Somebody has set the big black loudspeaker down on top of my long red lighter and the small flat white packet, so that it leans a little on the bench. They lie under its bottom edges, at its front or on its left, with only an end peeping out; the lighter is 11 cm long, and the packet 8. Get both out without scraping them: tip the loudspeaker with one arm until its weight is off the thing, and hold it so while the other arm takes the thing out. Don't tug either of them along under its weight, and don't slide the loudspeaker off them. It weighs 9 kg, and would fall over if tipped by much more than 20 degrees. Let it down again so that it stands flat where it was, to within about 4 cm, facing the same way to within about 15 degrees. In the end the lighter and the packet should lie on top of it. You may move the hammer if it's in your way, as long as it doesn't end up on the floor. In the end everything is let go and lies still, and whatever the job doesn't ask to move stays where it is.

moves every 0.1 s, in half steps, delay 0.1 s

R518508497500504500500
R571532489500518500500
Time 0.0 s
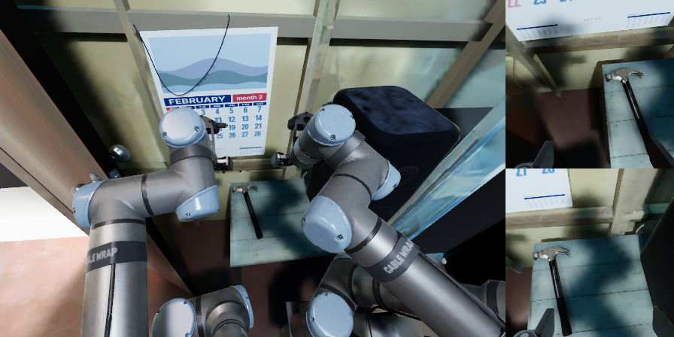C547 R536628366499587549600501500088 L469629363500588547600500501088

R647566468498540498500
R727610439498564496500
R700598444498556496500
R745632407496572496500
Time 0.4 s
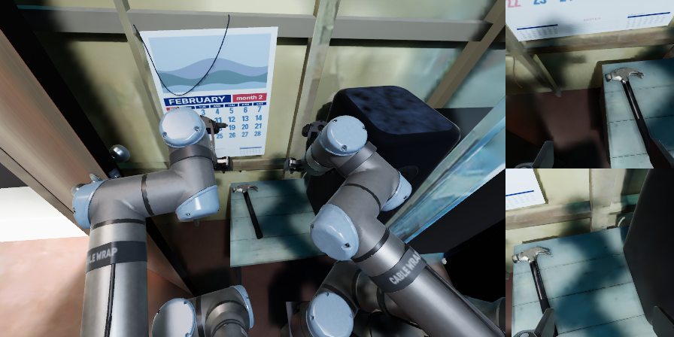C547 R557638362509588547598500480088 L469629363500588547600500501088

R682602422498556498500
R721636383498572496500
R667606405498556498500
R702644362498572496500
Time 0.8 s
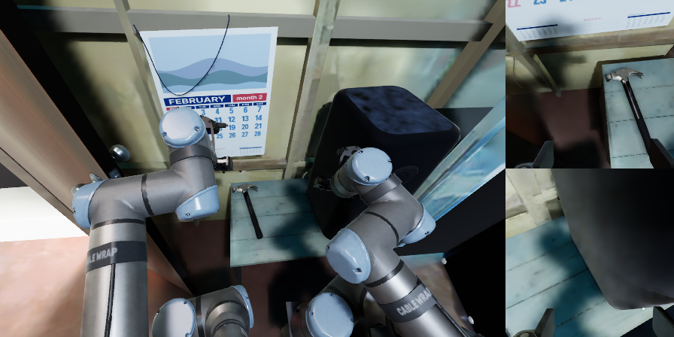C547 R581652350522588542589499455088 L469629363500588547600500501088

R652612388498556498500
R675646348498572496500
R629614379498556496500
R639640347498566496500
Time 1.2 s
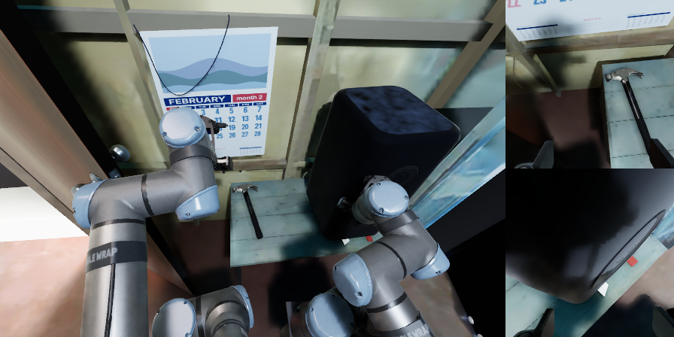C547 R599666337533588535576498435088 L469629363500588547600500501088

R634652331498570496500
R604624363498556496500
R589620366498554496500
R565594394498542498500
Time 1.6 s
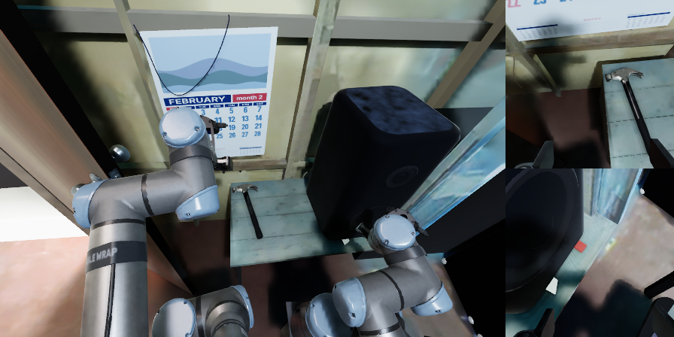C547 R613681319542587525557496418088 L469629363500588547600500501088

R543566427500530498500
R525542454500520498500
R514522475500510500500
R507510486
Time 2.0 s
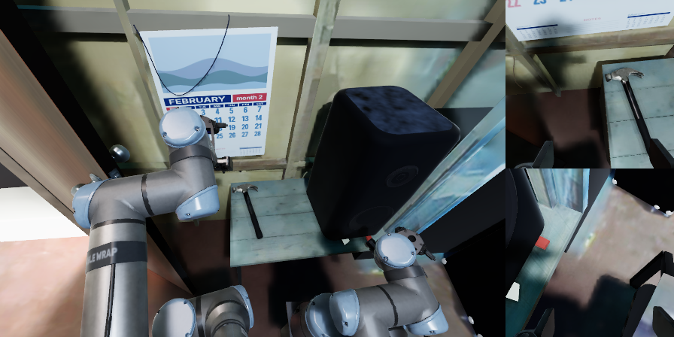C547 R618689311545587520547495412088 L469629363500588547600500501088

R504504494
hold
hold
hold
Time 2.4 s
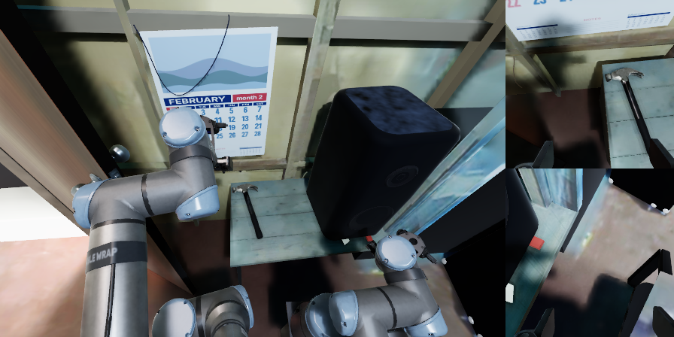C547 R619690310545587519546495411088 L469629363500588547600500501088

hold
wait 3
R498500502502504500500
R494502506504512506500
R487502511509524513500
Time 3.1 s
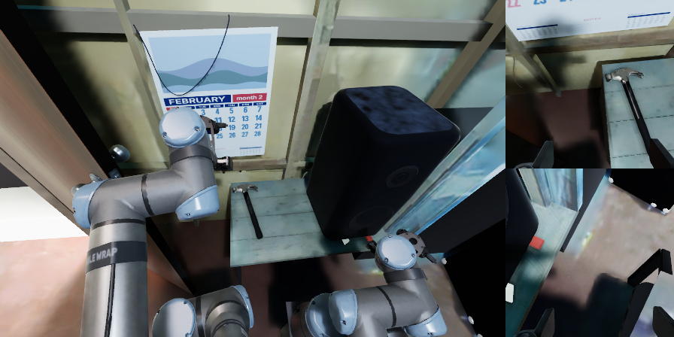C547 R618690310545587519545496411088 L469629363500588547600500501088

R481504521514538523500
R476506534520554531500
R473512548525570540500
R474518564531584548500
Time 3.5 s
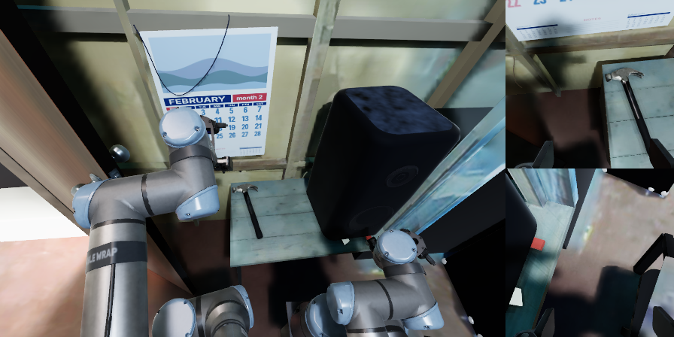C547 R616691314538591517526507404088 L469629363500588547600500501088

R481524579534596554500
R492532592538606559500
R505540603542614563500
R523548610542618565500
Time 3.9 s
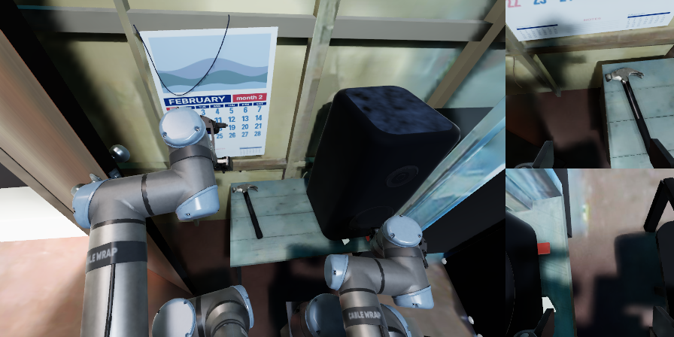C547 R613694322525595517487521403088 L469629363500588547600500501088

R540556611544620567500
R559562608544620567500
R573568599542618565500
R586572586542614565500
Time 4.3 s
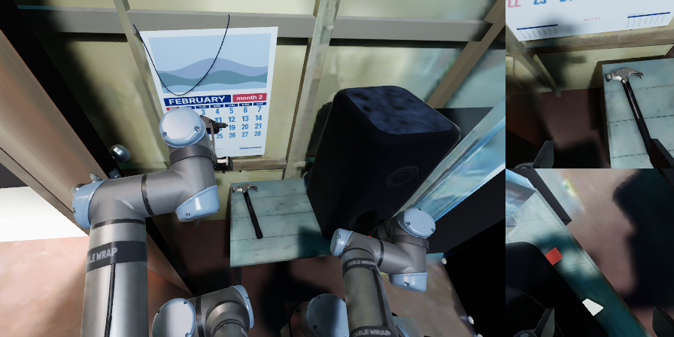C547 R619702337507596528431525432088 L469629363500588547600500501088

R594572569538606561500
R595570553536598557500
R590566536533586550500
R581558524529574544500
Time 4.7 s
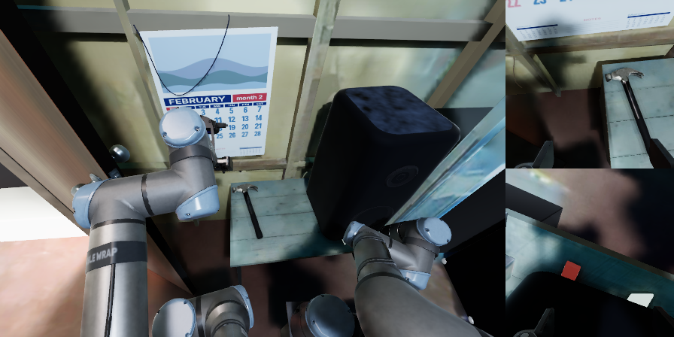C547 R628709344499592539407514466088 L469629363500588547600500501088

R567548515524558536500
R550536507518542525500
R534522504511526517500
R520512501507514509500
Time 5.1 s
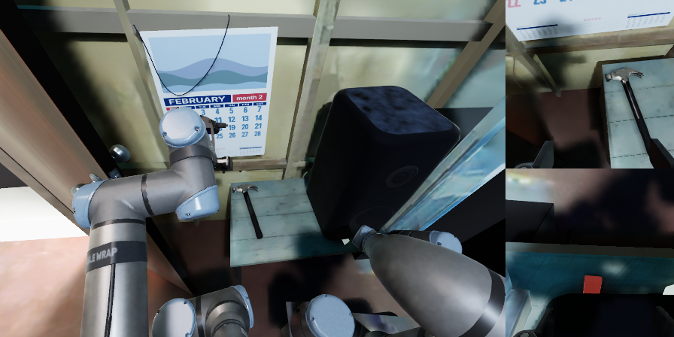C547 R636715345496587549401501490088 L469629363500588547600500501088

R512506501504508504500
R506502500
R504500500
hold
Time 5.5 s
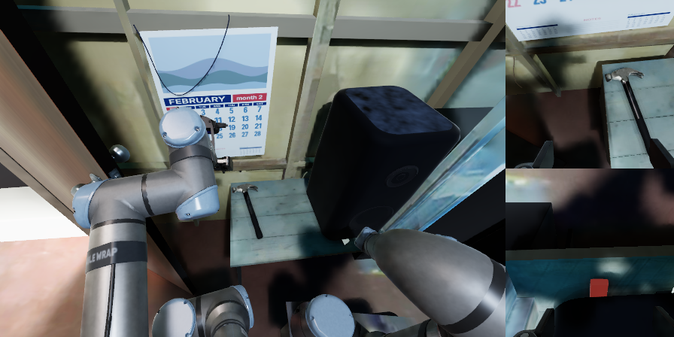C547 R637716346496587550400500492088 L469629363500588547600500501088

hold
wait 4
L504498504502504500500
L515494515506512504500
L534486530511528509500
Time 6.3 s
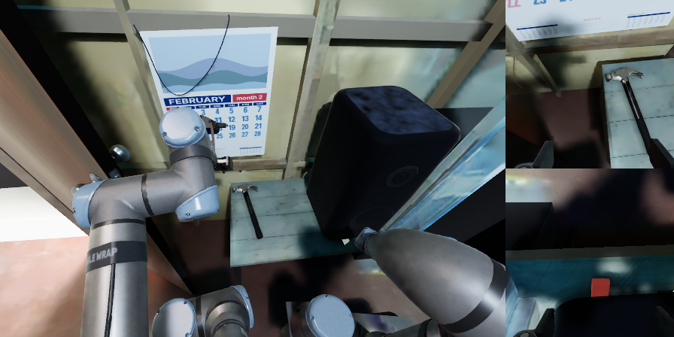C547 R637716345496587550400500493088 L469629363500588547600500500088

L559478548519544515500
L588470564527564522500
L619460576534580528500
L651450583542596535500
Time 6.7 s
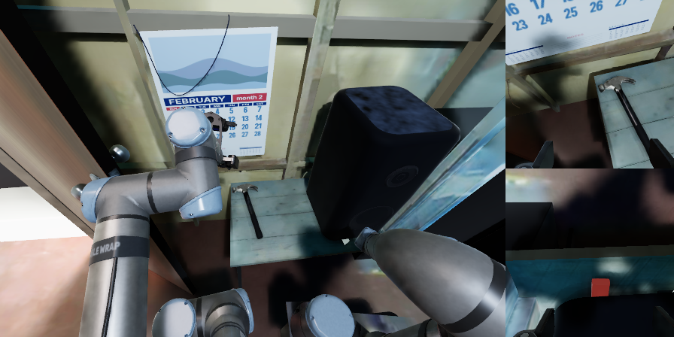C547 R637716345496587550400500493088 L477626369504584554598508481088

L683442581551608542500
L716434571559618546500
L743430553569624549500
L694444533556596538500
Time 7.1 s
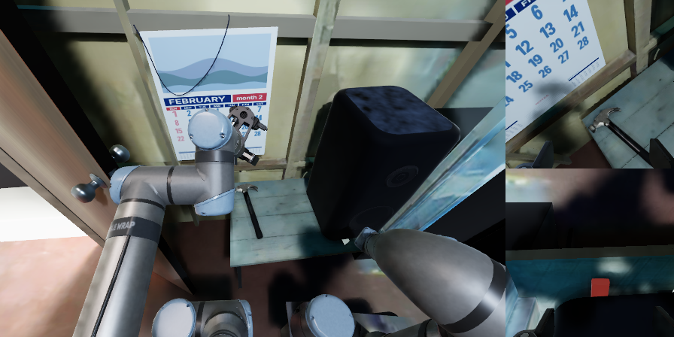C547 R637716345496587550400500493088 L499619379518573566577532444088

L712442513562598538500
L725438487568600539500
L753432463577606541500
L703446462564584532500
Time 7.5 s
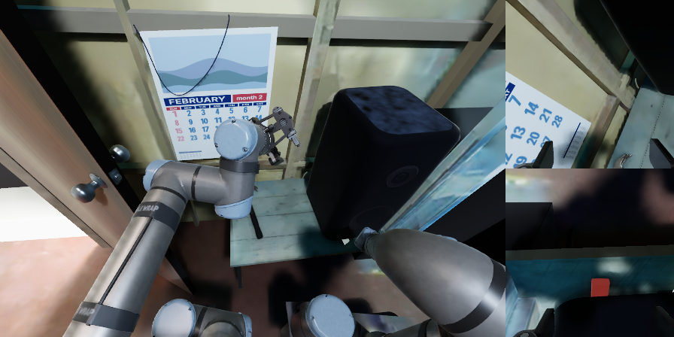C547 R637716345496587550400500493088 L529610380540556572536563431088

L713444438570586533500
L712446414574584531500
L722442389582586530500
L675456404567568523500
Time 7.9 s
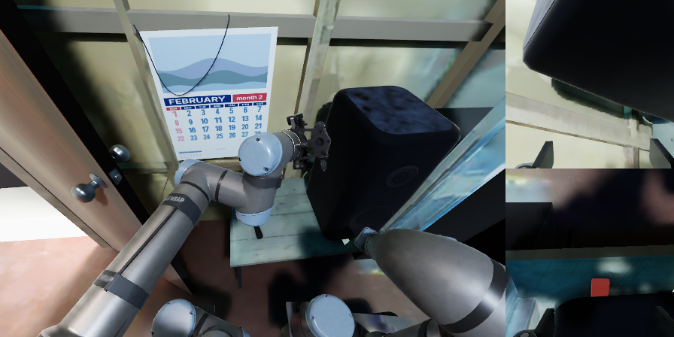C547 R637716345496587550400500493088 L554603371559541570504585447088

L668456389569566521500
L655460380567560517500
L649462372567558515500
L635464373563552512500
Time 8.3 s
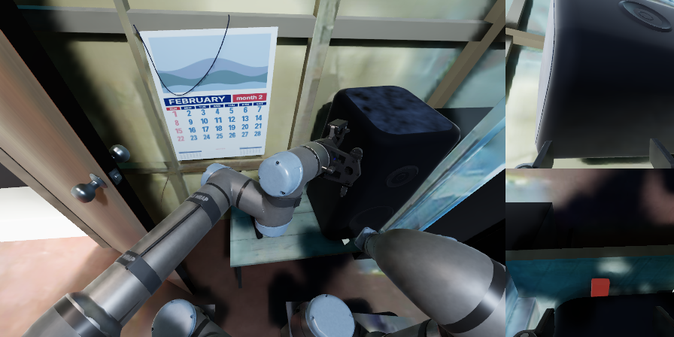C547 R637716345496587550400500493088 L574598357574527562487596474088

L610472385555544510500
L580480411542532507500
L550488441528522504500
L528494466516512501500
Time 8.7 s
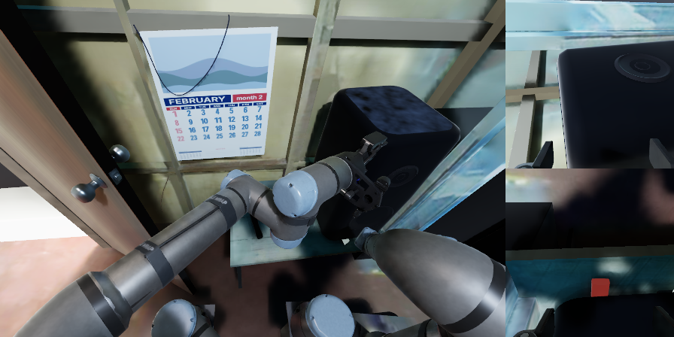C547 R637716345496587550400500493088 L584595346582519554481598495088

L515498483508506501500
L509500491
L504502496
hold
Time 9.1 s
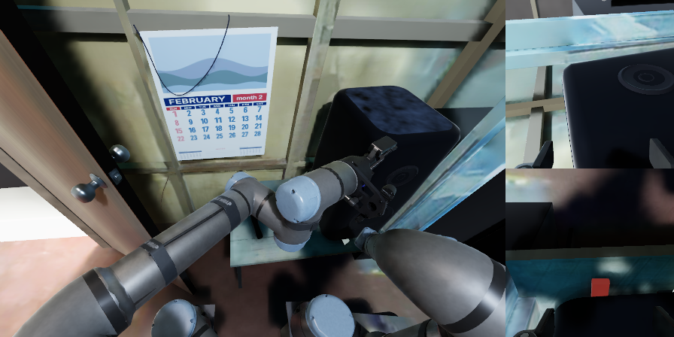C547 R637716345496587550400500493088 L586594344583517553481598498088

hold
hold
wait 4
R500502500500500500460 L512502503500500500460
R500504500500500500460 L524504504500500500460
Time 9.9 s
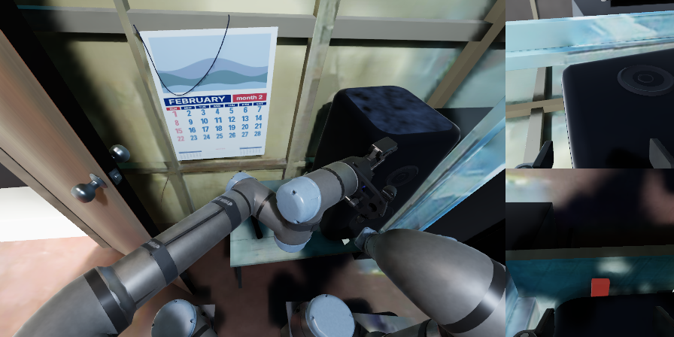C547 R637716346496587550400500493087 L586595344583517553481598498088

R500506500500500500460 L534506506500500500460
R500506500 L542506507
R498508500500500500471 L546508507500500500460
R498508500500500500486 L548508507500500500460
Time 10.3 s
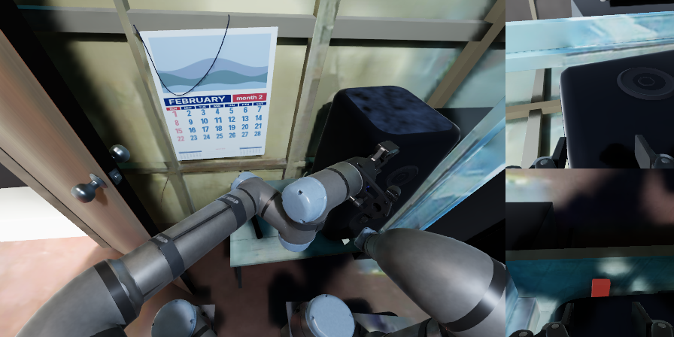C547 R637716346497587550400500493048 L591596345583518553481598497050

R498508502500500500495 L548508507500500500460
R498508502500500500495 L544508507500500500460
R498508502 L544508507500500498460
R500508502 L545508509500500498467
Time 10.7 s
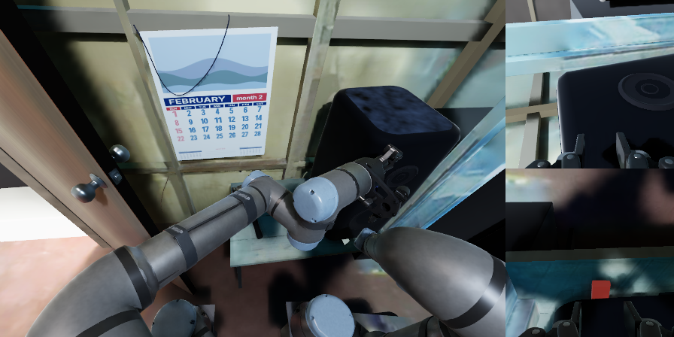C547 R637717346497587550400500493042 L596598346583518553480598497019

R500510502 L545508509500500498481
R500510502 L547508511500500500490
R498510502 L547506511500500500494
R498510502 L547506511
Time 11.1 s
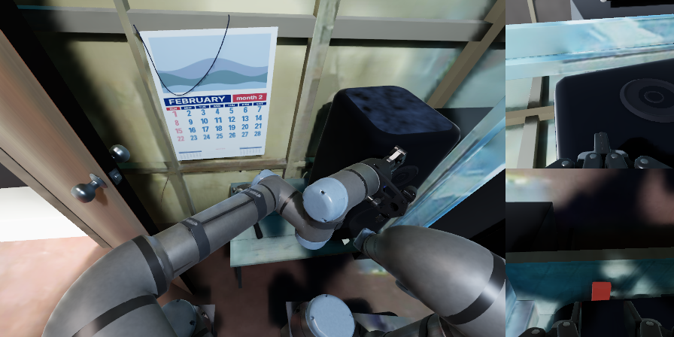C547 R637718346497587550400500493042 L601599347583518553481598497000

R498510502 L549506511
R498508502 L537504509
R498510502500502502500 L537504513
R498512502 L535504514
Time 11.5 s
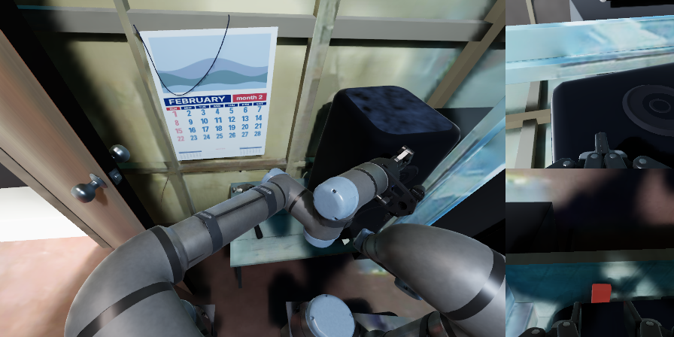C547 R637719346497587550400500493042 L607600349583518553481598497000

R498514502 L539506519
R498516504 L539506521
R498520504 L532504526
R498524506500502500500 L524504530
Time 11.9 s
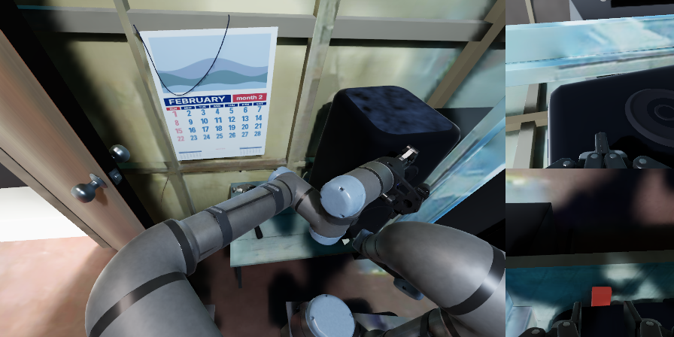C547 R637721347497586550400500494042 L611601351583518553481598497000

R498522506 L516496533
R498520506 L508490537
R498518504 L501484538
R498514504 L498486536
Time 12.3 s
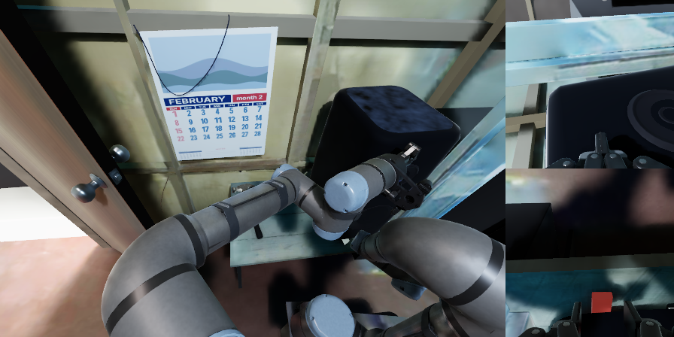C547 R637723348497586550400500494042 L613600354583518553481598497000

R498512502 L495484538
R498510502 L494484536
R498510502 L494486536
R498508502 L494486534
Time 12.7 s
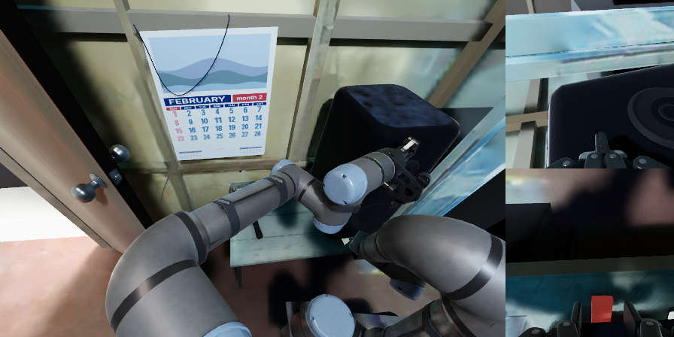C547 R637724348497586550400500494042 L613598357583518553481598497000

R498508502 L496488532
R498506500 L496490528
R498506500 L496492526
R498506500 L496492524
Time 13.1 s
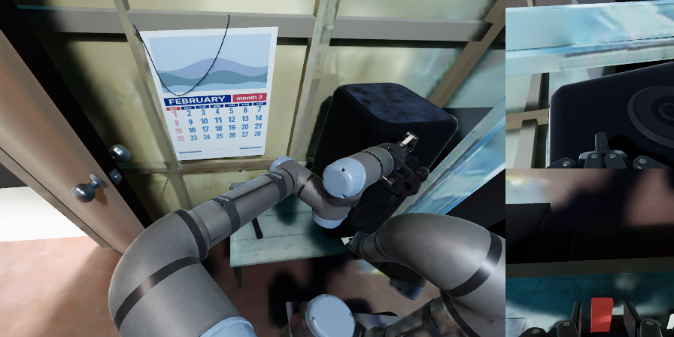C547 R637725348497586550400500494042 L612597359583517553481598497000

R500504500 L494492524
R500504500 L495492522
L495494522
R500504500 L495494520
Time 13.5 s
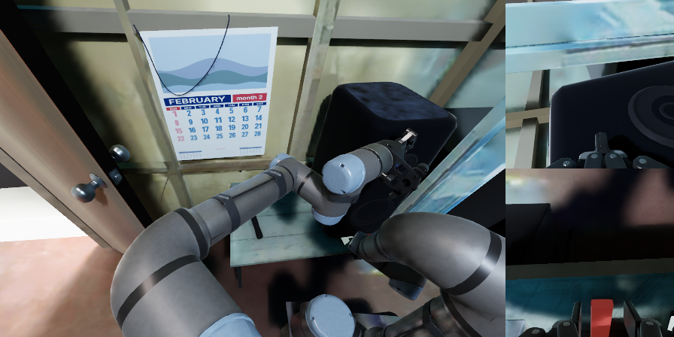C547 R637726348497586550400500494042 L612596361583518553481598497000

L495494520
L497494520
L497494518
L497496516
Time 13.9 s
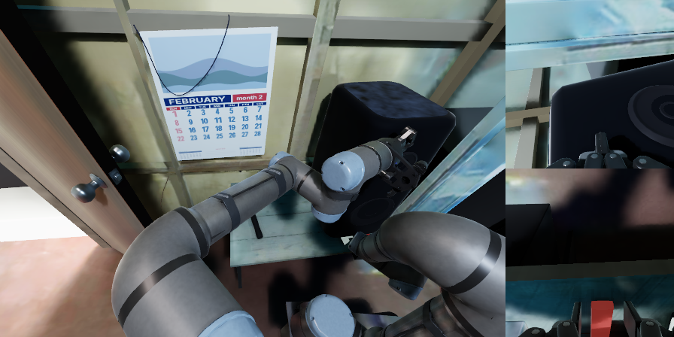C547 R637726348497586550400500494042 L612596362583518553481598497000

R498500500 L497496516
R498500500 L495496516
R498502502 L495496516
R500502502 L495496516
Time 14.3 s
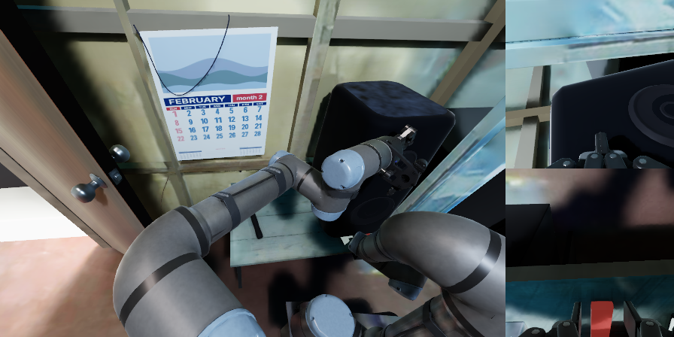C547 R636726348497587550400500494042 L612595363583518553481598497000

L495496516
L495496518
L495494518
L495494518
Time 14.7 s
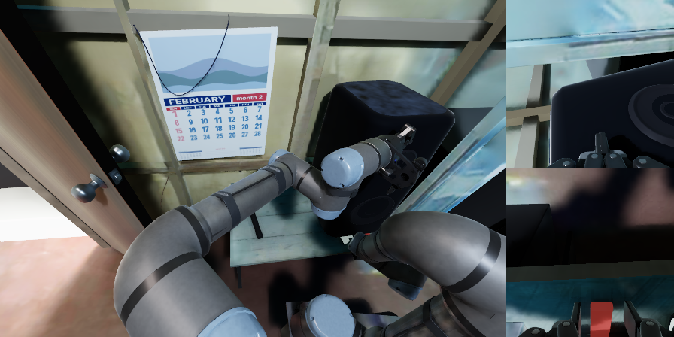C547 R636726348497587550400500494042 L612595364583518553481598497000

L495496516
L495496514
L497498512
L497498510
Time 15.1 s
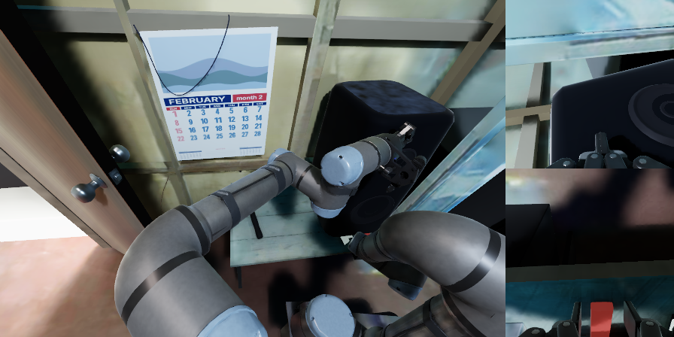C547 R637726349497587550400500494042 L612594365583518553481598497000

L497498510
L497498510
L495500510
L495500510
L495500508
R500502502 L495500508
R500502502 L495500508
R500504504 L495500508
R500504506 L495500508
R500504506 L495500508
R500504506 L495500508
R500504506 L495500508
R500504506 L495500508
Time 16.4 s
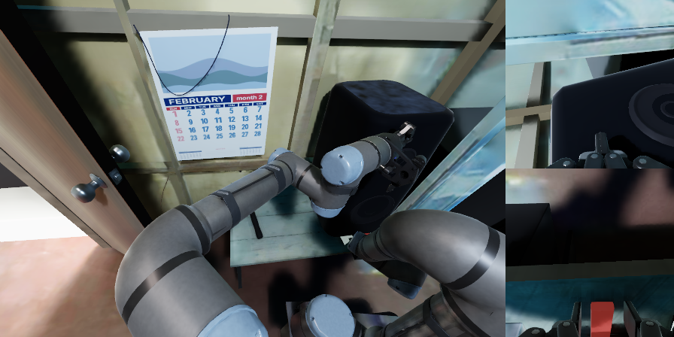C547 R636727349497587550400500494042 L612594365583518553481598497000

R500504506 L495500508
R500504506 L495500508
R500504506 L495500508
R500504506 L495500508
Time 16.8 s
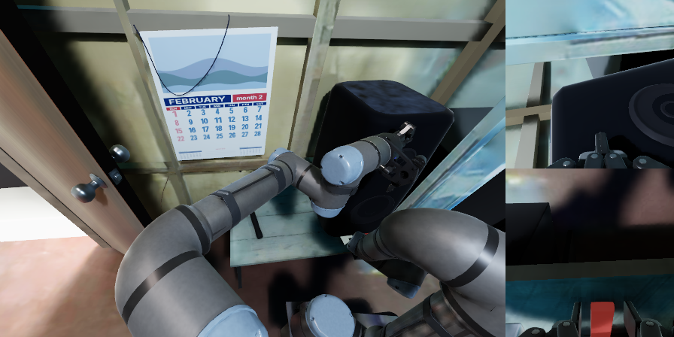C547 R636727350497587550400500494042 L612594365583518553481598497000

R500504506 L495500508
R500504506 L495500508
R500504506 L495500508
R500504506 L495500508
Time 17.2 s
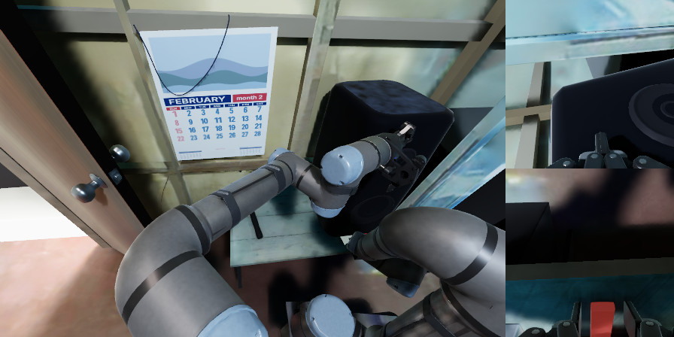C547 R636728351497587550400500494042 L612594365583518553481598497000

R500502504 L495500508
R500504504 L495500508
R500504506 L495500508
R500504506 L495500508
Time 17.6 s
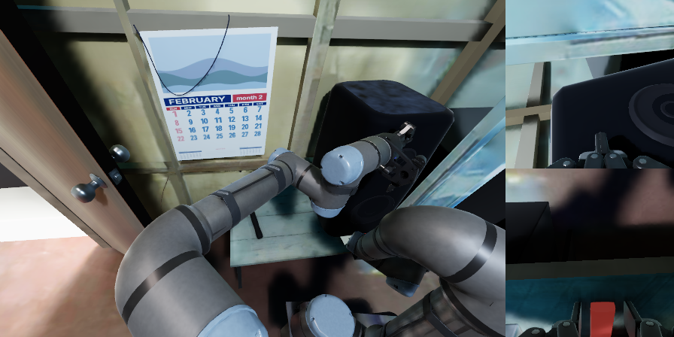C547 R636728351497586550400500494042 L612594365583518553481598497000

R500500500 L495500508
R500500500 L495500508
R500498498 L495500508
L495500508
R500498502 L495500508
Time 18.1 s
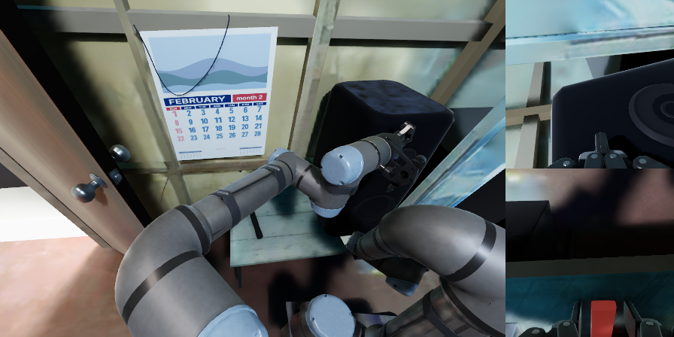C547 R636728352497586550400500494042 L612594365583518553481598497000

R500496506 L495500508
R500496506500500500460 L495500508
R500496506500500500460 L495500508
R500498504500500500460 L495500508
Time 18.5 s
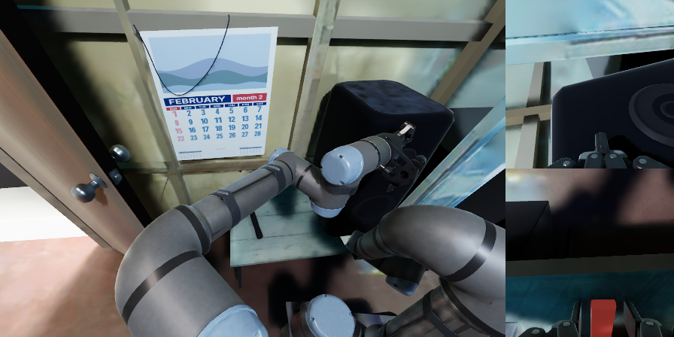C547 R636728352497587550400500494041 L612594365583518553481598497000

L495500508
R500498502500500500474 L495500508
R500500500500500500479 L495500508
R500500500500500500479 L495500508
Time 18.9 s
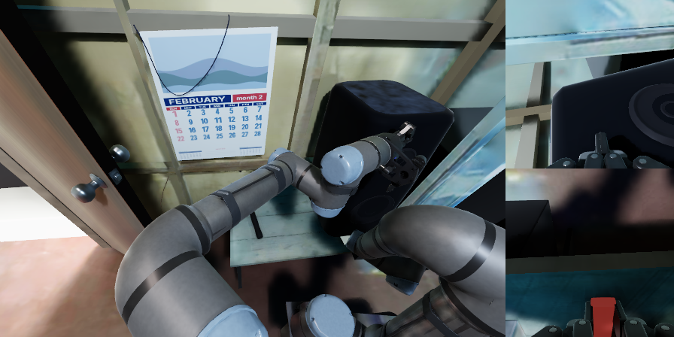C547 R636728352497586550400500494022 L612594365583518553481598497000

R500500500500500500479 L495500508
L495500508
L495500508
L495500508
L495500508
R501498488 L495500510
R502498476 L495500508
R502498464 L495500508
R501498456 L495500508
R501498452 L495500508
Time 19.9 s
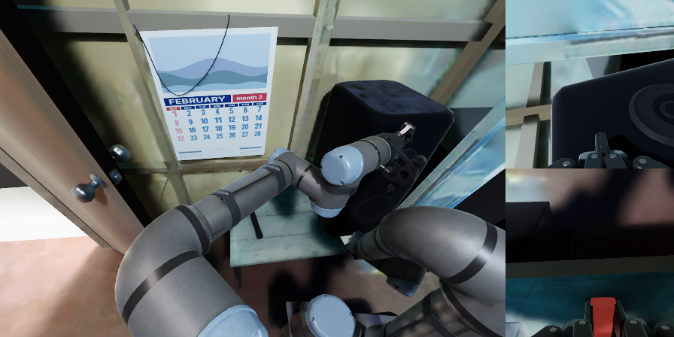C547 R637728350497587550400500494021 L612594365583518553481598497000

R501498450 L495500508
R501498450 L495500508
R501496450 L495500508
R501498458 L495500510
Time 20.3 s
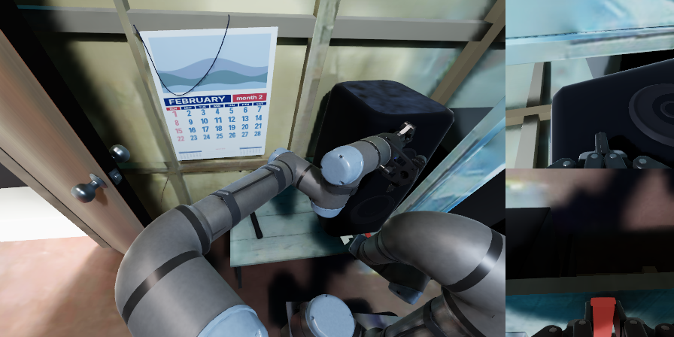C547 R637727343497587550400500494021 L612594365583518553481598497000

R501498458 L495500510
R501498458 L495500508
R501498454 L495500508
R501498452 L495500508
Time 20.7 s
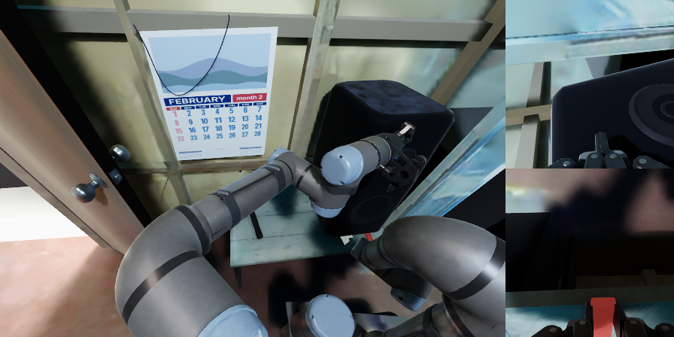C547 R637727339497587550400500494021 L612594365583518553481598497000

R501498450 L495500508
R501498450 L495500508
R501496450 L495500508
R501496450 L495500508
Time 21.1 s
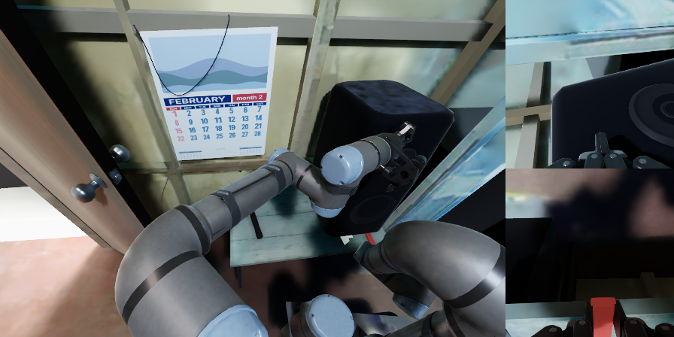C547 R638727332497587550400500494021 L612594365583518553481598497000

R501498458 L495500510
R501476454 L495500510
R501456450 L495500510
R502412448 L495500508
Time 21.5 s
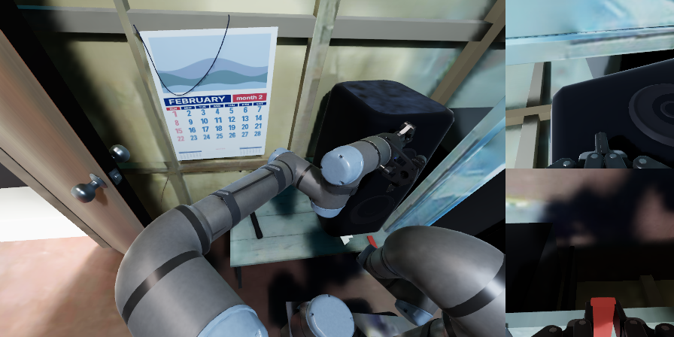C547 R638724327497587550400500494021 L612594365583518553481598497000

R502378446 L495500508
R501348458 L495500508
R500330468 L495500508
R499318480 L495500510
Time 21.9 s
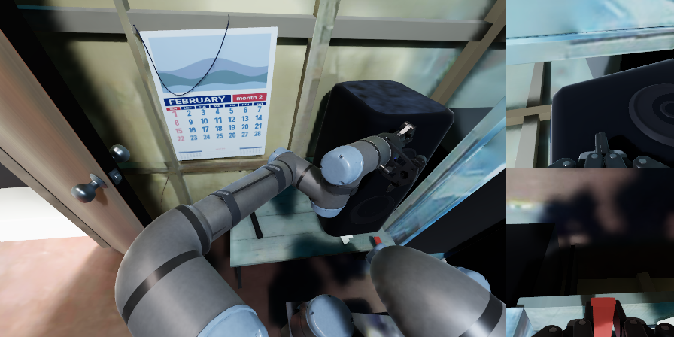C547 R638708322497587550400500494021 L612594365583518553481598497000

R497358488 L495500508
R497356492 L495500508
R496398496 L495500508
R498430498 L495500510
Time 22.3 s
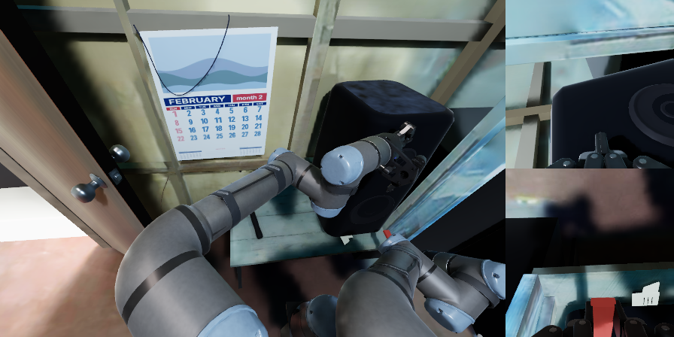C547 R638693321497587550400500494021 L612594365583518553481598497000

R498458498 L495500508
R498478500 L495500508
R500490500 L495500508
R500494500 L495500508
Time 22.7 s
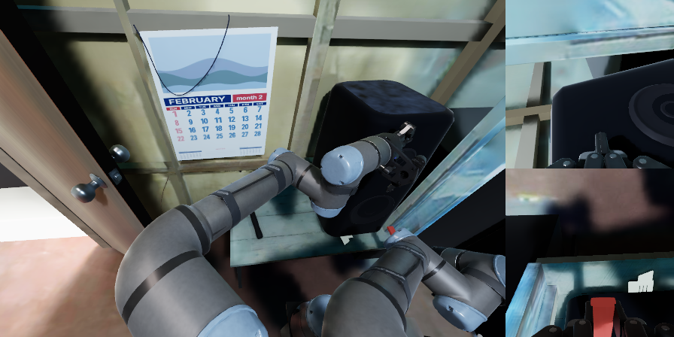C547 R638688320497587550400500494021 L612594365583518553481598497000

L495500508
L495500510
L495500510
L495500510
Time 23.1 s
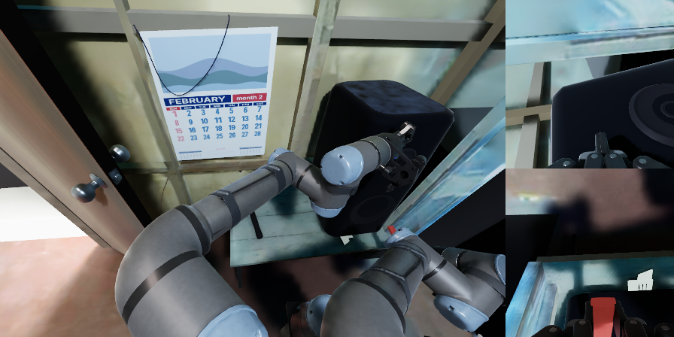C547 R638687320497586550400500494021 L612594365583518553481598497000

L495500508
R504480500 L495500508
R508456501 L495500508
R518410499 L495500508
R524372500 L495500510
R528340500 L495500508
R530322502 L495500508
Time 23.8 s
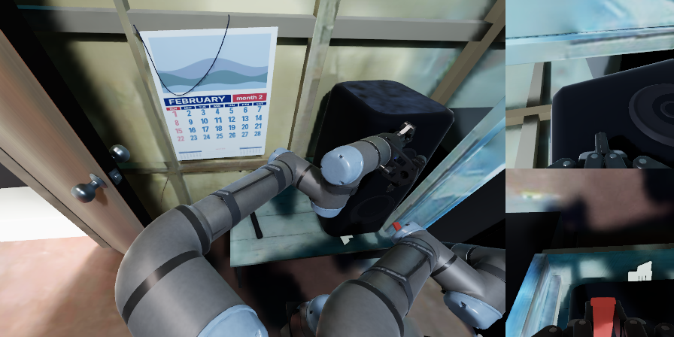C547 R641676321497586550400500494021 L612594365583518553481598497000

R522358502 L495500510
R518354503 L495500508
R514350505 L495500508
R507334509 L495500508
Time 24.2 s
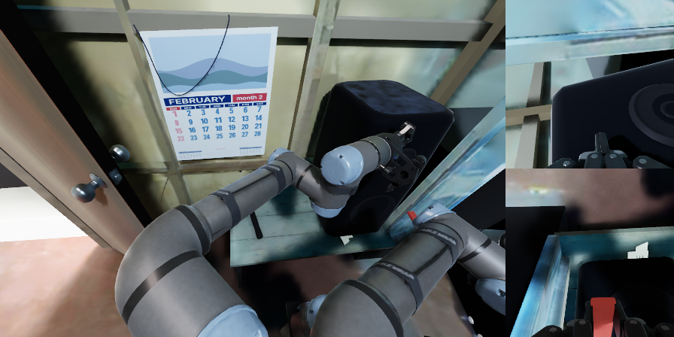C547 R644658321497586550400500494021 L612594365583518553481598497000

R503320512 L495500508
R499358510 L495500510
R491354515 L495500510
R487350517 L495500510
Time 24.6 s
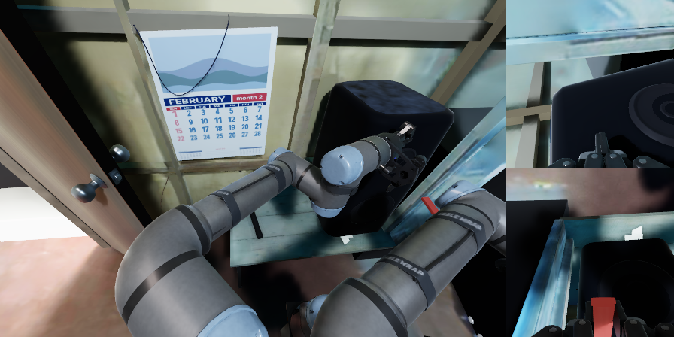C547 R644638322497586550400500494021 L612594365583518553481598497000

R480336523 L495500508
R478324525 L495500508
R481362519 L495500508
R481358521 L495500508
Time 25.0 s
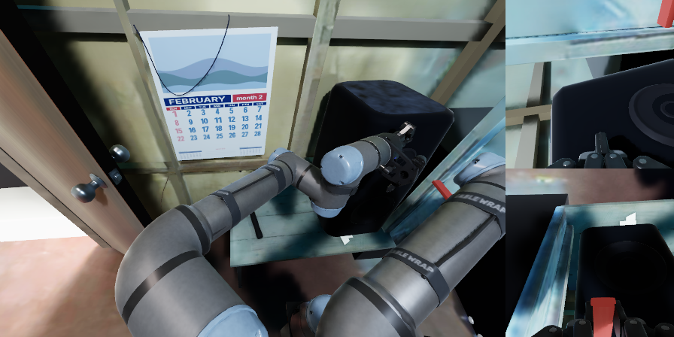C547 R642617325497586550400500494021 L612594365583518553481598497000

R479354521 L495500510
R478338527 L495500510
R476326532 L495500510
R472324550 L495500508
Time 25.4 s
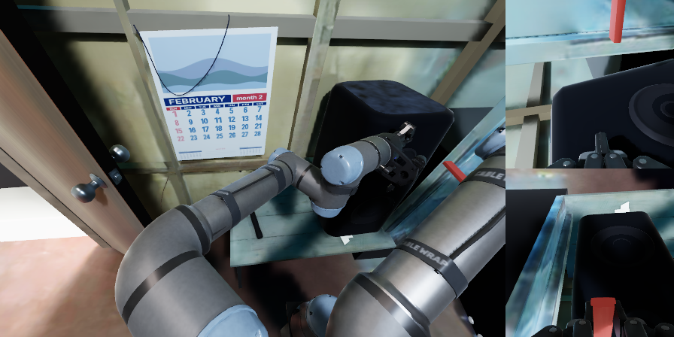C547 R639598328497586550400500494021 L612594365583518553481598497000

R477366543 L495500508
R476372556 L495500508
R474382580 L495500508
R471382604 L495500510
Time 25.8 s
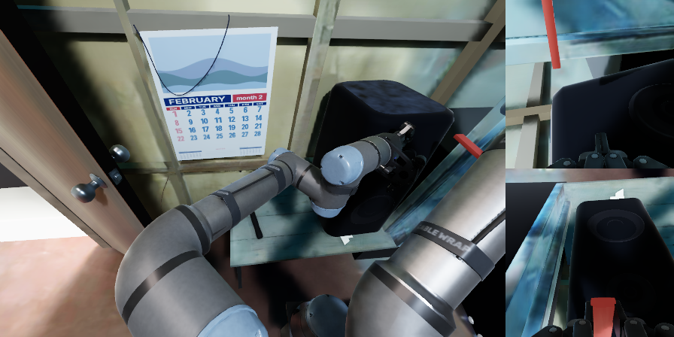C547 R636581335497586550400500494021 L612594365583518553481598497000

R467382628 L495500510
R466386644 L495500508
R472414614 L495500508
R480446591 L495500508
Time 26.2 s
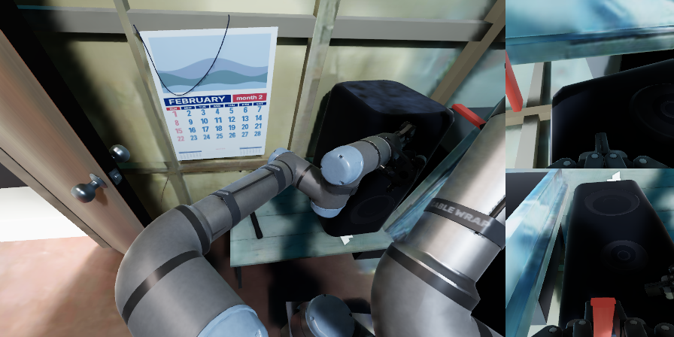C547 R633568351497586550400500494021 L612594365583518553481598497000

R485476569498500500490 L495500508
R490496555496500500490 L495500510
R492508552 L495500510
R495512550494500500490 L495500510
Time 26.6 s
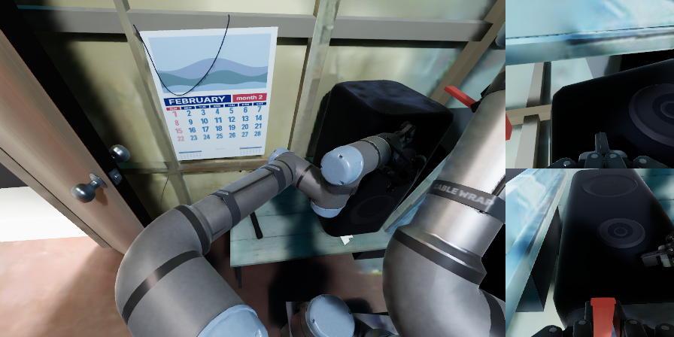C547 R631566358497587549400500494021 L612594365583518553481598497000

R495514550494500500490 L495500508
R497512544 L495500508
R497514544494500500490 L495500508
R497516544 L495500508
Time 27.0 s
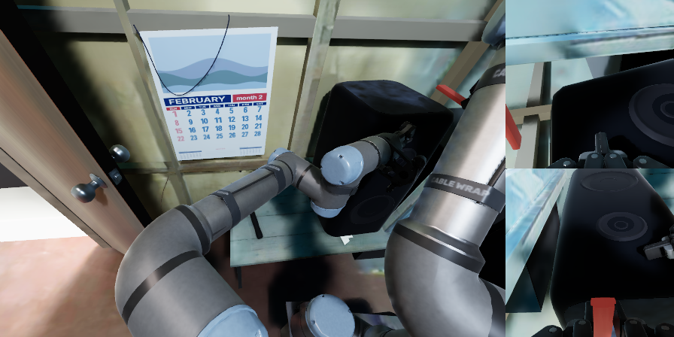C547 R631568363497588547400500494021 L612594365583518553481598497000

R497518544494500498490 L495500510
R497520546 L495500510
R495520546494500498490 L495500510
R495522546 L495500510
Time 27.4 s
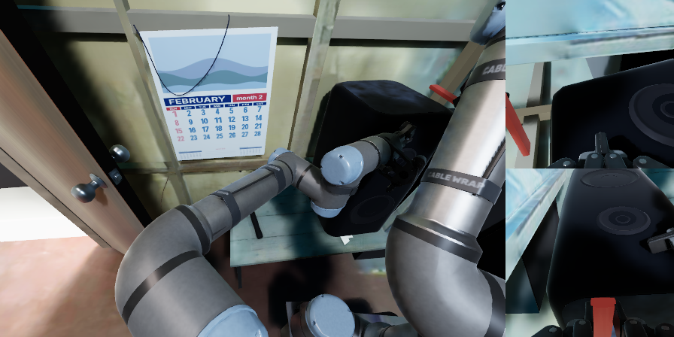C547 R630569368498589546400500494021 L612594365583518553481598497000

R495522546494500500490 L495500508
R497524546494500500490 L495500508
R497524546494500500490 L495500508
R497524544 L495500508
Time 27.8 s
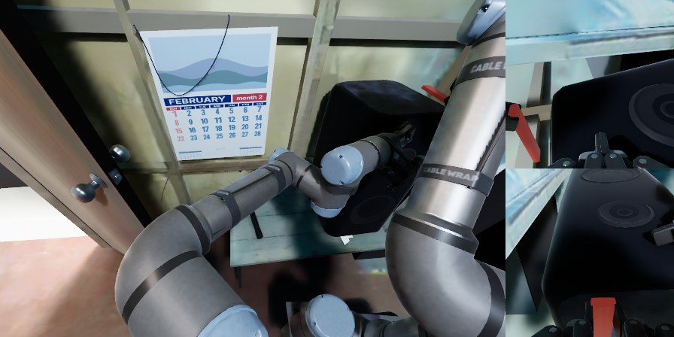C547 R630572374498590544400501494021 L612594365583518553481598497000

R495524544494500500490 L495500510
R495526544 L495500510
R495528544494500500490 L495500510
R495528546494500500490 L495500508
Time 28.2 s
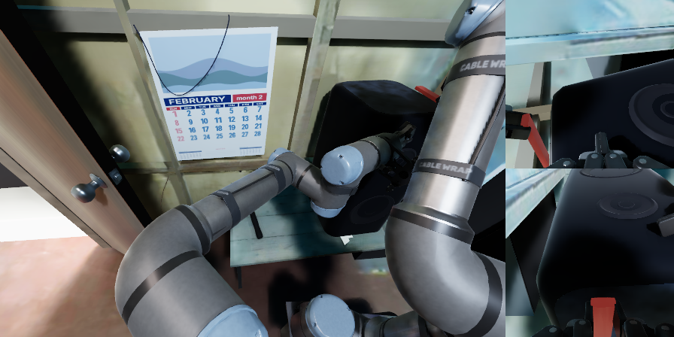C547 R629575379498591542400501494021 L612594365583518553481598497000

R497524538 L495500508
R498526536 L495500508
R498528532 L495500510
R498524524 L495500510
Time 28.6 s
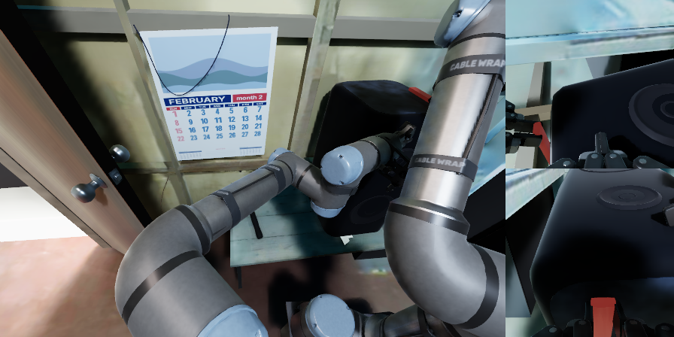C547 R629578383498591540400501494021 L612594365583518553481598497000

R499524520 L495500510
R501522516 L495500508
R499516510500500500528 L495500508
R500512506500500500528 L495500508
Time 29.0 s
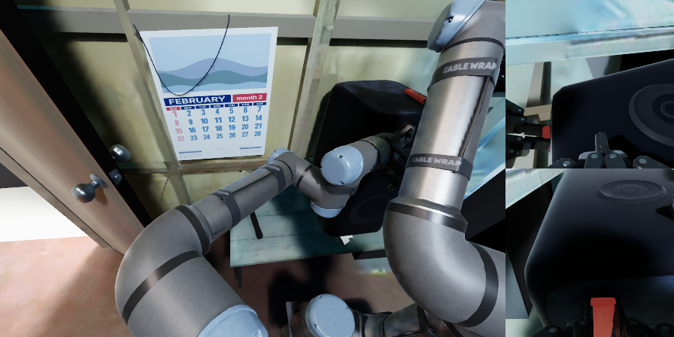C547 R629580385498592540400501494021 L612594365583518553481598497000

R500506504500500500528 L495500510
R500504502500500500528 L495500510
R500502500500500500517 L495500510
L495500510
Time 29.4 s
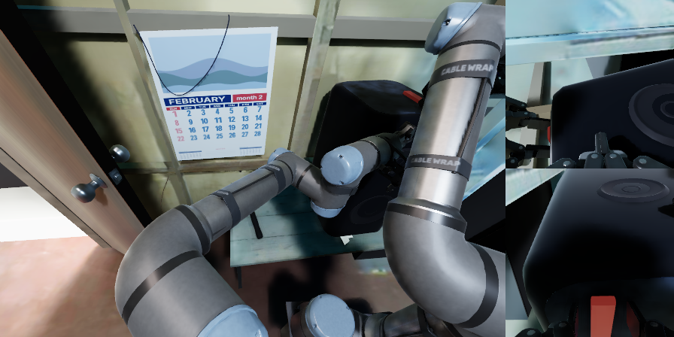C547 R629581385498592540400501494049 L612594365583518553481598497000

L495500508
L495500508
L495500508
L495500508
L495500510
L495500510
L495500510
R501474488 L495500508
R502448476 L495500508
R504420442 L495500508
R506402410 L495500508
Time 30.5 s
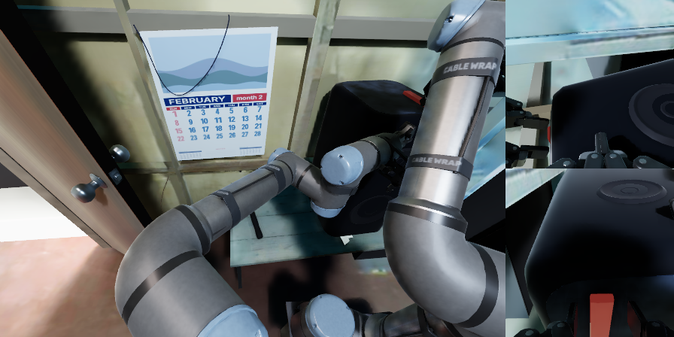C547 R629577383498591540400501494049 L612594365583518553481598497000

R505420420 L495500510
R504442438 L495500510
R502468464 L495500510
R501484482 L495500510
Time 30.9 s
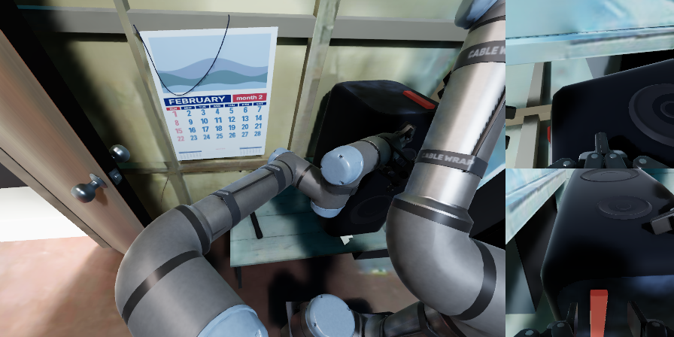C547 R629567374498591540400501494049 L612594365583518553481598497000

R501494492 L495500508
L495500508
L495500508
L495500510
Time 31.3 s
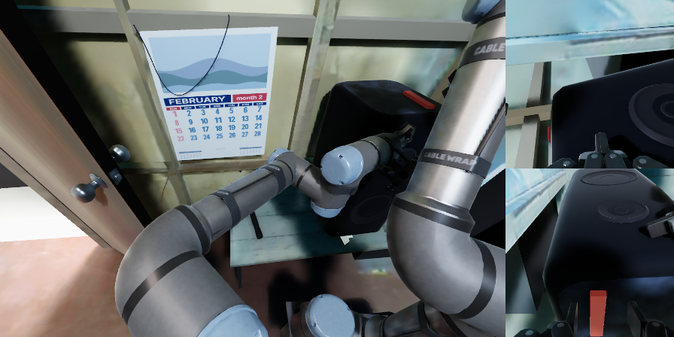C547 R629567373498591540400501494049 L612594365583518553481598497000

L495500510
L495500510
R502504498 L495500508
R505510490498502498500 L495500508
R509522479496504496500 L495500508
R515536461494506494500 L495500510
R520554443493508491500 L495500510
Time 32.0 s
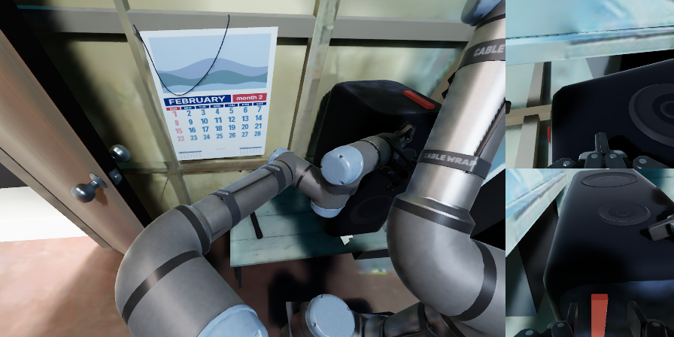C547 R630569372499592539400501495049 L612594365583518553481598497000

R525574424491510491500 L495500510
R526594408489510489500 L495500510
R528614390487512487500 L495500508
R527636376485512487500 L495500508
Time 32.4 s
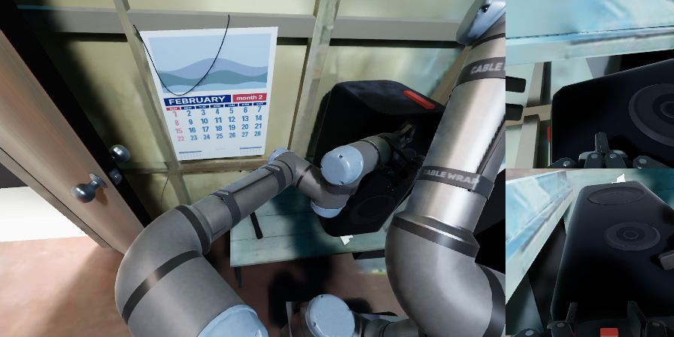C547 R633578363504594535400505498049 L612594365583518553481598497000

R526656361483514485500 L495500508
R522674351483514485500 L495500510
R517690343481514485500 L495500510
R511702336481514485500 L495500510
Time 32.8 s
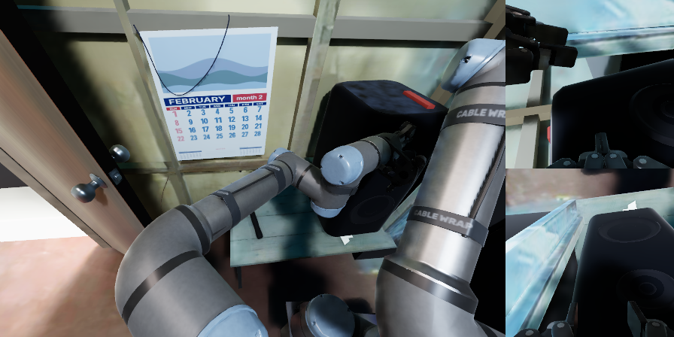C547 R636600344512595527401512504049 L612594365583518553481598497000

R507658372485510489500 L495500508
R503664372487510489500 L495500508
R497670369487510489500 L495500508
R493686363485512489500 L495500510
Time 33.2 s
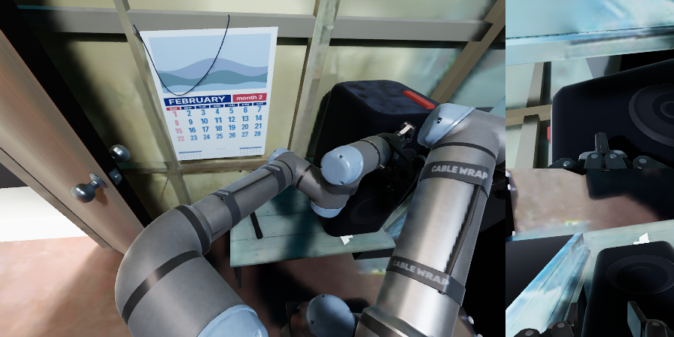C547 R637618330517596521402516507049 L612594365583518553481598497000

R490694359485512487500 L495500510
R487692363485512489500 L495500510
R487680373485510489500 L495500510
R488658389487508491500 L495500508
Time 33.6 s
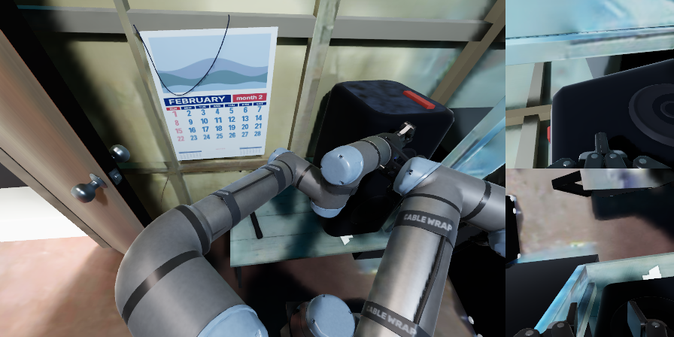C547 R636640313523596514403521511049 L612594365583518553481598497000

R488630409488506493500 L495500508
R490596435492504495500 L495500508
R493562457496502496500 L495500510
R496536476 L495500510
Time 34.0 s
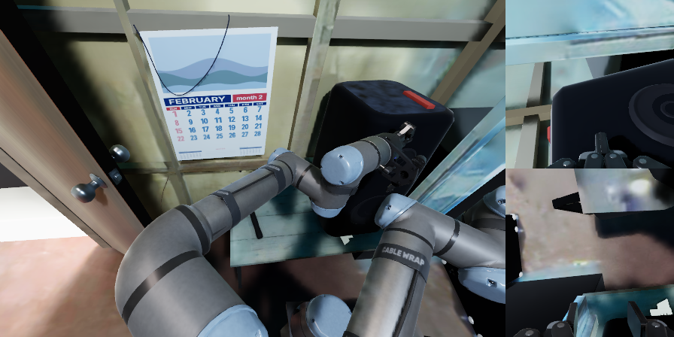C547 R634656303525596509404524512049 L612594365583518553481598497000

R499518488 L495500510
R500508494 L495500510
R500504496 L495500508
L495500508
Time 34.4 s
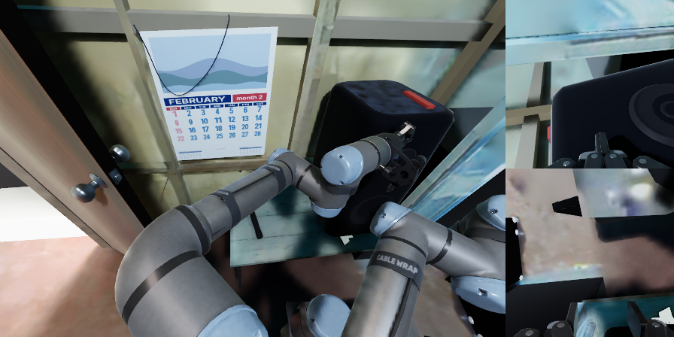C547 R634657301526596509404525512049 L612594365583518553481598497000

L495500508
L495500510
L495500510
L495500510
R502502506 L495500510
R503514520502498502500 L495500510
R507530541504496504500 L495500508
R507554567508494507500 L495500508
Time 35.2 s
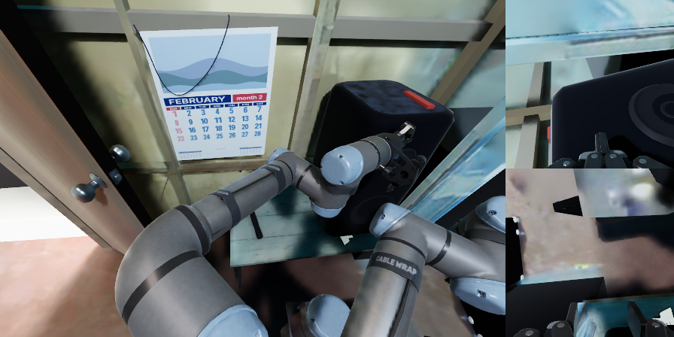C547 R634658302526596509404525512049 L612594365583518553481598497000

R508578591511492509500 L495500508
R506600611515488511500 L495500510
R501620624519486511500 L495500510
R493636634521484513500 L495500510
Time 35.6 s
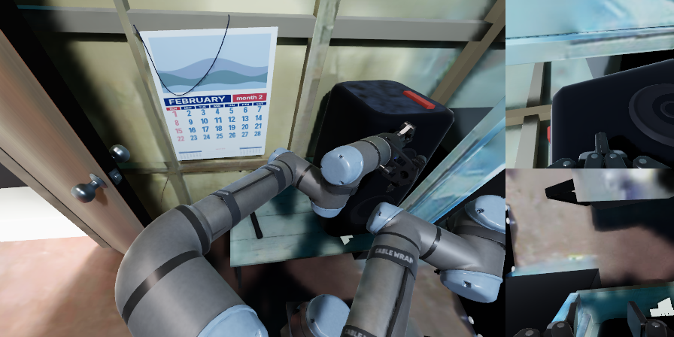C547 R636670315522596516403520509049 L612594365583518553481598497000

R483650635523480516500 L495500510
R469658632525478516500 L495500508
R455662623527478518500 L495500508
R442662610527476518500 L495500510
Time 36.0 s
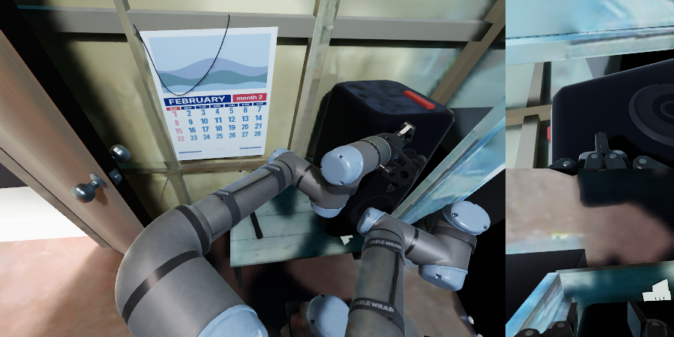C547 R633688332514595528401513503049 L612594365583518553481598497000

R431656594527476518500 L495500510
R423646577527476518500 L495500510
R416632558525478516500 L495500510
R411616544523478516500 L495500508
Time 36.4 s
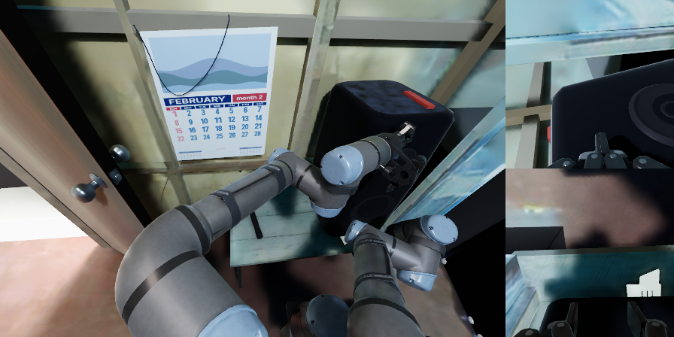C547 R625706342504592539400507494049 L612594365583518553481598497000

R412600530521480515500 L495500508
R417582518519480513500 L495500510
R425564509517484511500 L495500510
R438548504513486509500 L495500510
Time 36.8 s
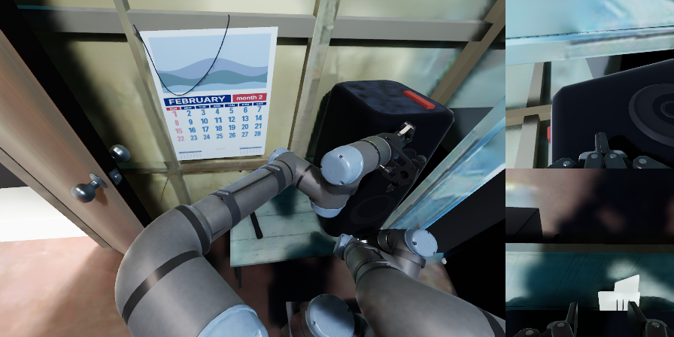C547 R615716345495588546401502487049 L612594365583518553481598497000

R452534501510490507500 L495500510
R468522500506494504500 L495500508
R480512499 L495500508
R488506499 L495500510
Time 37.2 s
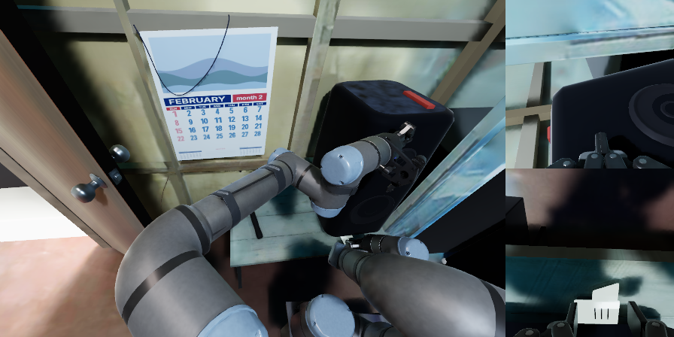C547 R611720345492587549401501484049 L612594365583518553481598497000

R494504500 L495500510
R496502500 L495500510
L495500510
L495500508
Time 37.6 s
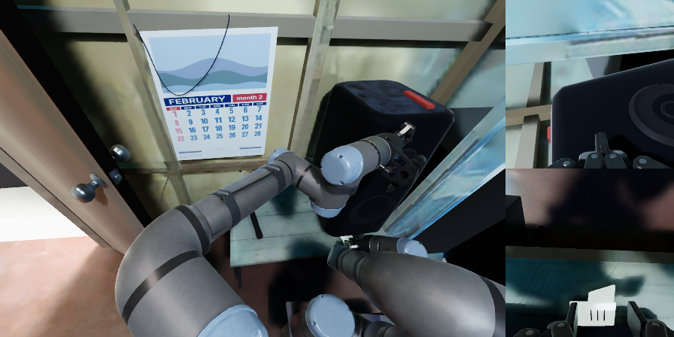C547 R610720345492587549401500483049 L612594365583518553481598497000

L495500508
L495500508
L495500510
L495500510
R500502502 L495500510
L495500510
R500504504 L495500508
R500504504 L495500510
R500506506502500500500 L495500508
R500506506 L495500510
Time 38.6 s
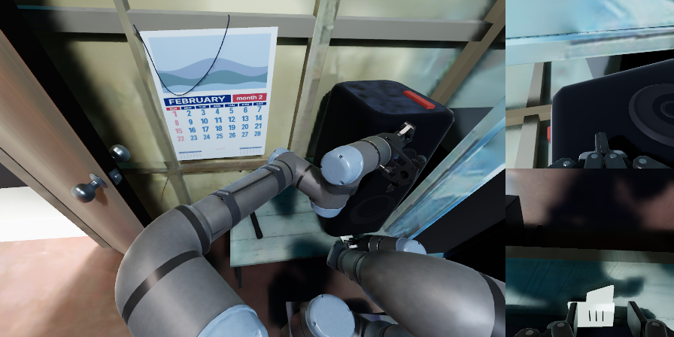C547 R610721345492587549401500483049 L612594365583518553481598497000

R500506506 L495500510
R498506506 L495500510
R498506504502500500500 L495500510
R498506504 L495500508
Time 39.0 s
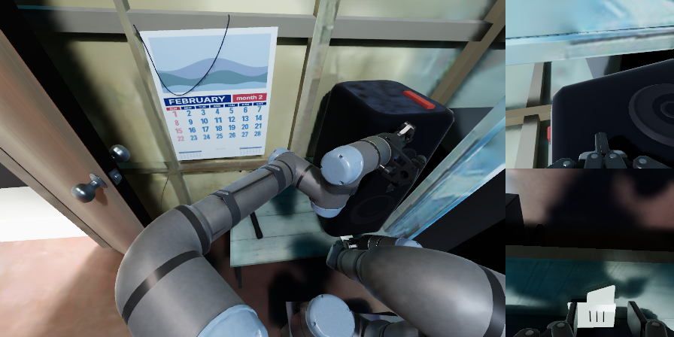C547 R610721346492586550401500483049 L612594365583518553481598497000

R498506504 L495500508
R498504504 L495500508
R500504504502500500500 L495500510
R500504504 L495500510
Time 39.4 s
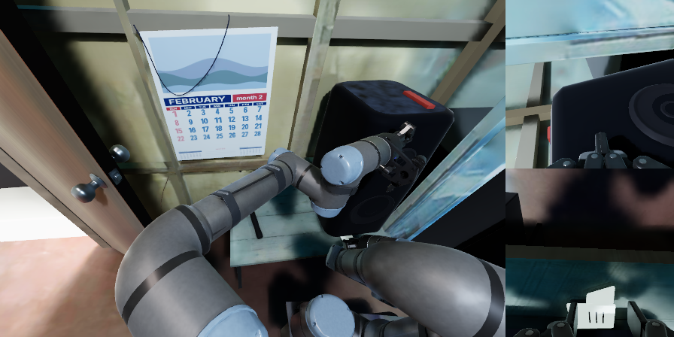C547 R609722346492586550401500483049 L612594365583518553481598497000

R500506504 L495500510
R500506504502500500500 L495500510
R500506504 L495500508
R500506506502500500500 L495500508
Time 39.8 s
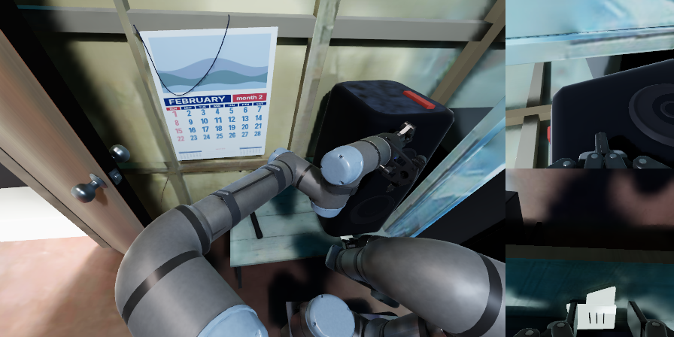C547 R609723347492586551401500483049 L612594365583518553481598497000

R500506506 L495500510
R498506506502500500500 L495500510
R498506506 L495500510
R498506504502500502500 L495500510
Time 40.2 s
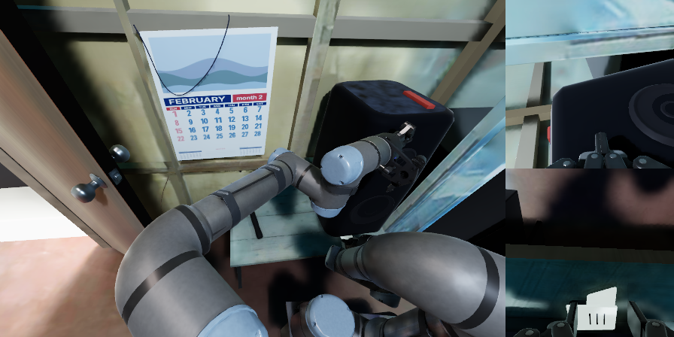C547 R609723348492585552401500483049 L612594365583518553481598497000

R500506504 L495500510
R500506504502500502500 L495500508
R500506504 L495500508
R500506506 L495500508
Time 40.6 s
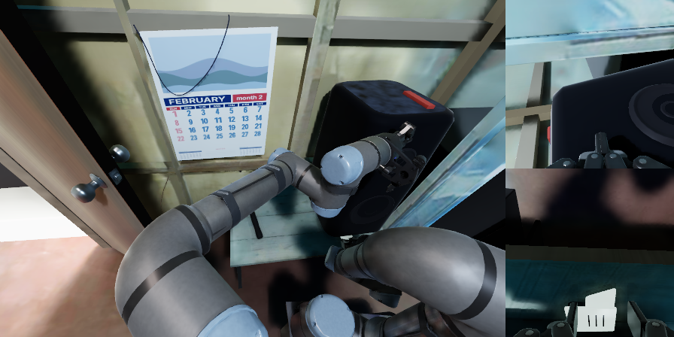C547 R609724348491585552401500483049 L612594365583518553481598497000

R500506506502502500500 L495500510
R500506506 L495500510
R500506504 L495500510
R500506504 L495500510
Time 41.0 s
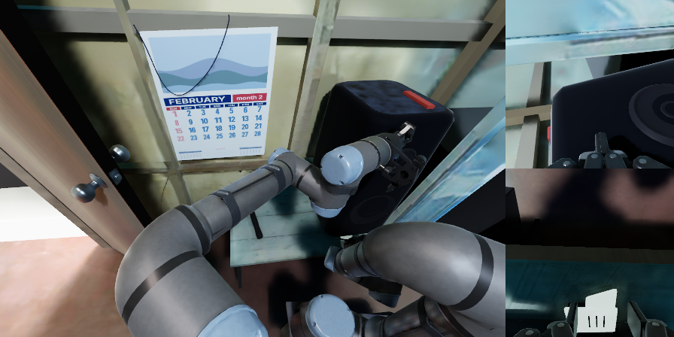C547 R609725349491584553401499484049 L612594365583518553481598497000

R500506504 L495500510
R500506504502500500500 L495500508
R500506504 L495500508
R500506504 L495500510
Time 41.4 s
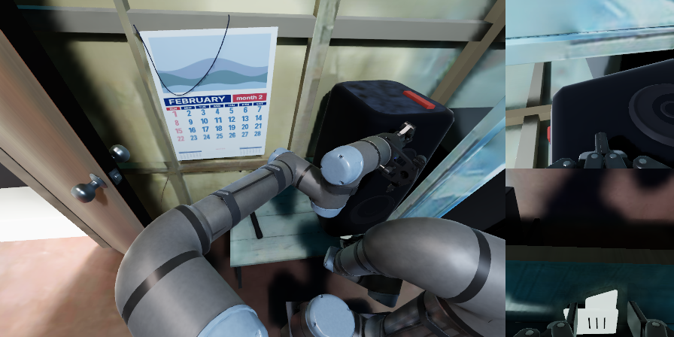C547 R609726349491584553401500484049 L612594365583518553481598497000

R500506504 L495500510
R500506504 L495500510
R500506504 L495500510
R500506504 L495500510
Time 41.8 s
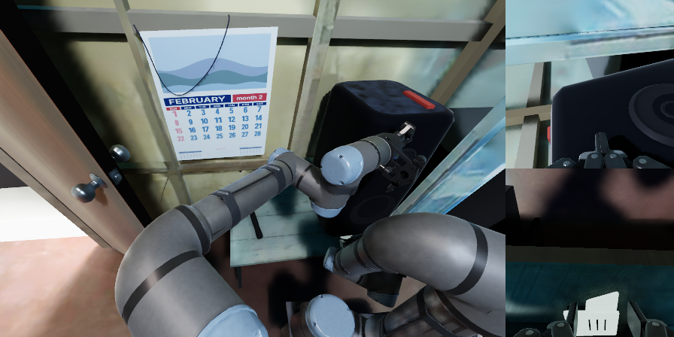C547 R609726350491584553401500484049 L612594365583518553481598497000

R500504504 L495500508
R500504504 L495500508
R500504504 L495500510
R502504504 L495500510
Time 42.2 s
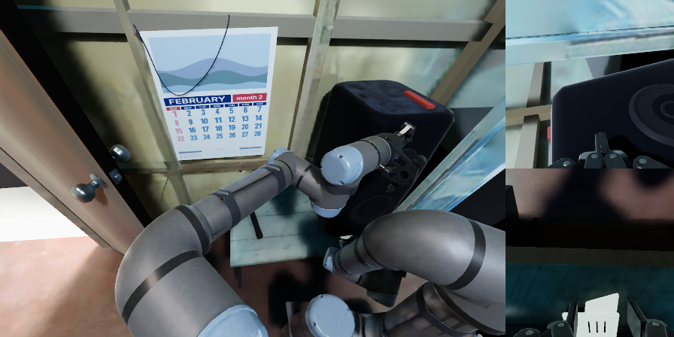C547 R608727350491584553401499484049 L612594365583518553481598497000

R502504504 L495500510
R502504504 L495500510
R502504504 L495500510
R502504504 L495500508
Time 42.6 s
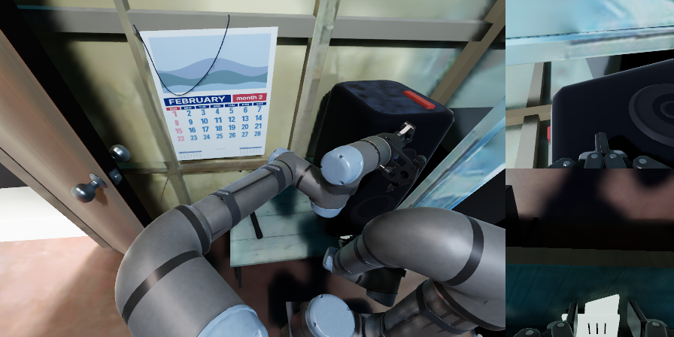C547 R609728350491584553401499484049 L612594365583518553481598497000

R500504504 L495500508
R500504504 L495500508
R500504504 L495500510
R500500500 L495500510
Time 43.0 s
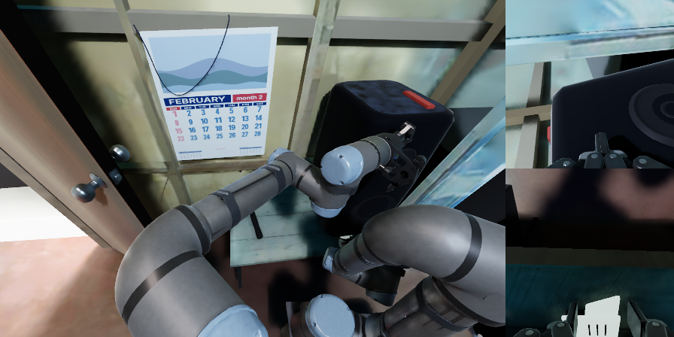C547 R608728351491584554401500484049 L612594365583518553481598497000

R500500500 L495500510
R500498498 L495500510
R500496498 L495500510
R500496498 L495500510
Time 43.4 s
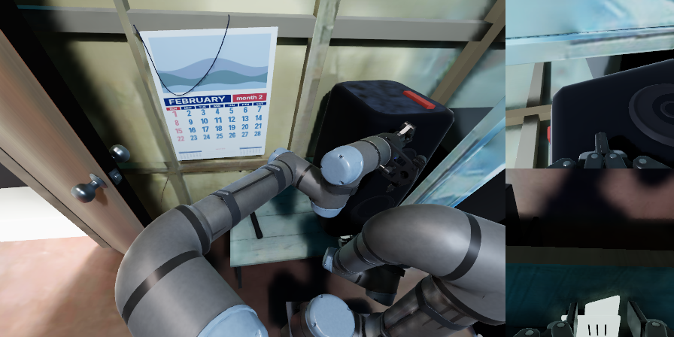C547 R608728351491584554401500484049 L612594365583518553481598497000

L495500510
R500496502 L495500508
R500496504 L495500510
R500498504 L495500510
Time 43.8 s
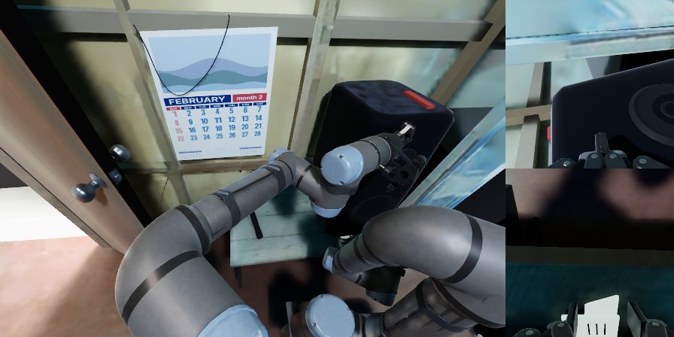C547 R608728351491584553401499484049 L612594365583518553481598497000

R500498504 L495500510
L495500510
L495500508
L495500510
L495500510
L495500510
L495500510
L495500510
R502500502 L495500508
R502500506 L495500508
R502500504500500500460 L495500510
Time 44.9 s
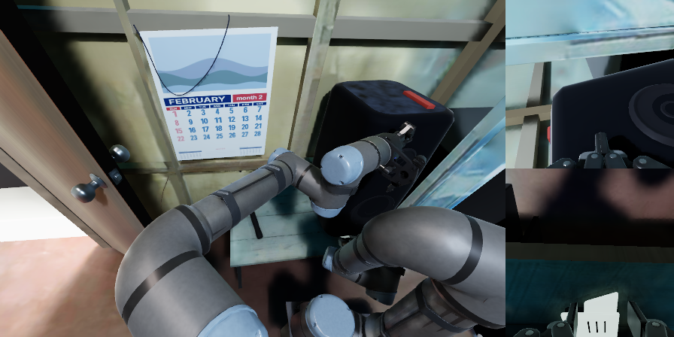C547 R608727352491584554401500484049 L612594365583518553481598497000

R502502504500500500460 L495500510
R500502502500500500460 L495500510
R500502500500500500460 L495500510
R500502500500500500468 L495500510
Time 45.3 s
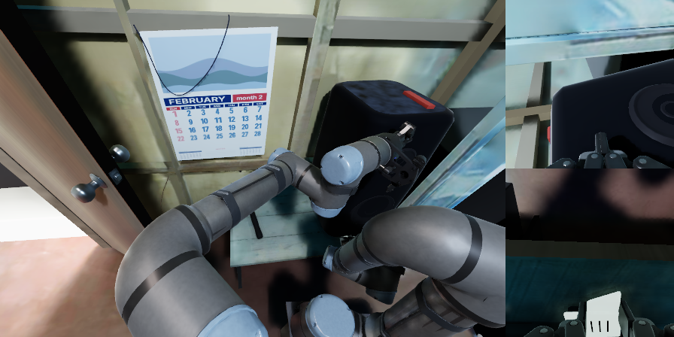C547 R609727352491584554401500484024 L612594365583518553481598497000

R500502500500500500476 L495500510
R500502500500500500476 L495500510
R500502498500500500476 L495500508
L495500508
L495500510
L495500510
L495500510
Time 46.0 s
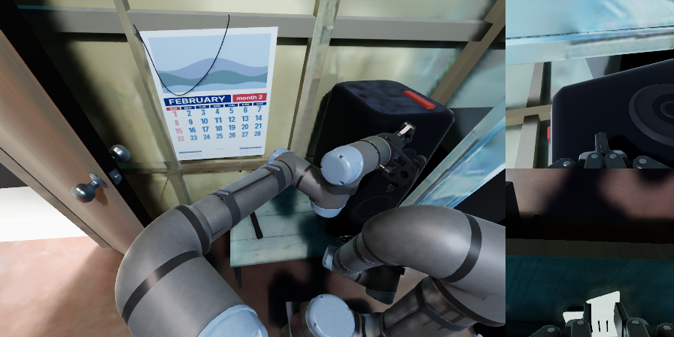C547 R609727352491584554401500484024 L612594365583518553481598497000

R501498486 L495500510
R502496474 L495500510
R504496470 L495500510
R506494464 L495500510
R511494463 L495500510
R513494459 L495500510
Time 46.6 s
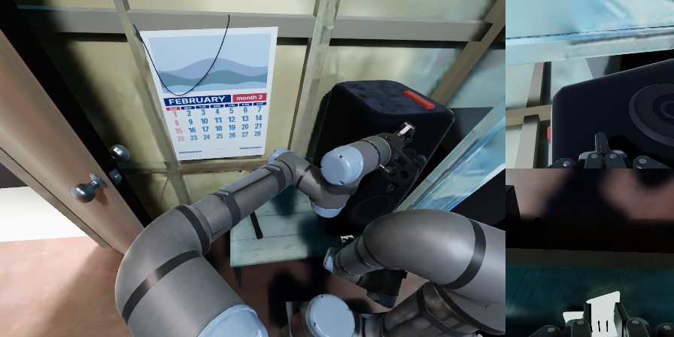C547 R610727348491584554401500484024 L612594365583518553481598497000

R515494457 L495500510
R517494455 L495500510
R517494455 L495500510
R517494455 L495500508
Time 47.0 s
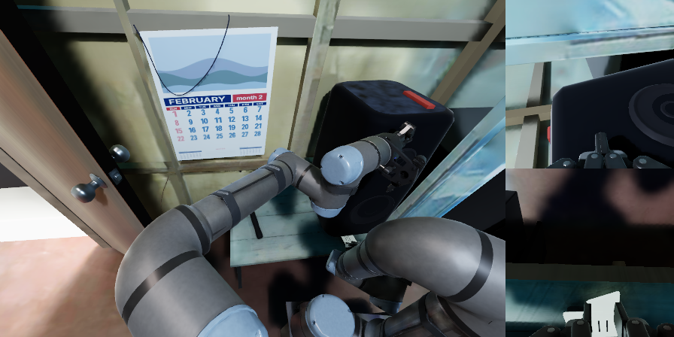C547 R611726343491584554401500484024 L612594365583518553481598497000

R517494455 L495500508
R531470454 L495500508
R547448451 L495500510
R563410460 L495500510
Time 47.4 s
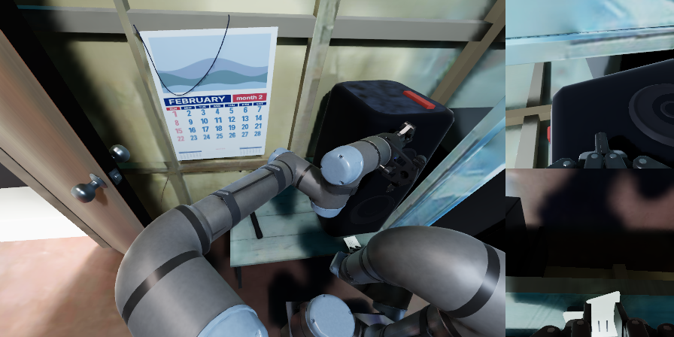C547 R614724338491584554401500484024 L612594365583518553481598497000

R572380469 L495500510
R567352481 L495500510
R563334490 L495500510
R542366495 L495500510
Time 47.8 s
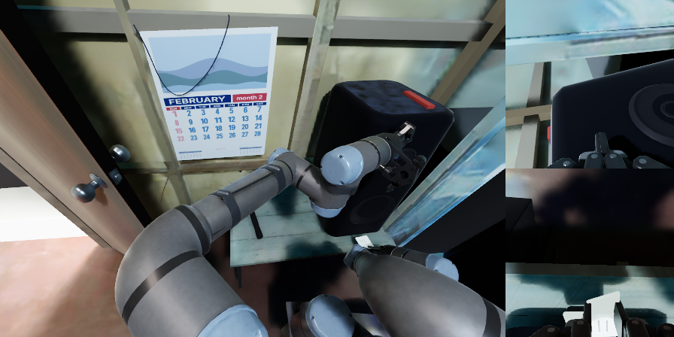C547 R623710334491584554401500484024 L612594365583518553481598497000

R526404498 L495500510
R514442499 L495500510
R506470498 L495500508
R502484500 L495500510
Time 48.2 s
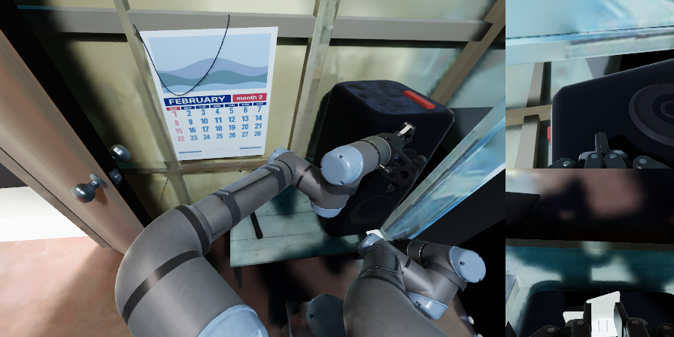C547 R626699334491584554401500484024 L612594365583518553481598497000

R502492500 L495500510
L495500510
L495500510
R500506500 L495500510
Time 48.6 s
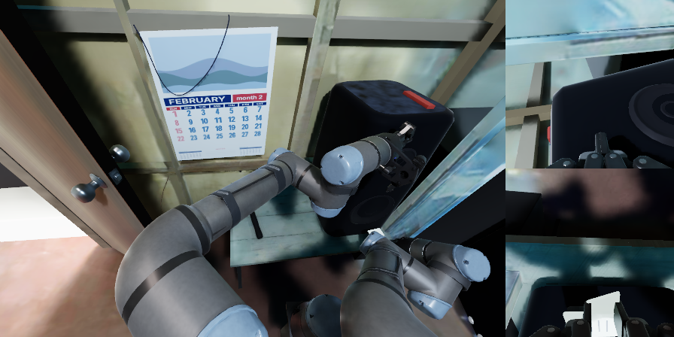C547 R626698334491584554401500484024 L612594365583518553481598497000

R498506500 L495500510
R498506500 L495500510
R498506500 L495500510
L495500508
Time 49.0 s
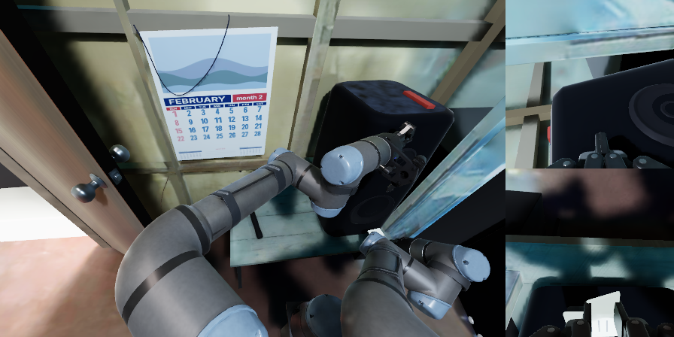C547 R626698334491584554401500484024 L612594365583518553481598497000

L495500508
L495500510
L495500510
L495500510
L495500510
R500496500 L498504498
R502492498 L499510488
R502490498 L500514476
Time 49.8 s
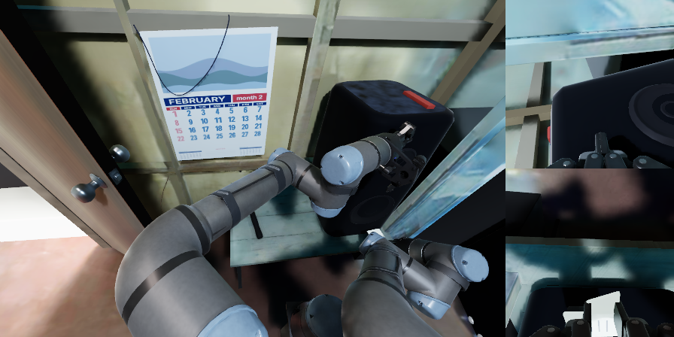C547 R626699334491584554401500484024 L612594365583517553481598498000

R502490498 L500514476
R502490498 L500516472
R502488498 L500516470
R502486498 L500518468
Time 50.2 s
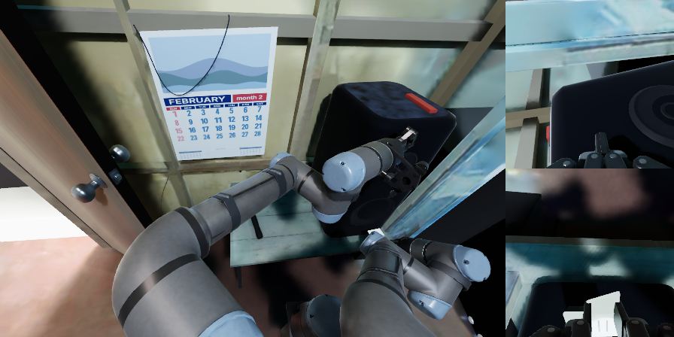C547 R626697334491584554401500484024 L613597360583518553481598497000

R502486498 L500518466
R502484498 L500518464
R504482496 L501518462
R504480496 L501518462
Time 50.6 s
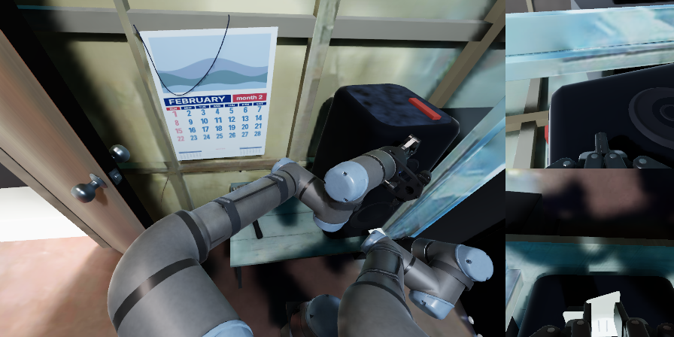C547 R627696334491584554401500484024 L613599356583518553481598497000

R504480496 L500514468
R504476496 L500512472
R504474494 L500508476
R504472494 L500506478
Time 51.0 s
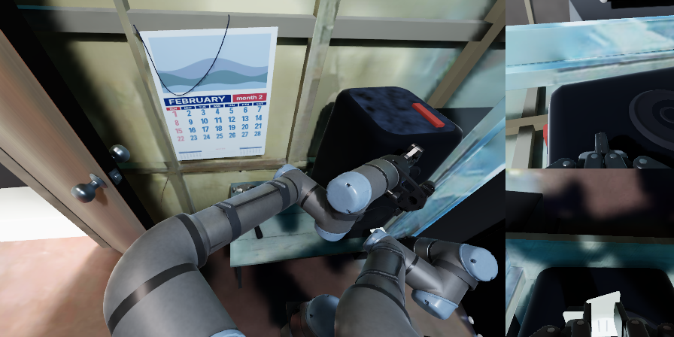C547 R627693333491584554401500484024 L614602351583518552480598497000

R504470494 L499502480
R506470494 L497500480
R506468494 L497496480
R504464494 L489490483
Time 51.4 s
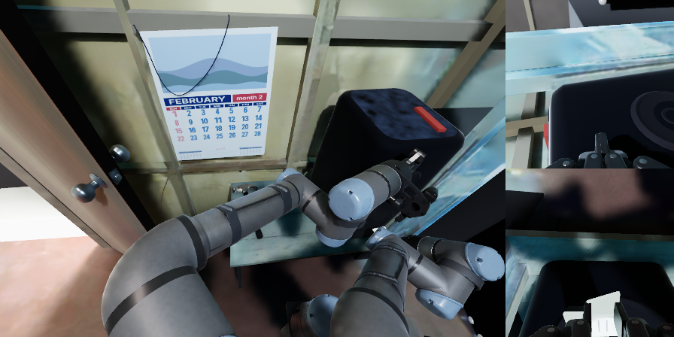C547 R628690332491584554401500484024 L614602349583518553480598497000

R504460494 L485484481
R504454496 L477480484
R504452496 L473478486
R504450496 L471476488
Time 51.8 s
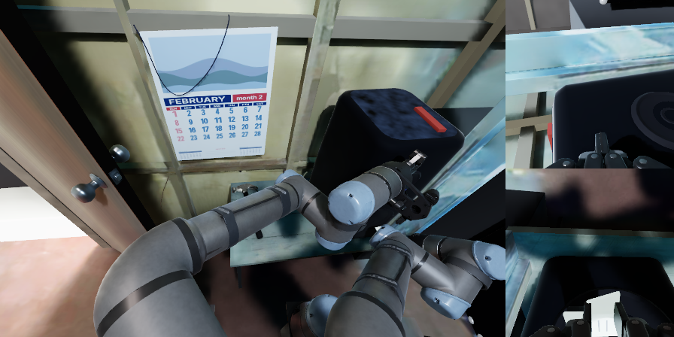C547 R628685332491584554401500484024 L612601347583518553481598497000

R504450496 L469474490
R504450496 L466474492
R504450496 L466474492
R505414492 L437452484
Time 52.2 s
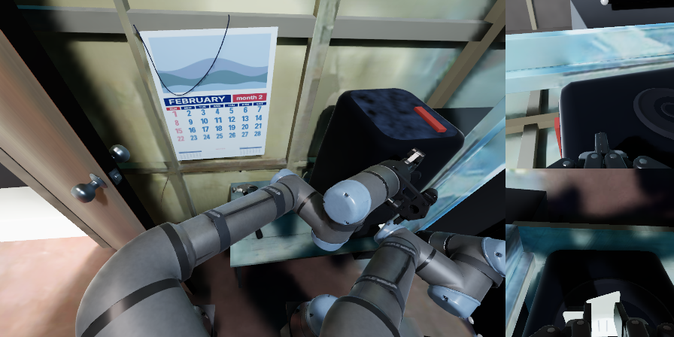C547 R629679331491584554401500484024 L609598346583518553481598497000

R507378488 L408432474
R505344488 L378410472500500500518
R503320486 L358398470500500500518
R501356490 L385418478500500500535
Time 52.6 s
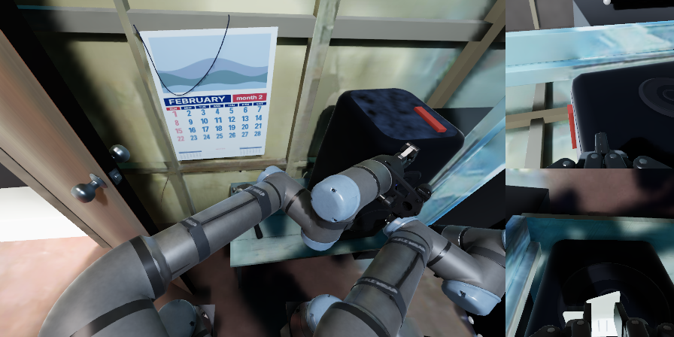C547 R630662330491584554401500484024 L595588343583518553481598497004

R495350492 L379416480500500500535
R489346491 L375414481500500500527
R478332495 L361404482500500500534
R472318496 L351396484500500500527
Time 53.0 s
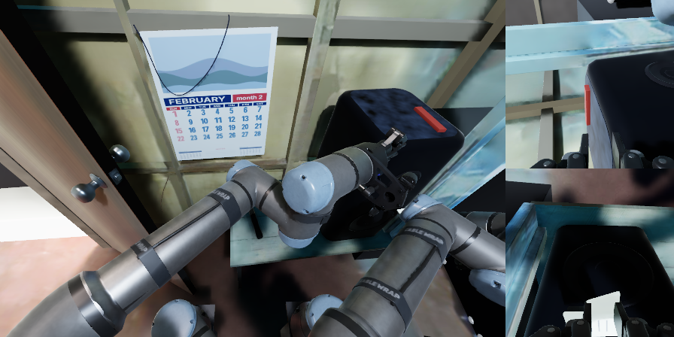C547 R628644329491584554401500484024 L580578341583518553481598497035

R474358498 L383418486502500500535
R470354500 L379416486502500498535
R466350502 L375410485502500498528
R460334501 L365404487500500498535
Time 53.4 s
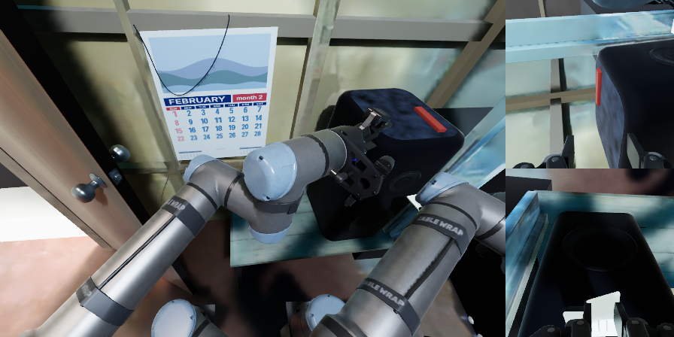C547 R626628329491584554401500484024 L567569340583518553481598497060

R456320503 L359398486500500500527
R464360502 L391420486500500500517
R472392502 L419438488500500500517
R480422501 L445456488502500500510
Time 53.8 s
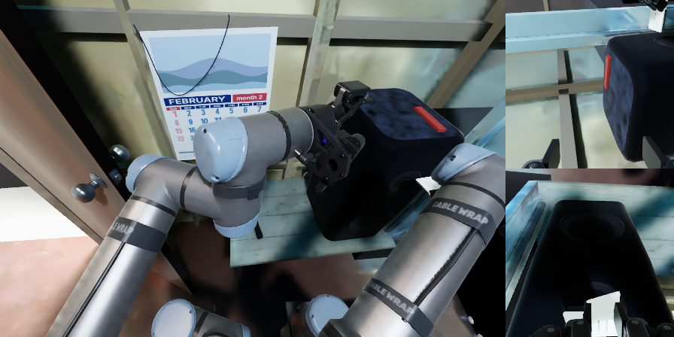C547 R620607329491584554401500484024 L551558339583518553481598497088

R484438503 L461468491
R488446503 L466472494
R488450503 L468476494
R488452503 L470476496
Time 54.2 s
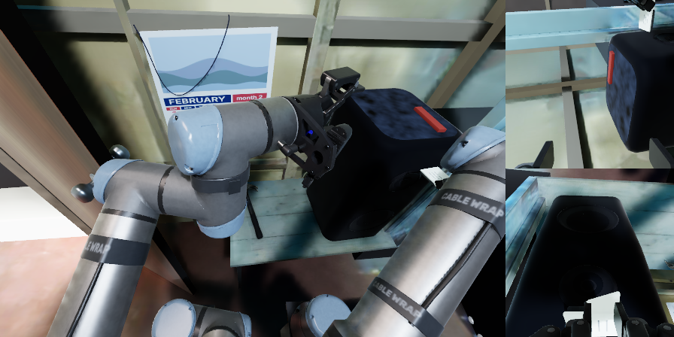C547 R619601329491584554401500484024 L547555338583518553481598497087

R488452503 L470476496
R488452503 L470476496
R489452507 L472478496
R489454513 L474478494
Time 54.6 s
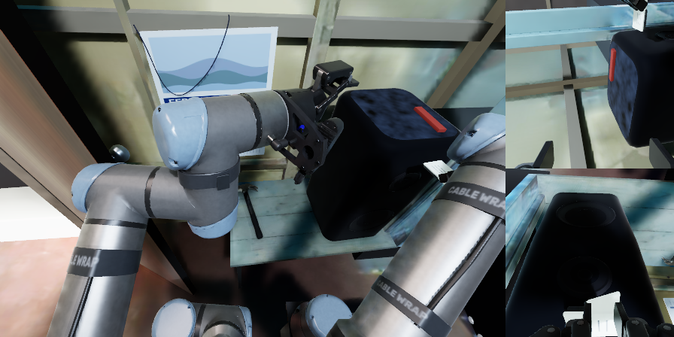C547 R617595330491584554401500484024 L543553338583518553481598497087

R489454515 L478480495
R487456519 L478482495
R487456519 L480482495
R487456521 L480482497
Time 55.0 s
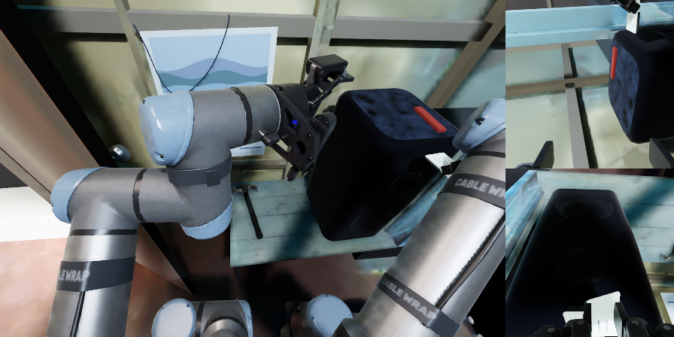C547 R615589332491584554401500484024 L541551338583518553481598497087

R487456521 L480482497
R489458521 L480482497
R488460523 L482484495
R488462527 L484486495
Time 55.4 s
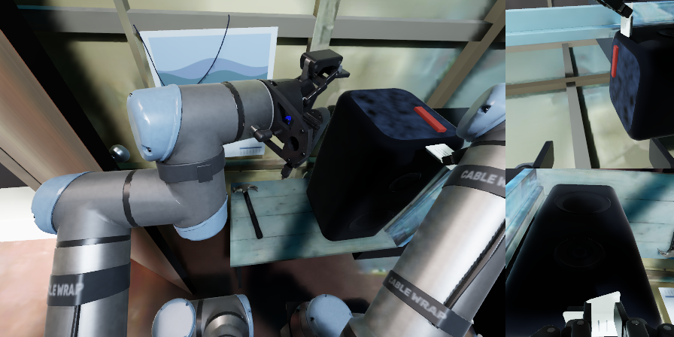C547 R614585334491584554401500484024 L538549338583518553481598497087

R488464531 L486486495
R488466535 L486488495
R488468535 L486488495
R487468537 L488488495
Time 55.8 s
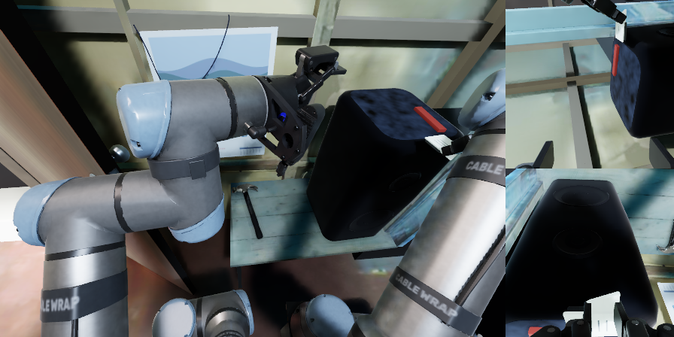C547 R612580338491584554401500484024 L537548337583518553481598497087

R487468537 L488488495
R488468535 L488488497
R490476527 L492490497
R490478527 L492492497
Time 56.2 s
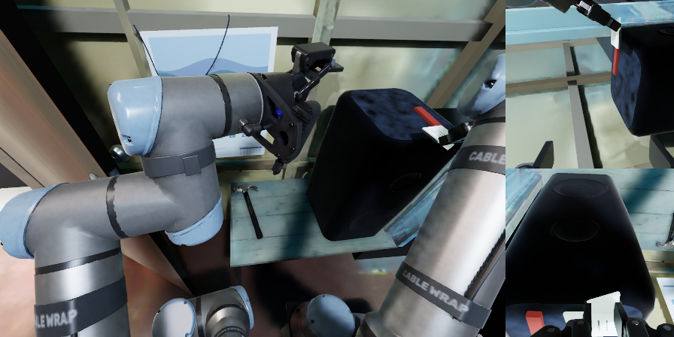C547 R611577341491584554401500484024 L535547337583518553481598497087

R492480526 L494492496
R492482528 L496494496
R492482528 L496494496
R492484526 L496494496
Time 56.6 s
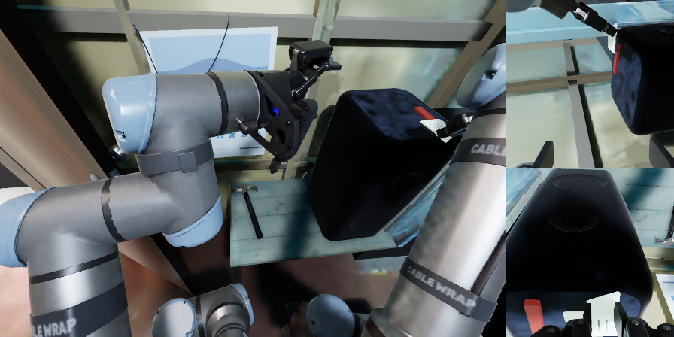C547 R610574344491584554401500484024 L535547337583518553481598497087

R494484524 L498494496
R495486522 L498494496
R495486520 L498494498
R495488518 L498494498
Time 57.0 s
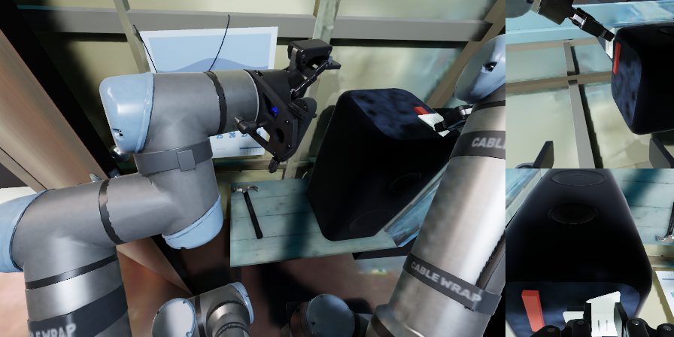C547 R609573347491584554401500484024 L534546337583518553481598497087

R495490518 L498496498
R497490516 L498496498
R497492514 L498496498
R497492512 L498498498
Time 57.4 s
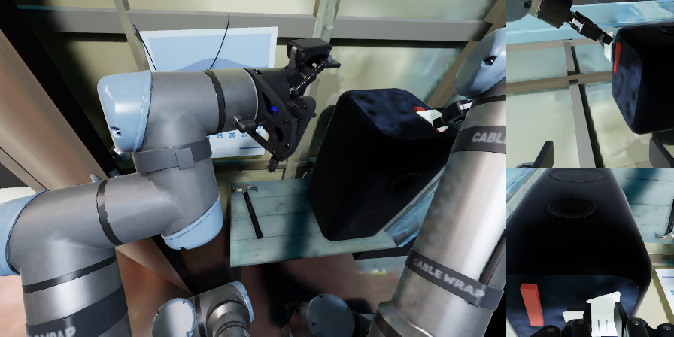C547 R608571349491584554401500484024 L534546337583518553481598498087

R497494512 L500498498
R497494510 L500498498
R497494510
R499494510
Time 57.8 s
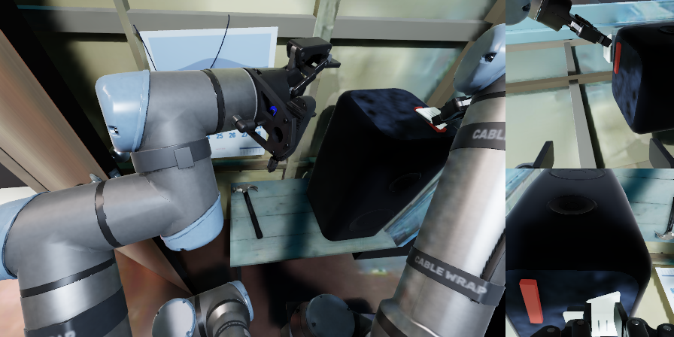C547 R608570350491584554401500484024 L534546337583517553481598498087

R499494508
R499496508 L498500500
R499496508
R497496508
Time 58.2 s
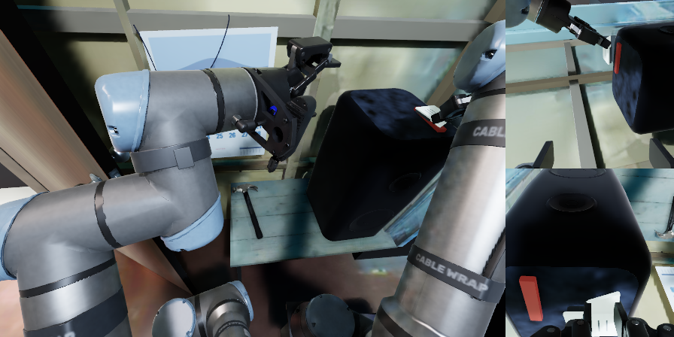C547 R608570351491584554401500484024 L534546337583518553481598498087

R497496508
R497496508
R499496508
R499496508 L500498500
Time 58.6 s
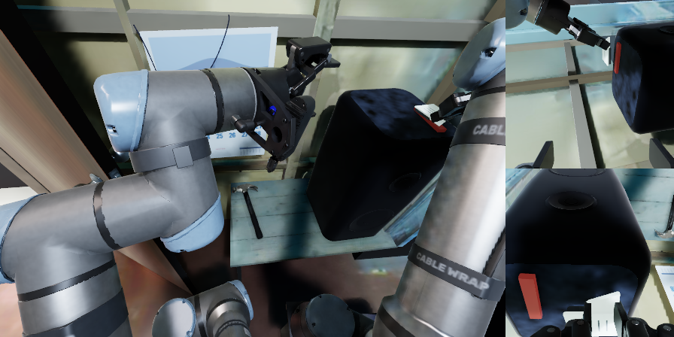C547 R608569352491584554401500484024 L533546337583518553481598498087

R499496508
R500498506
R500498504
hold
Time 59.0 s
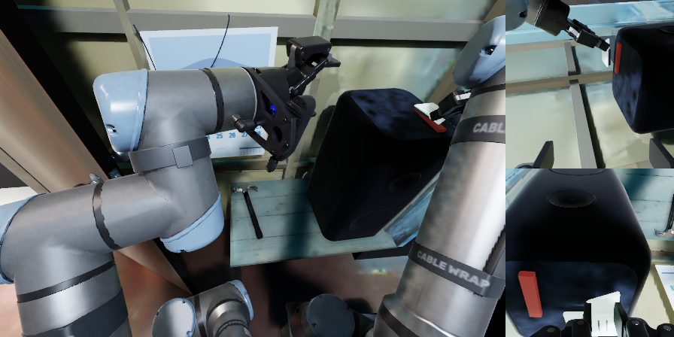C547 R607569352491584554401500484024 L533545337583517554481598498087

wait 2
R499508512
R499514520
R498520530
R498524536
R495528540
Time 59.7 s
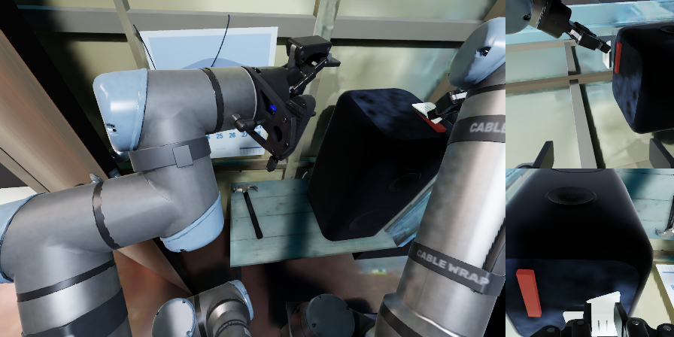C547 R607571355491584554401500484024 L533545337583518554481598498087

R495528540
R495530542
R496524532
R498524532
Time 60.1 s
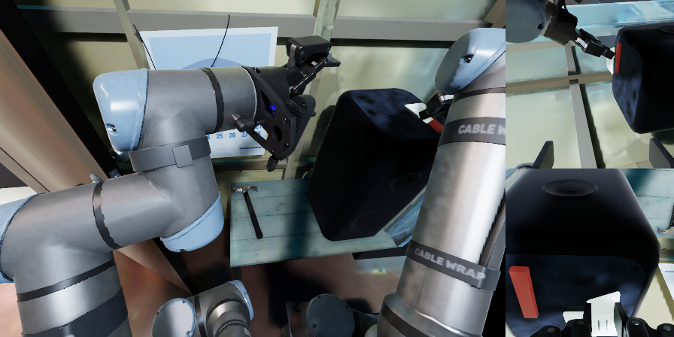C547 R607574360491584554401500484024 L533545337583518553481598498087

R498526532
R498530534
R498532536
R496534536
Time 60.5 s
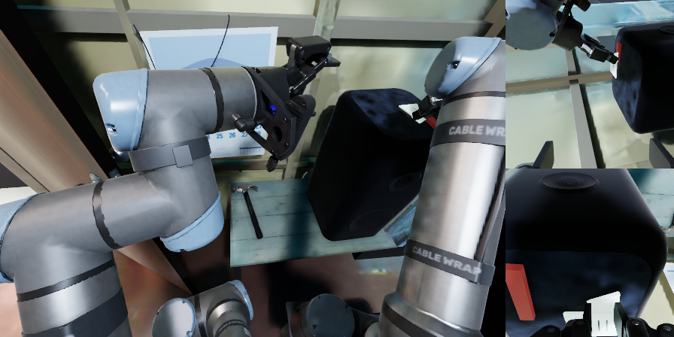C547 R606577364491584554401500484024 L533545337583518553481598498087

R495534538
R495534538
R496534536
R496534536
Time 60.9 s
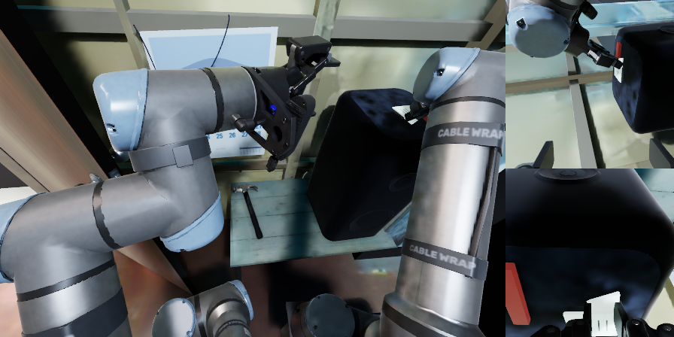C547 R606580368491584554401500484024 L533545337583518553481598498087

R496536536
R496530530
R498528524
R499526518
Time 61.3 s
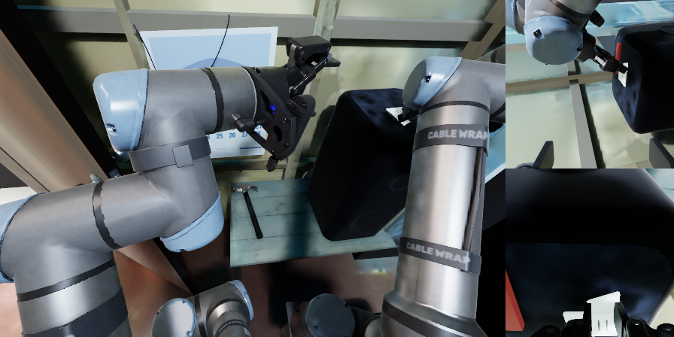C547 R605584372491584554401500484024 L533545337583518553481598498087

R499518512500500500526
R500514506500500500526
R500508504500500500526
R500504500500500500526
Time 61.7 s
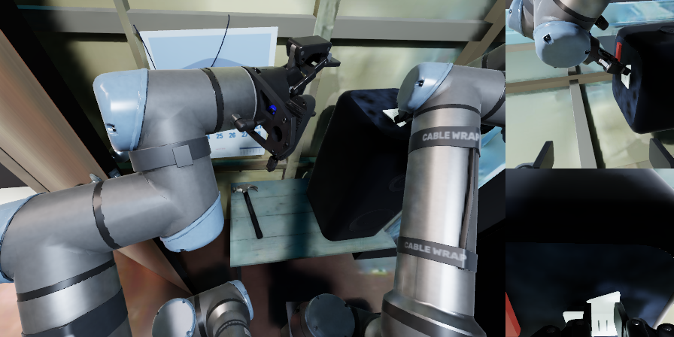C547 R605586373491584554401500484033 L533545337583518553481598498087

R500502500500500500516
hold
hold
hold
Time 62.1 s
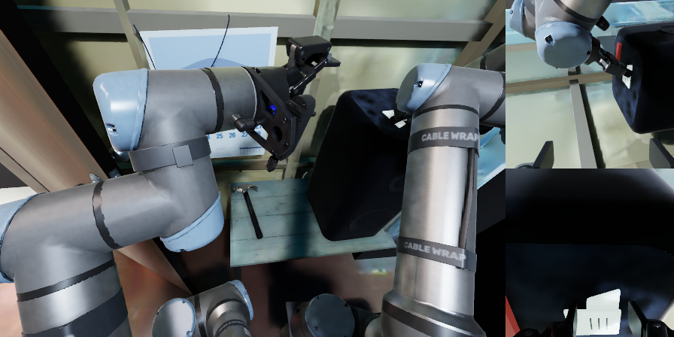C547 R605586373491584554401500484050 L533545337583518553481598498087

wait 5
R503474486
R504448472
R508410446500500500521
R511384427500500500521
R514368411500500500538
R515360401500500500537
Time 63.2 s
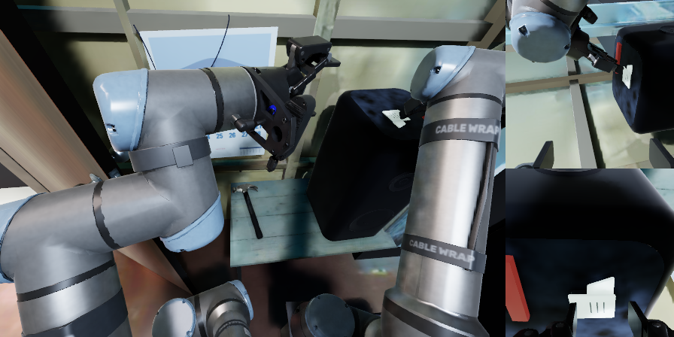C547 R606575367491584554401500484065 L533545337583518553481598498087

R511394423500500502522
R508428446500500502517
R504460468
R501480484
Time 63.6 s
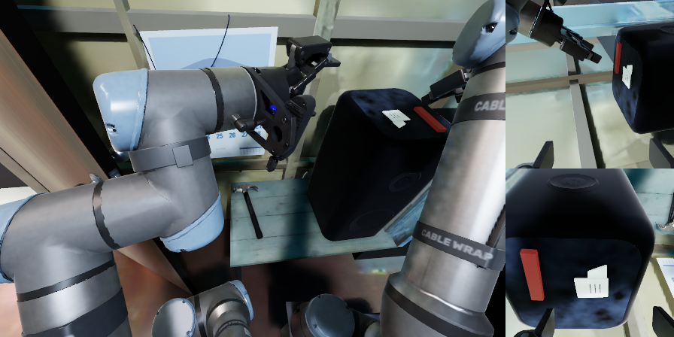C547 R608563357491584554401500484087 L533545337583518553481598498087

R500490494
R500496498
hold
hold
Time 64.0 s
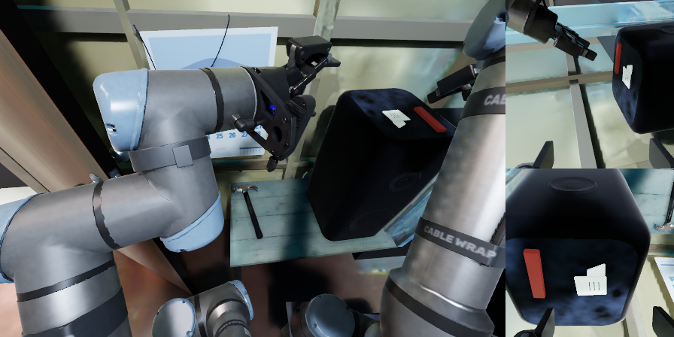C547 R608561356491584554401499484087 L533545337583518553481598498087

R500504502
R500504502
R500504502
hold
hold
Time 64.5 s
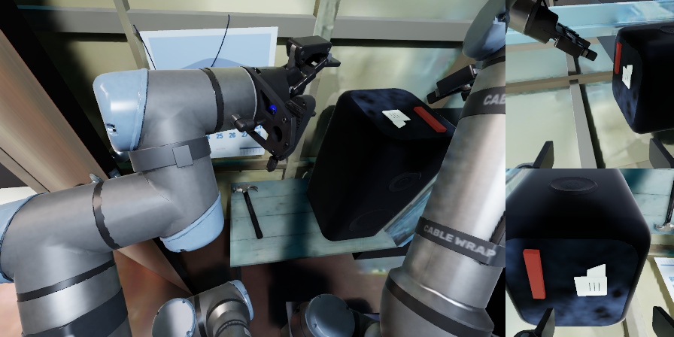C547 R608562357490584554401499484087 L533545337583518553481598498087

hold
hold
hold
hold
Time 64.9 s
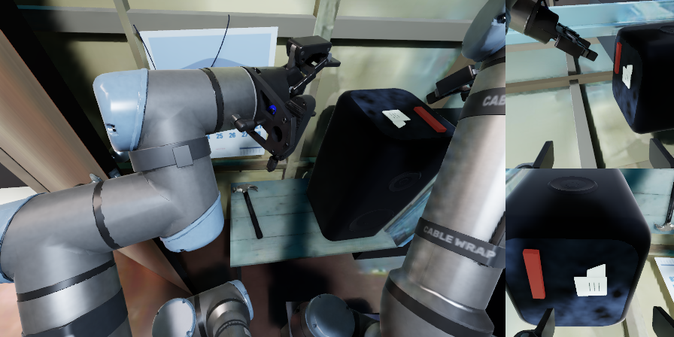C547 R608562357491584554401499484087 L533545337583518553481598498087

hold
hold
hold
hold
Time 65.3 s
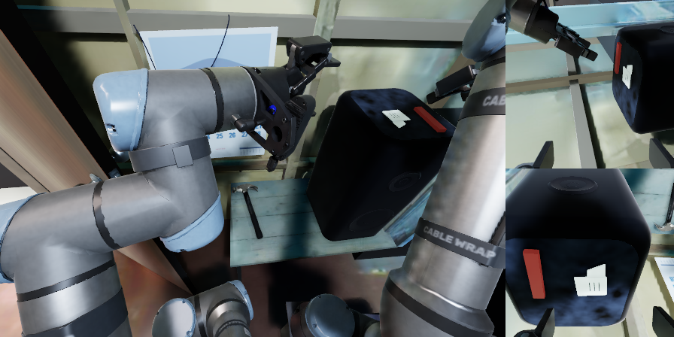C547 R608562357491584554401499484087 L533545337583518553481598498087

hold
hold
hold
hold
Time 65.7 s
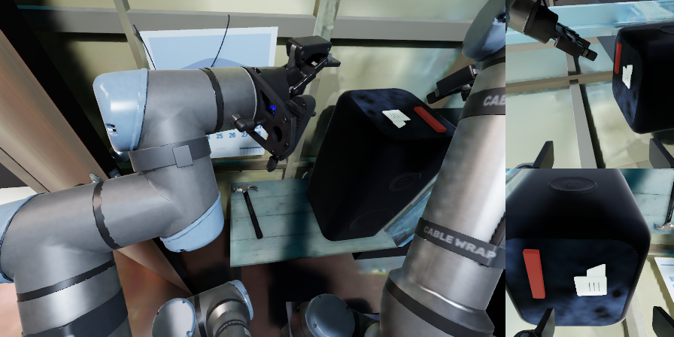C547 R608562357491584554401499484087 L533545337583518553481598498087

hold
hold
hold
hold
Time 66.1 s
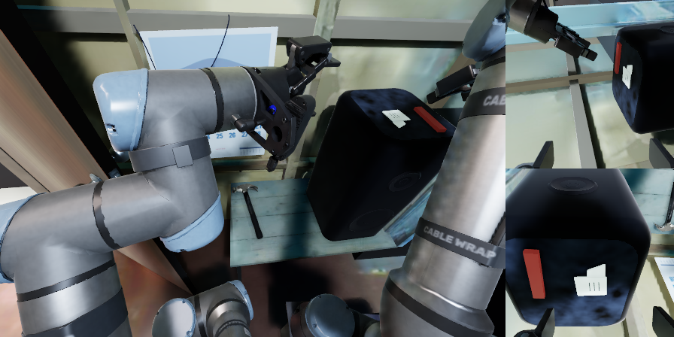C547 R608562357491584554401499484087 L533545337583518553481598498087

done
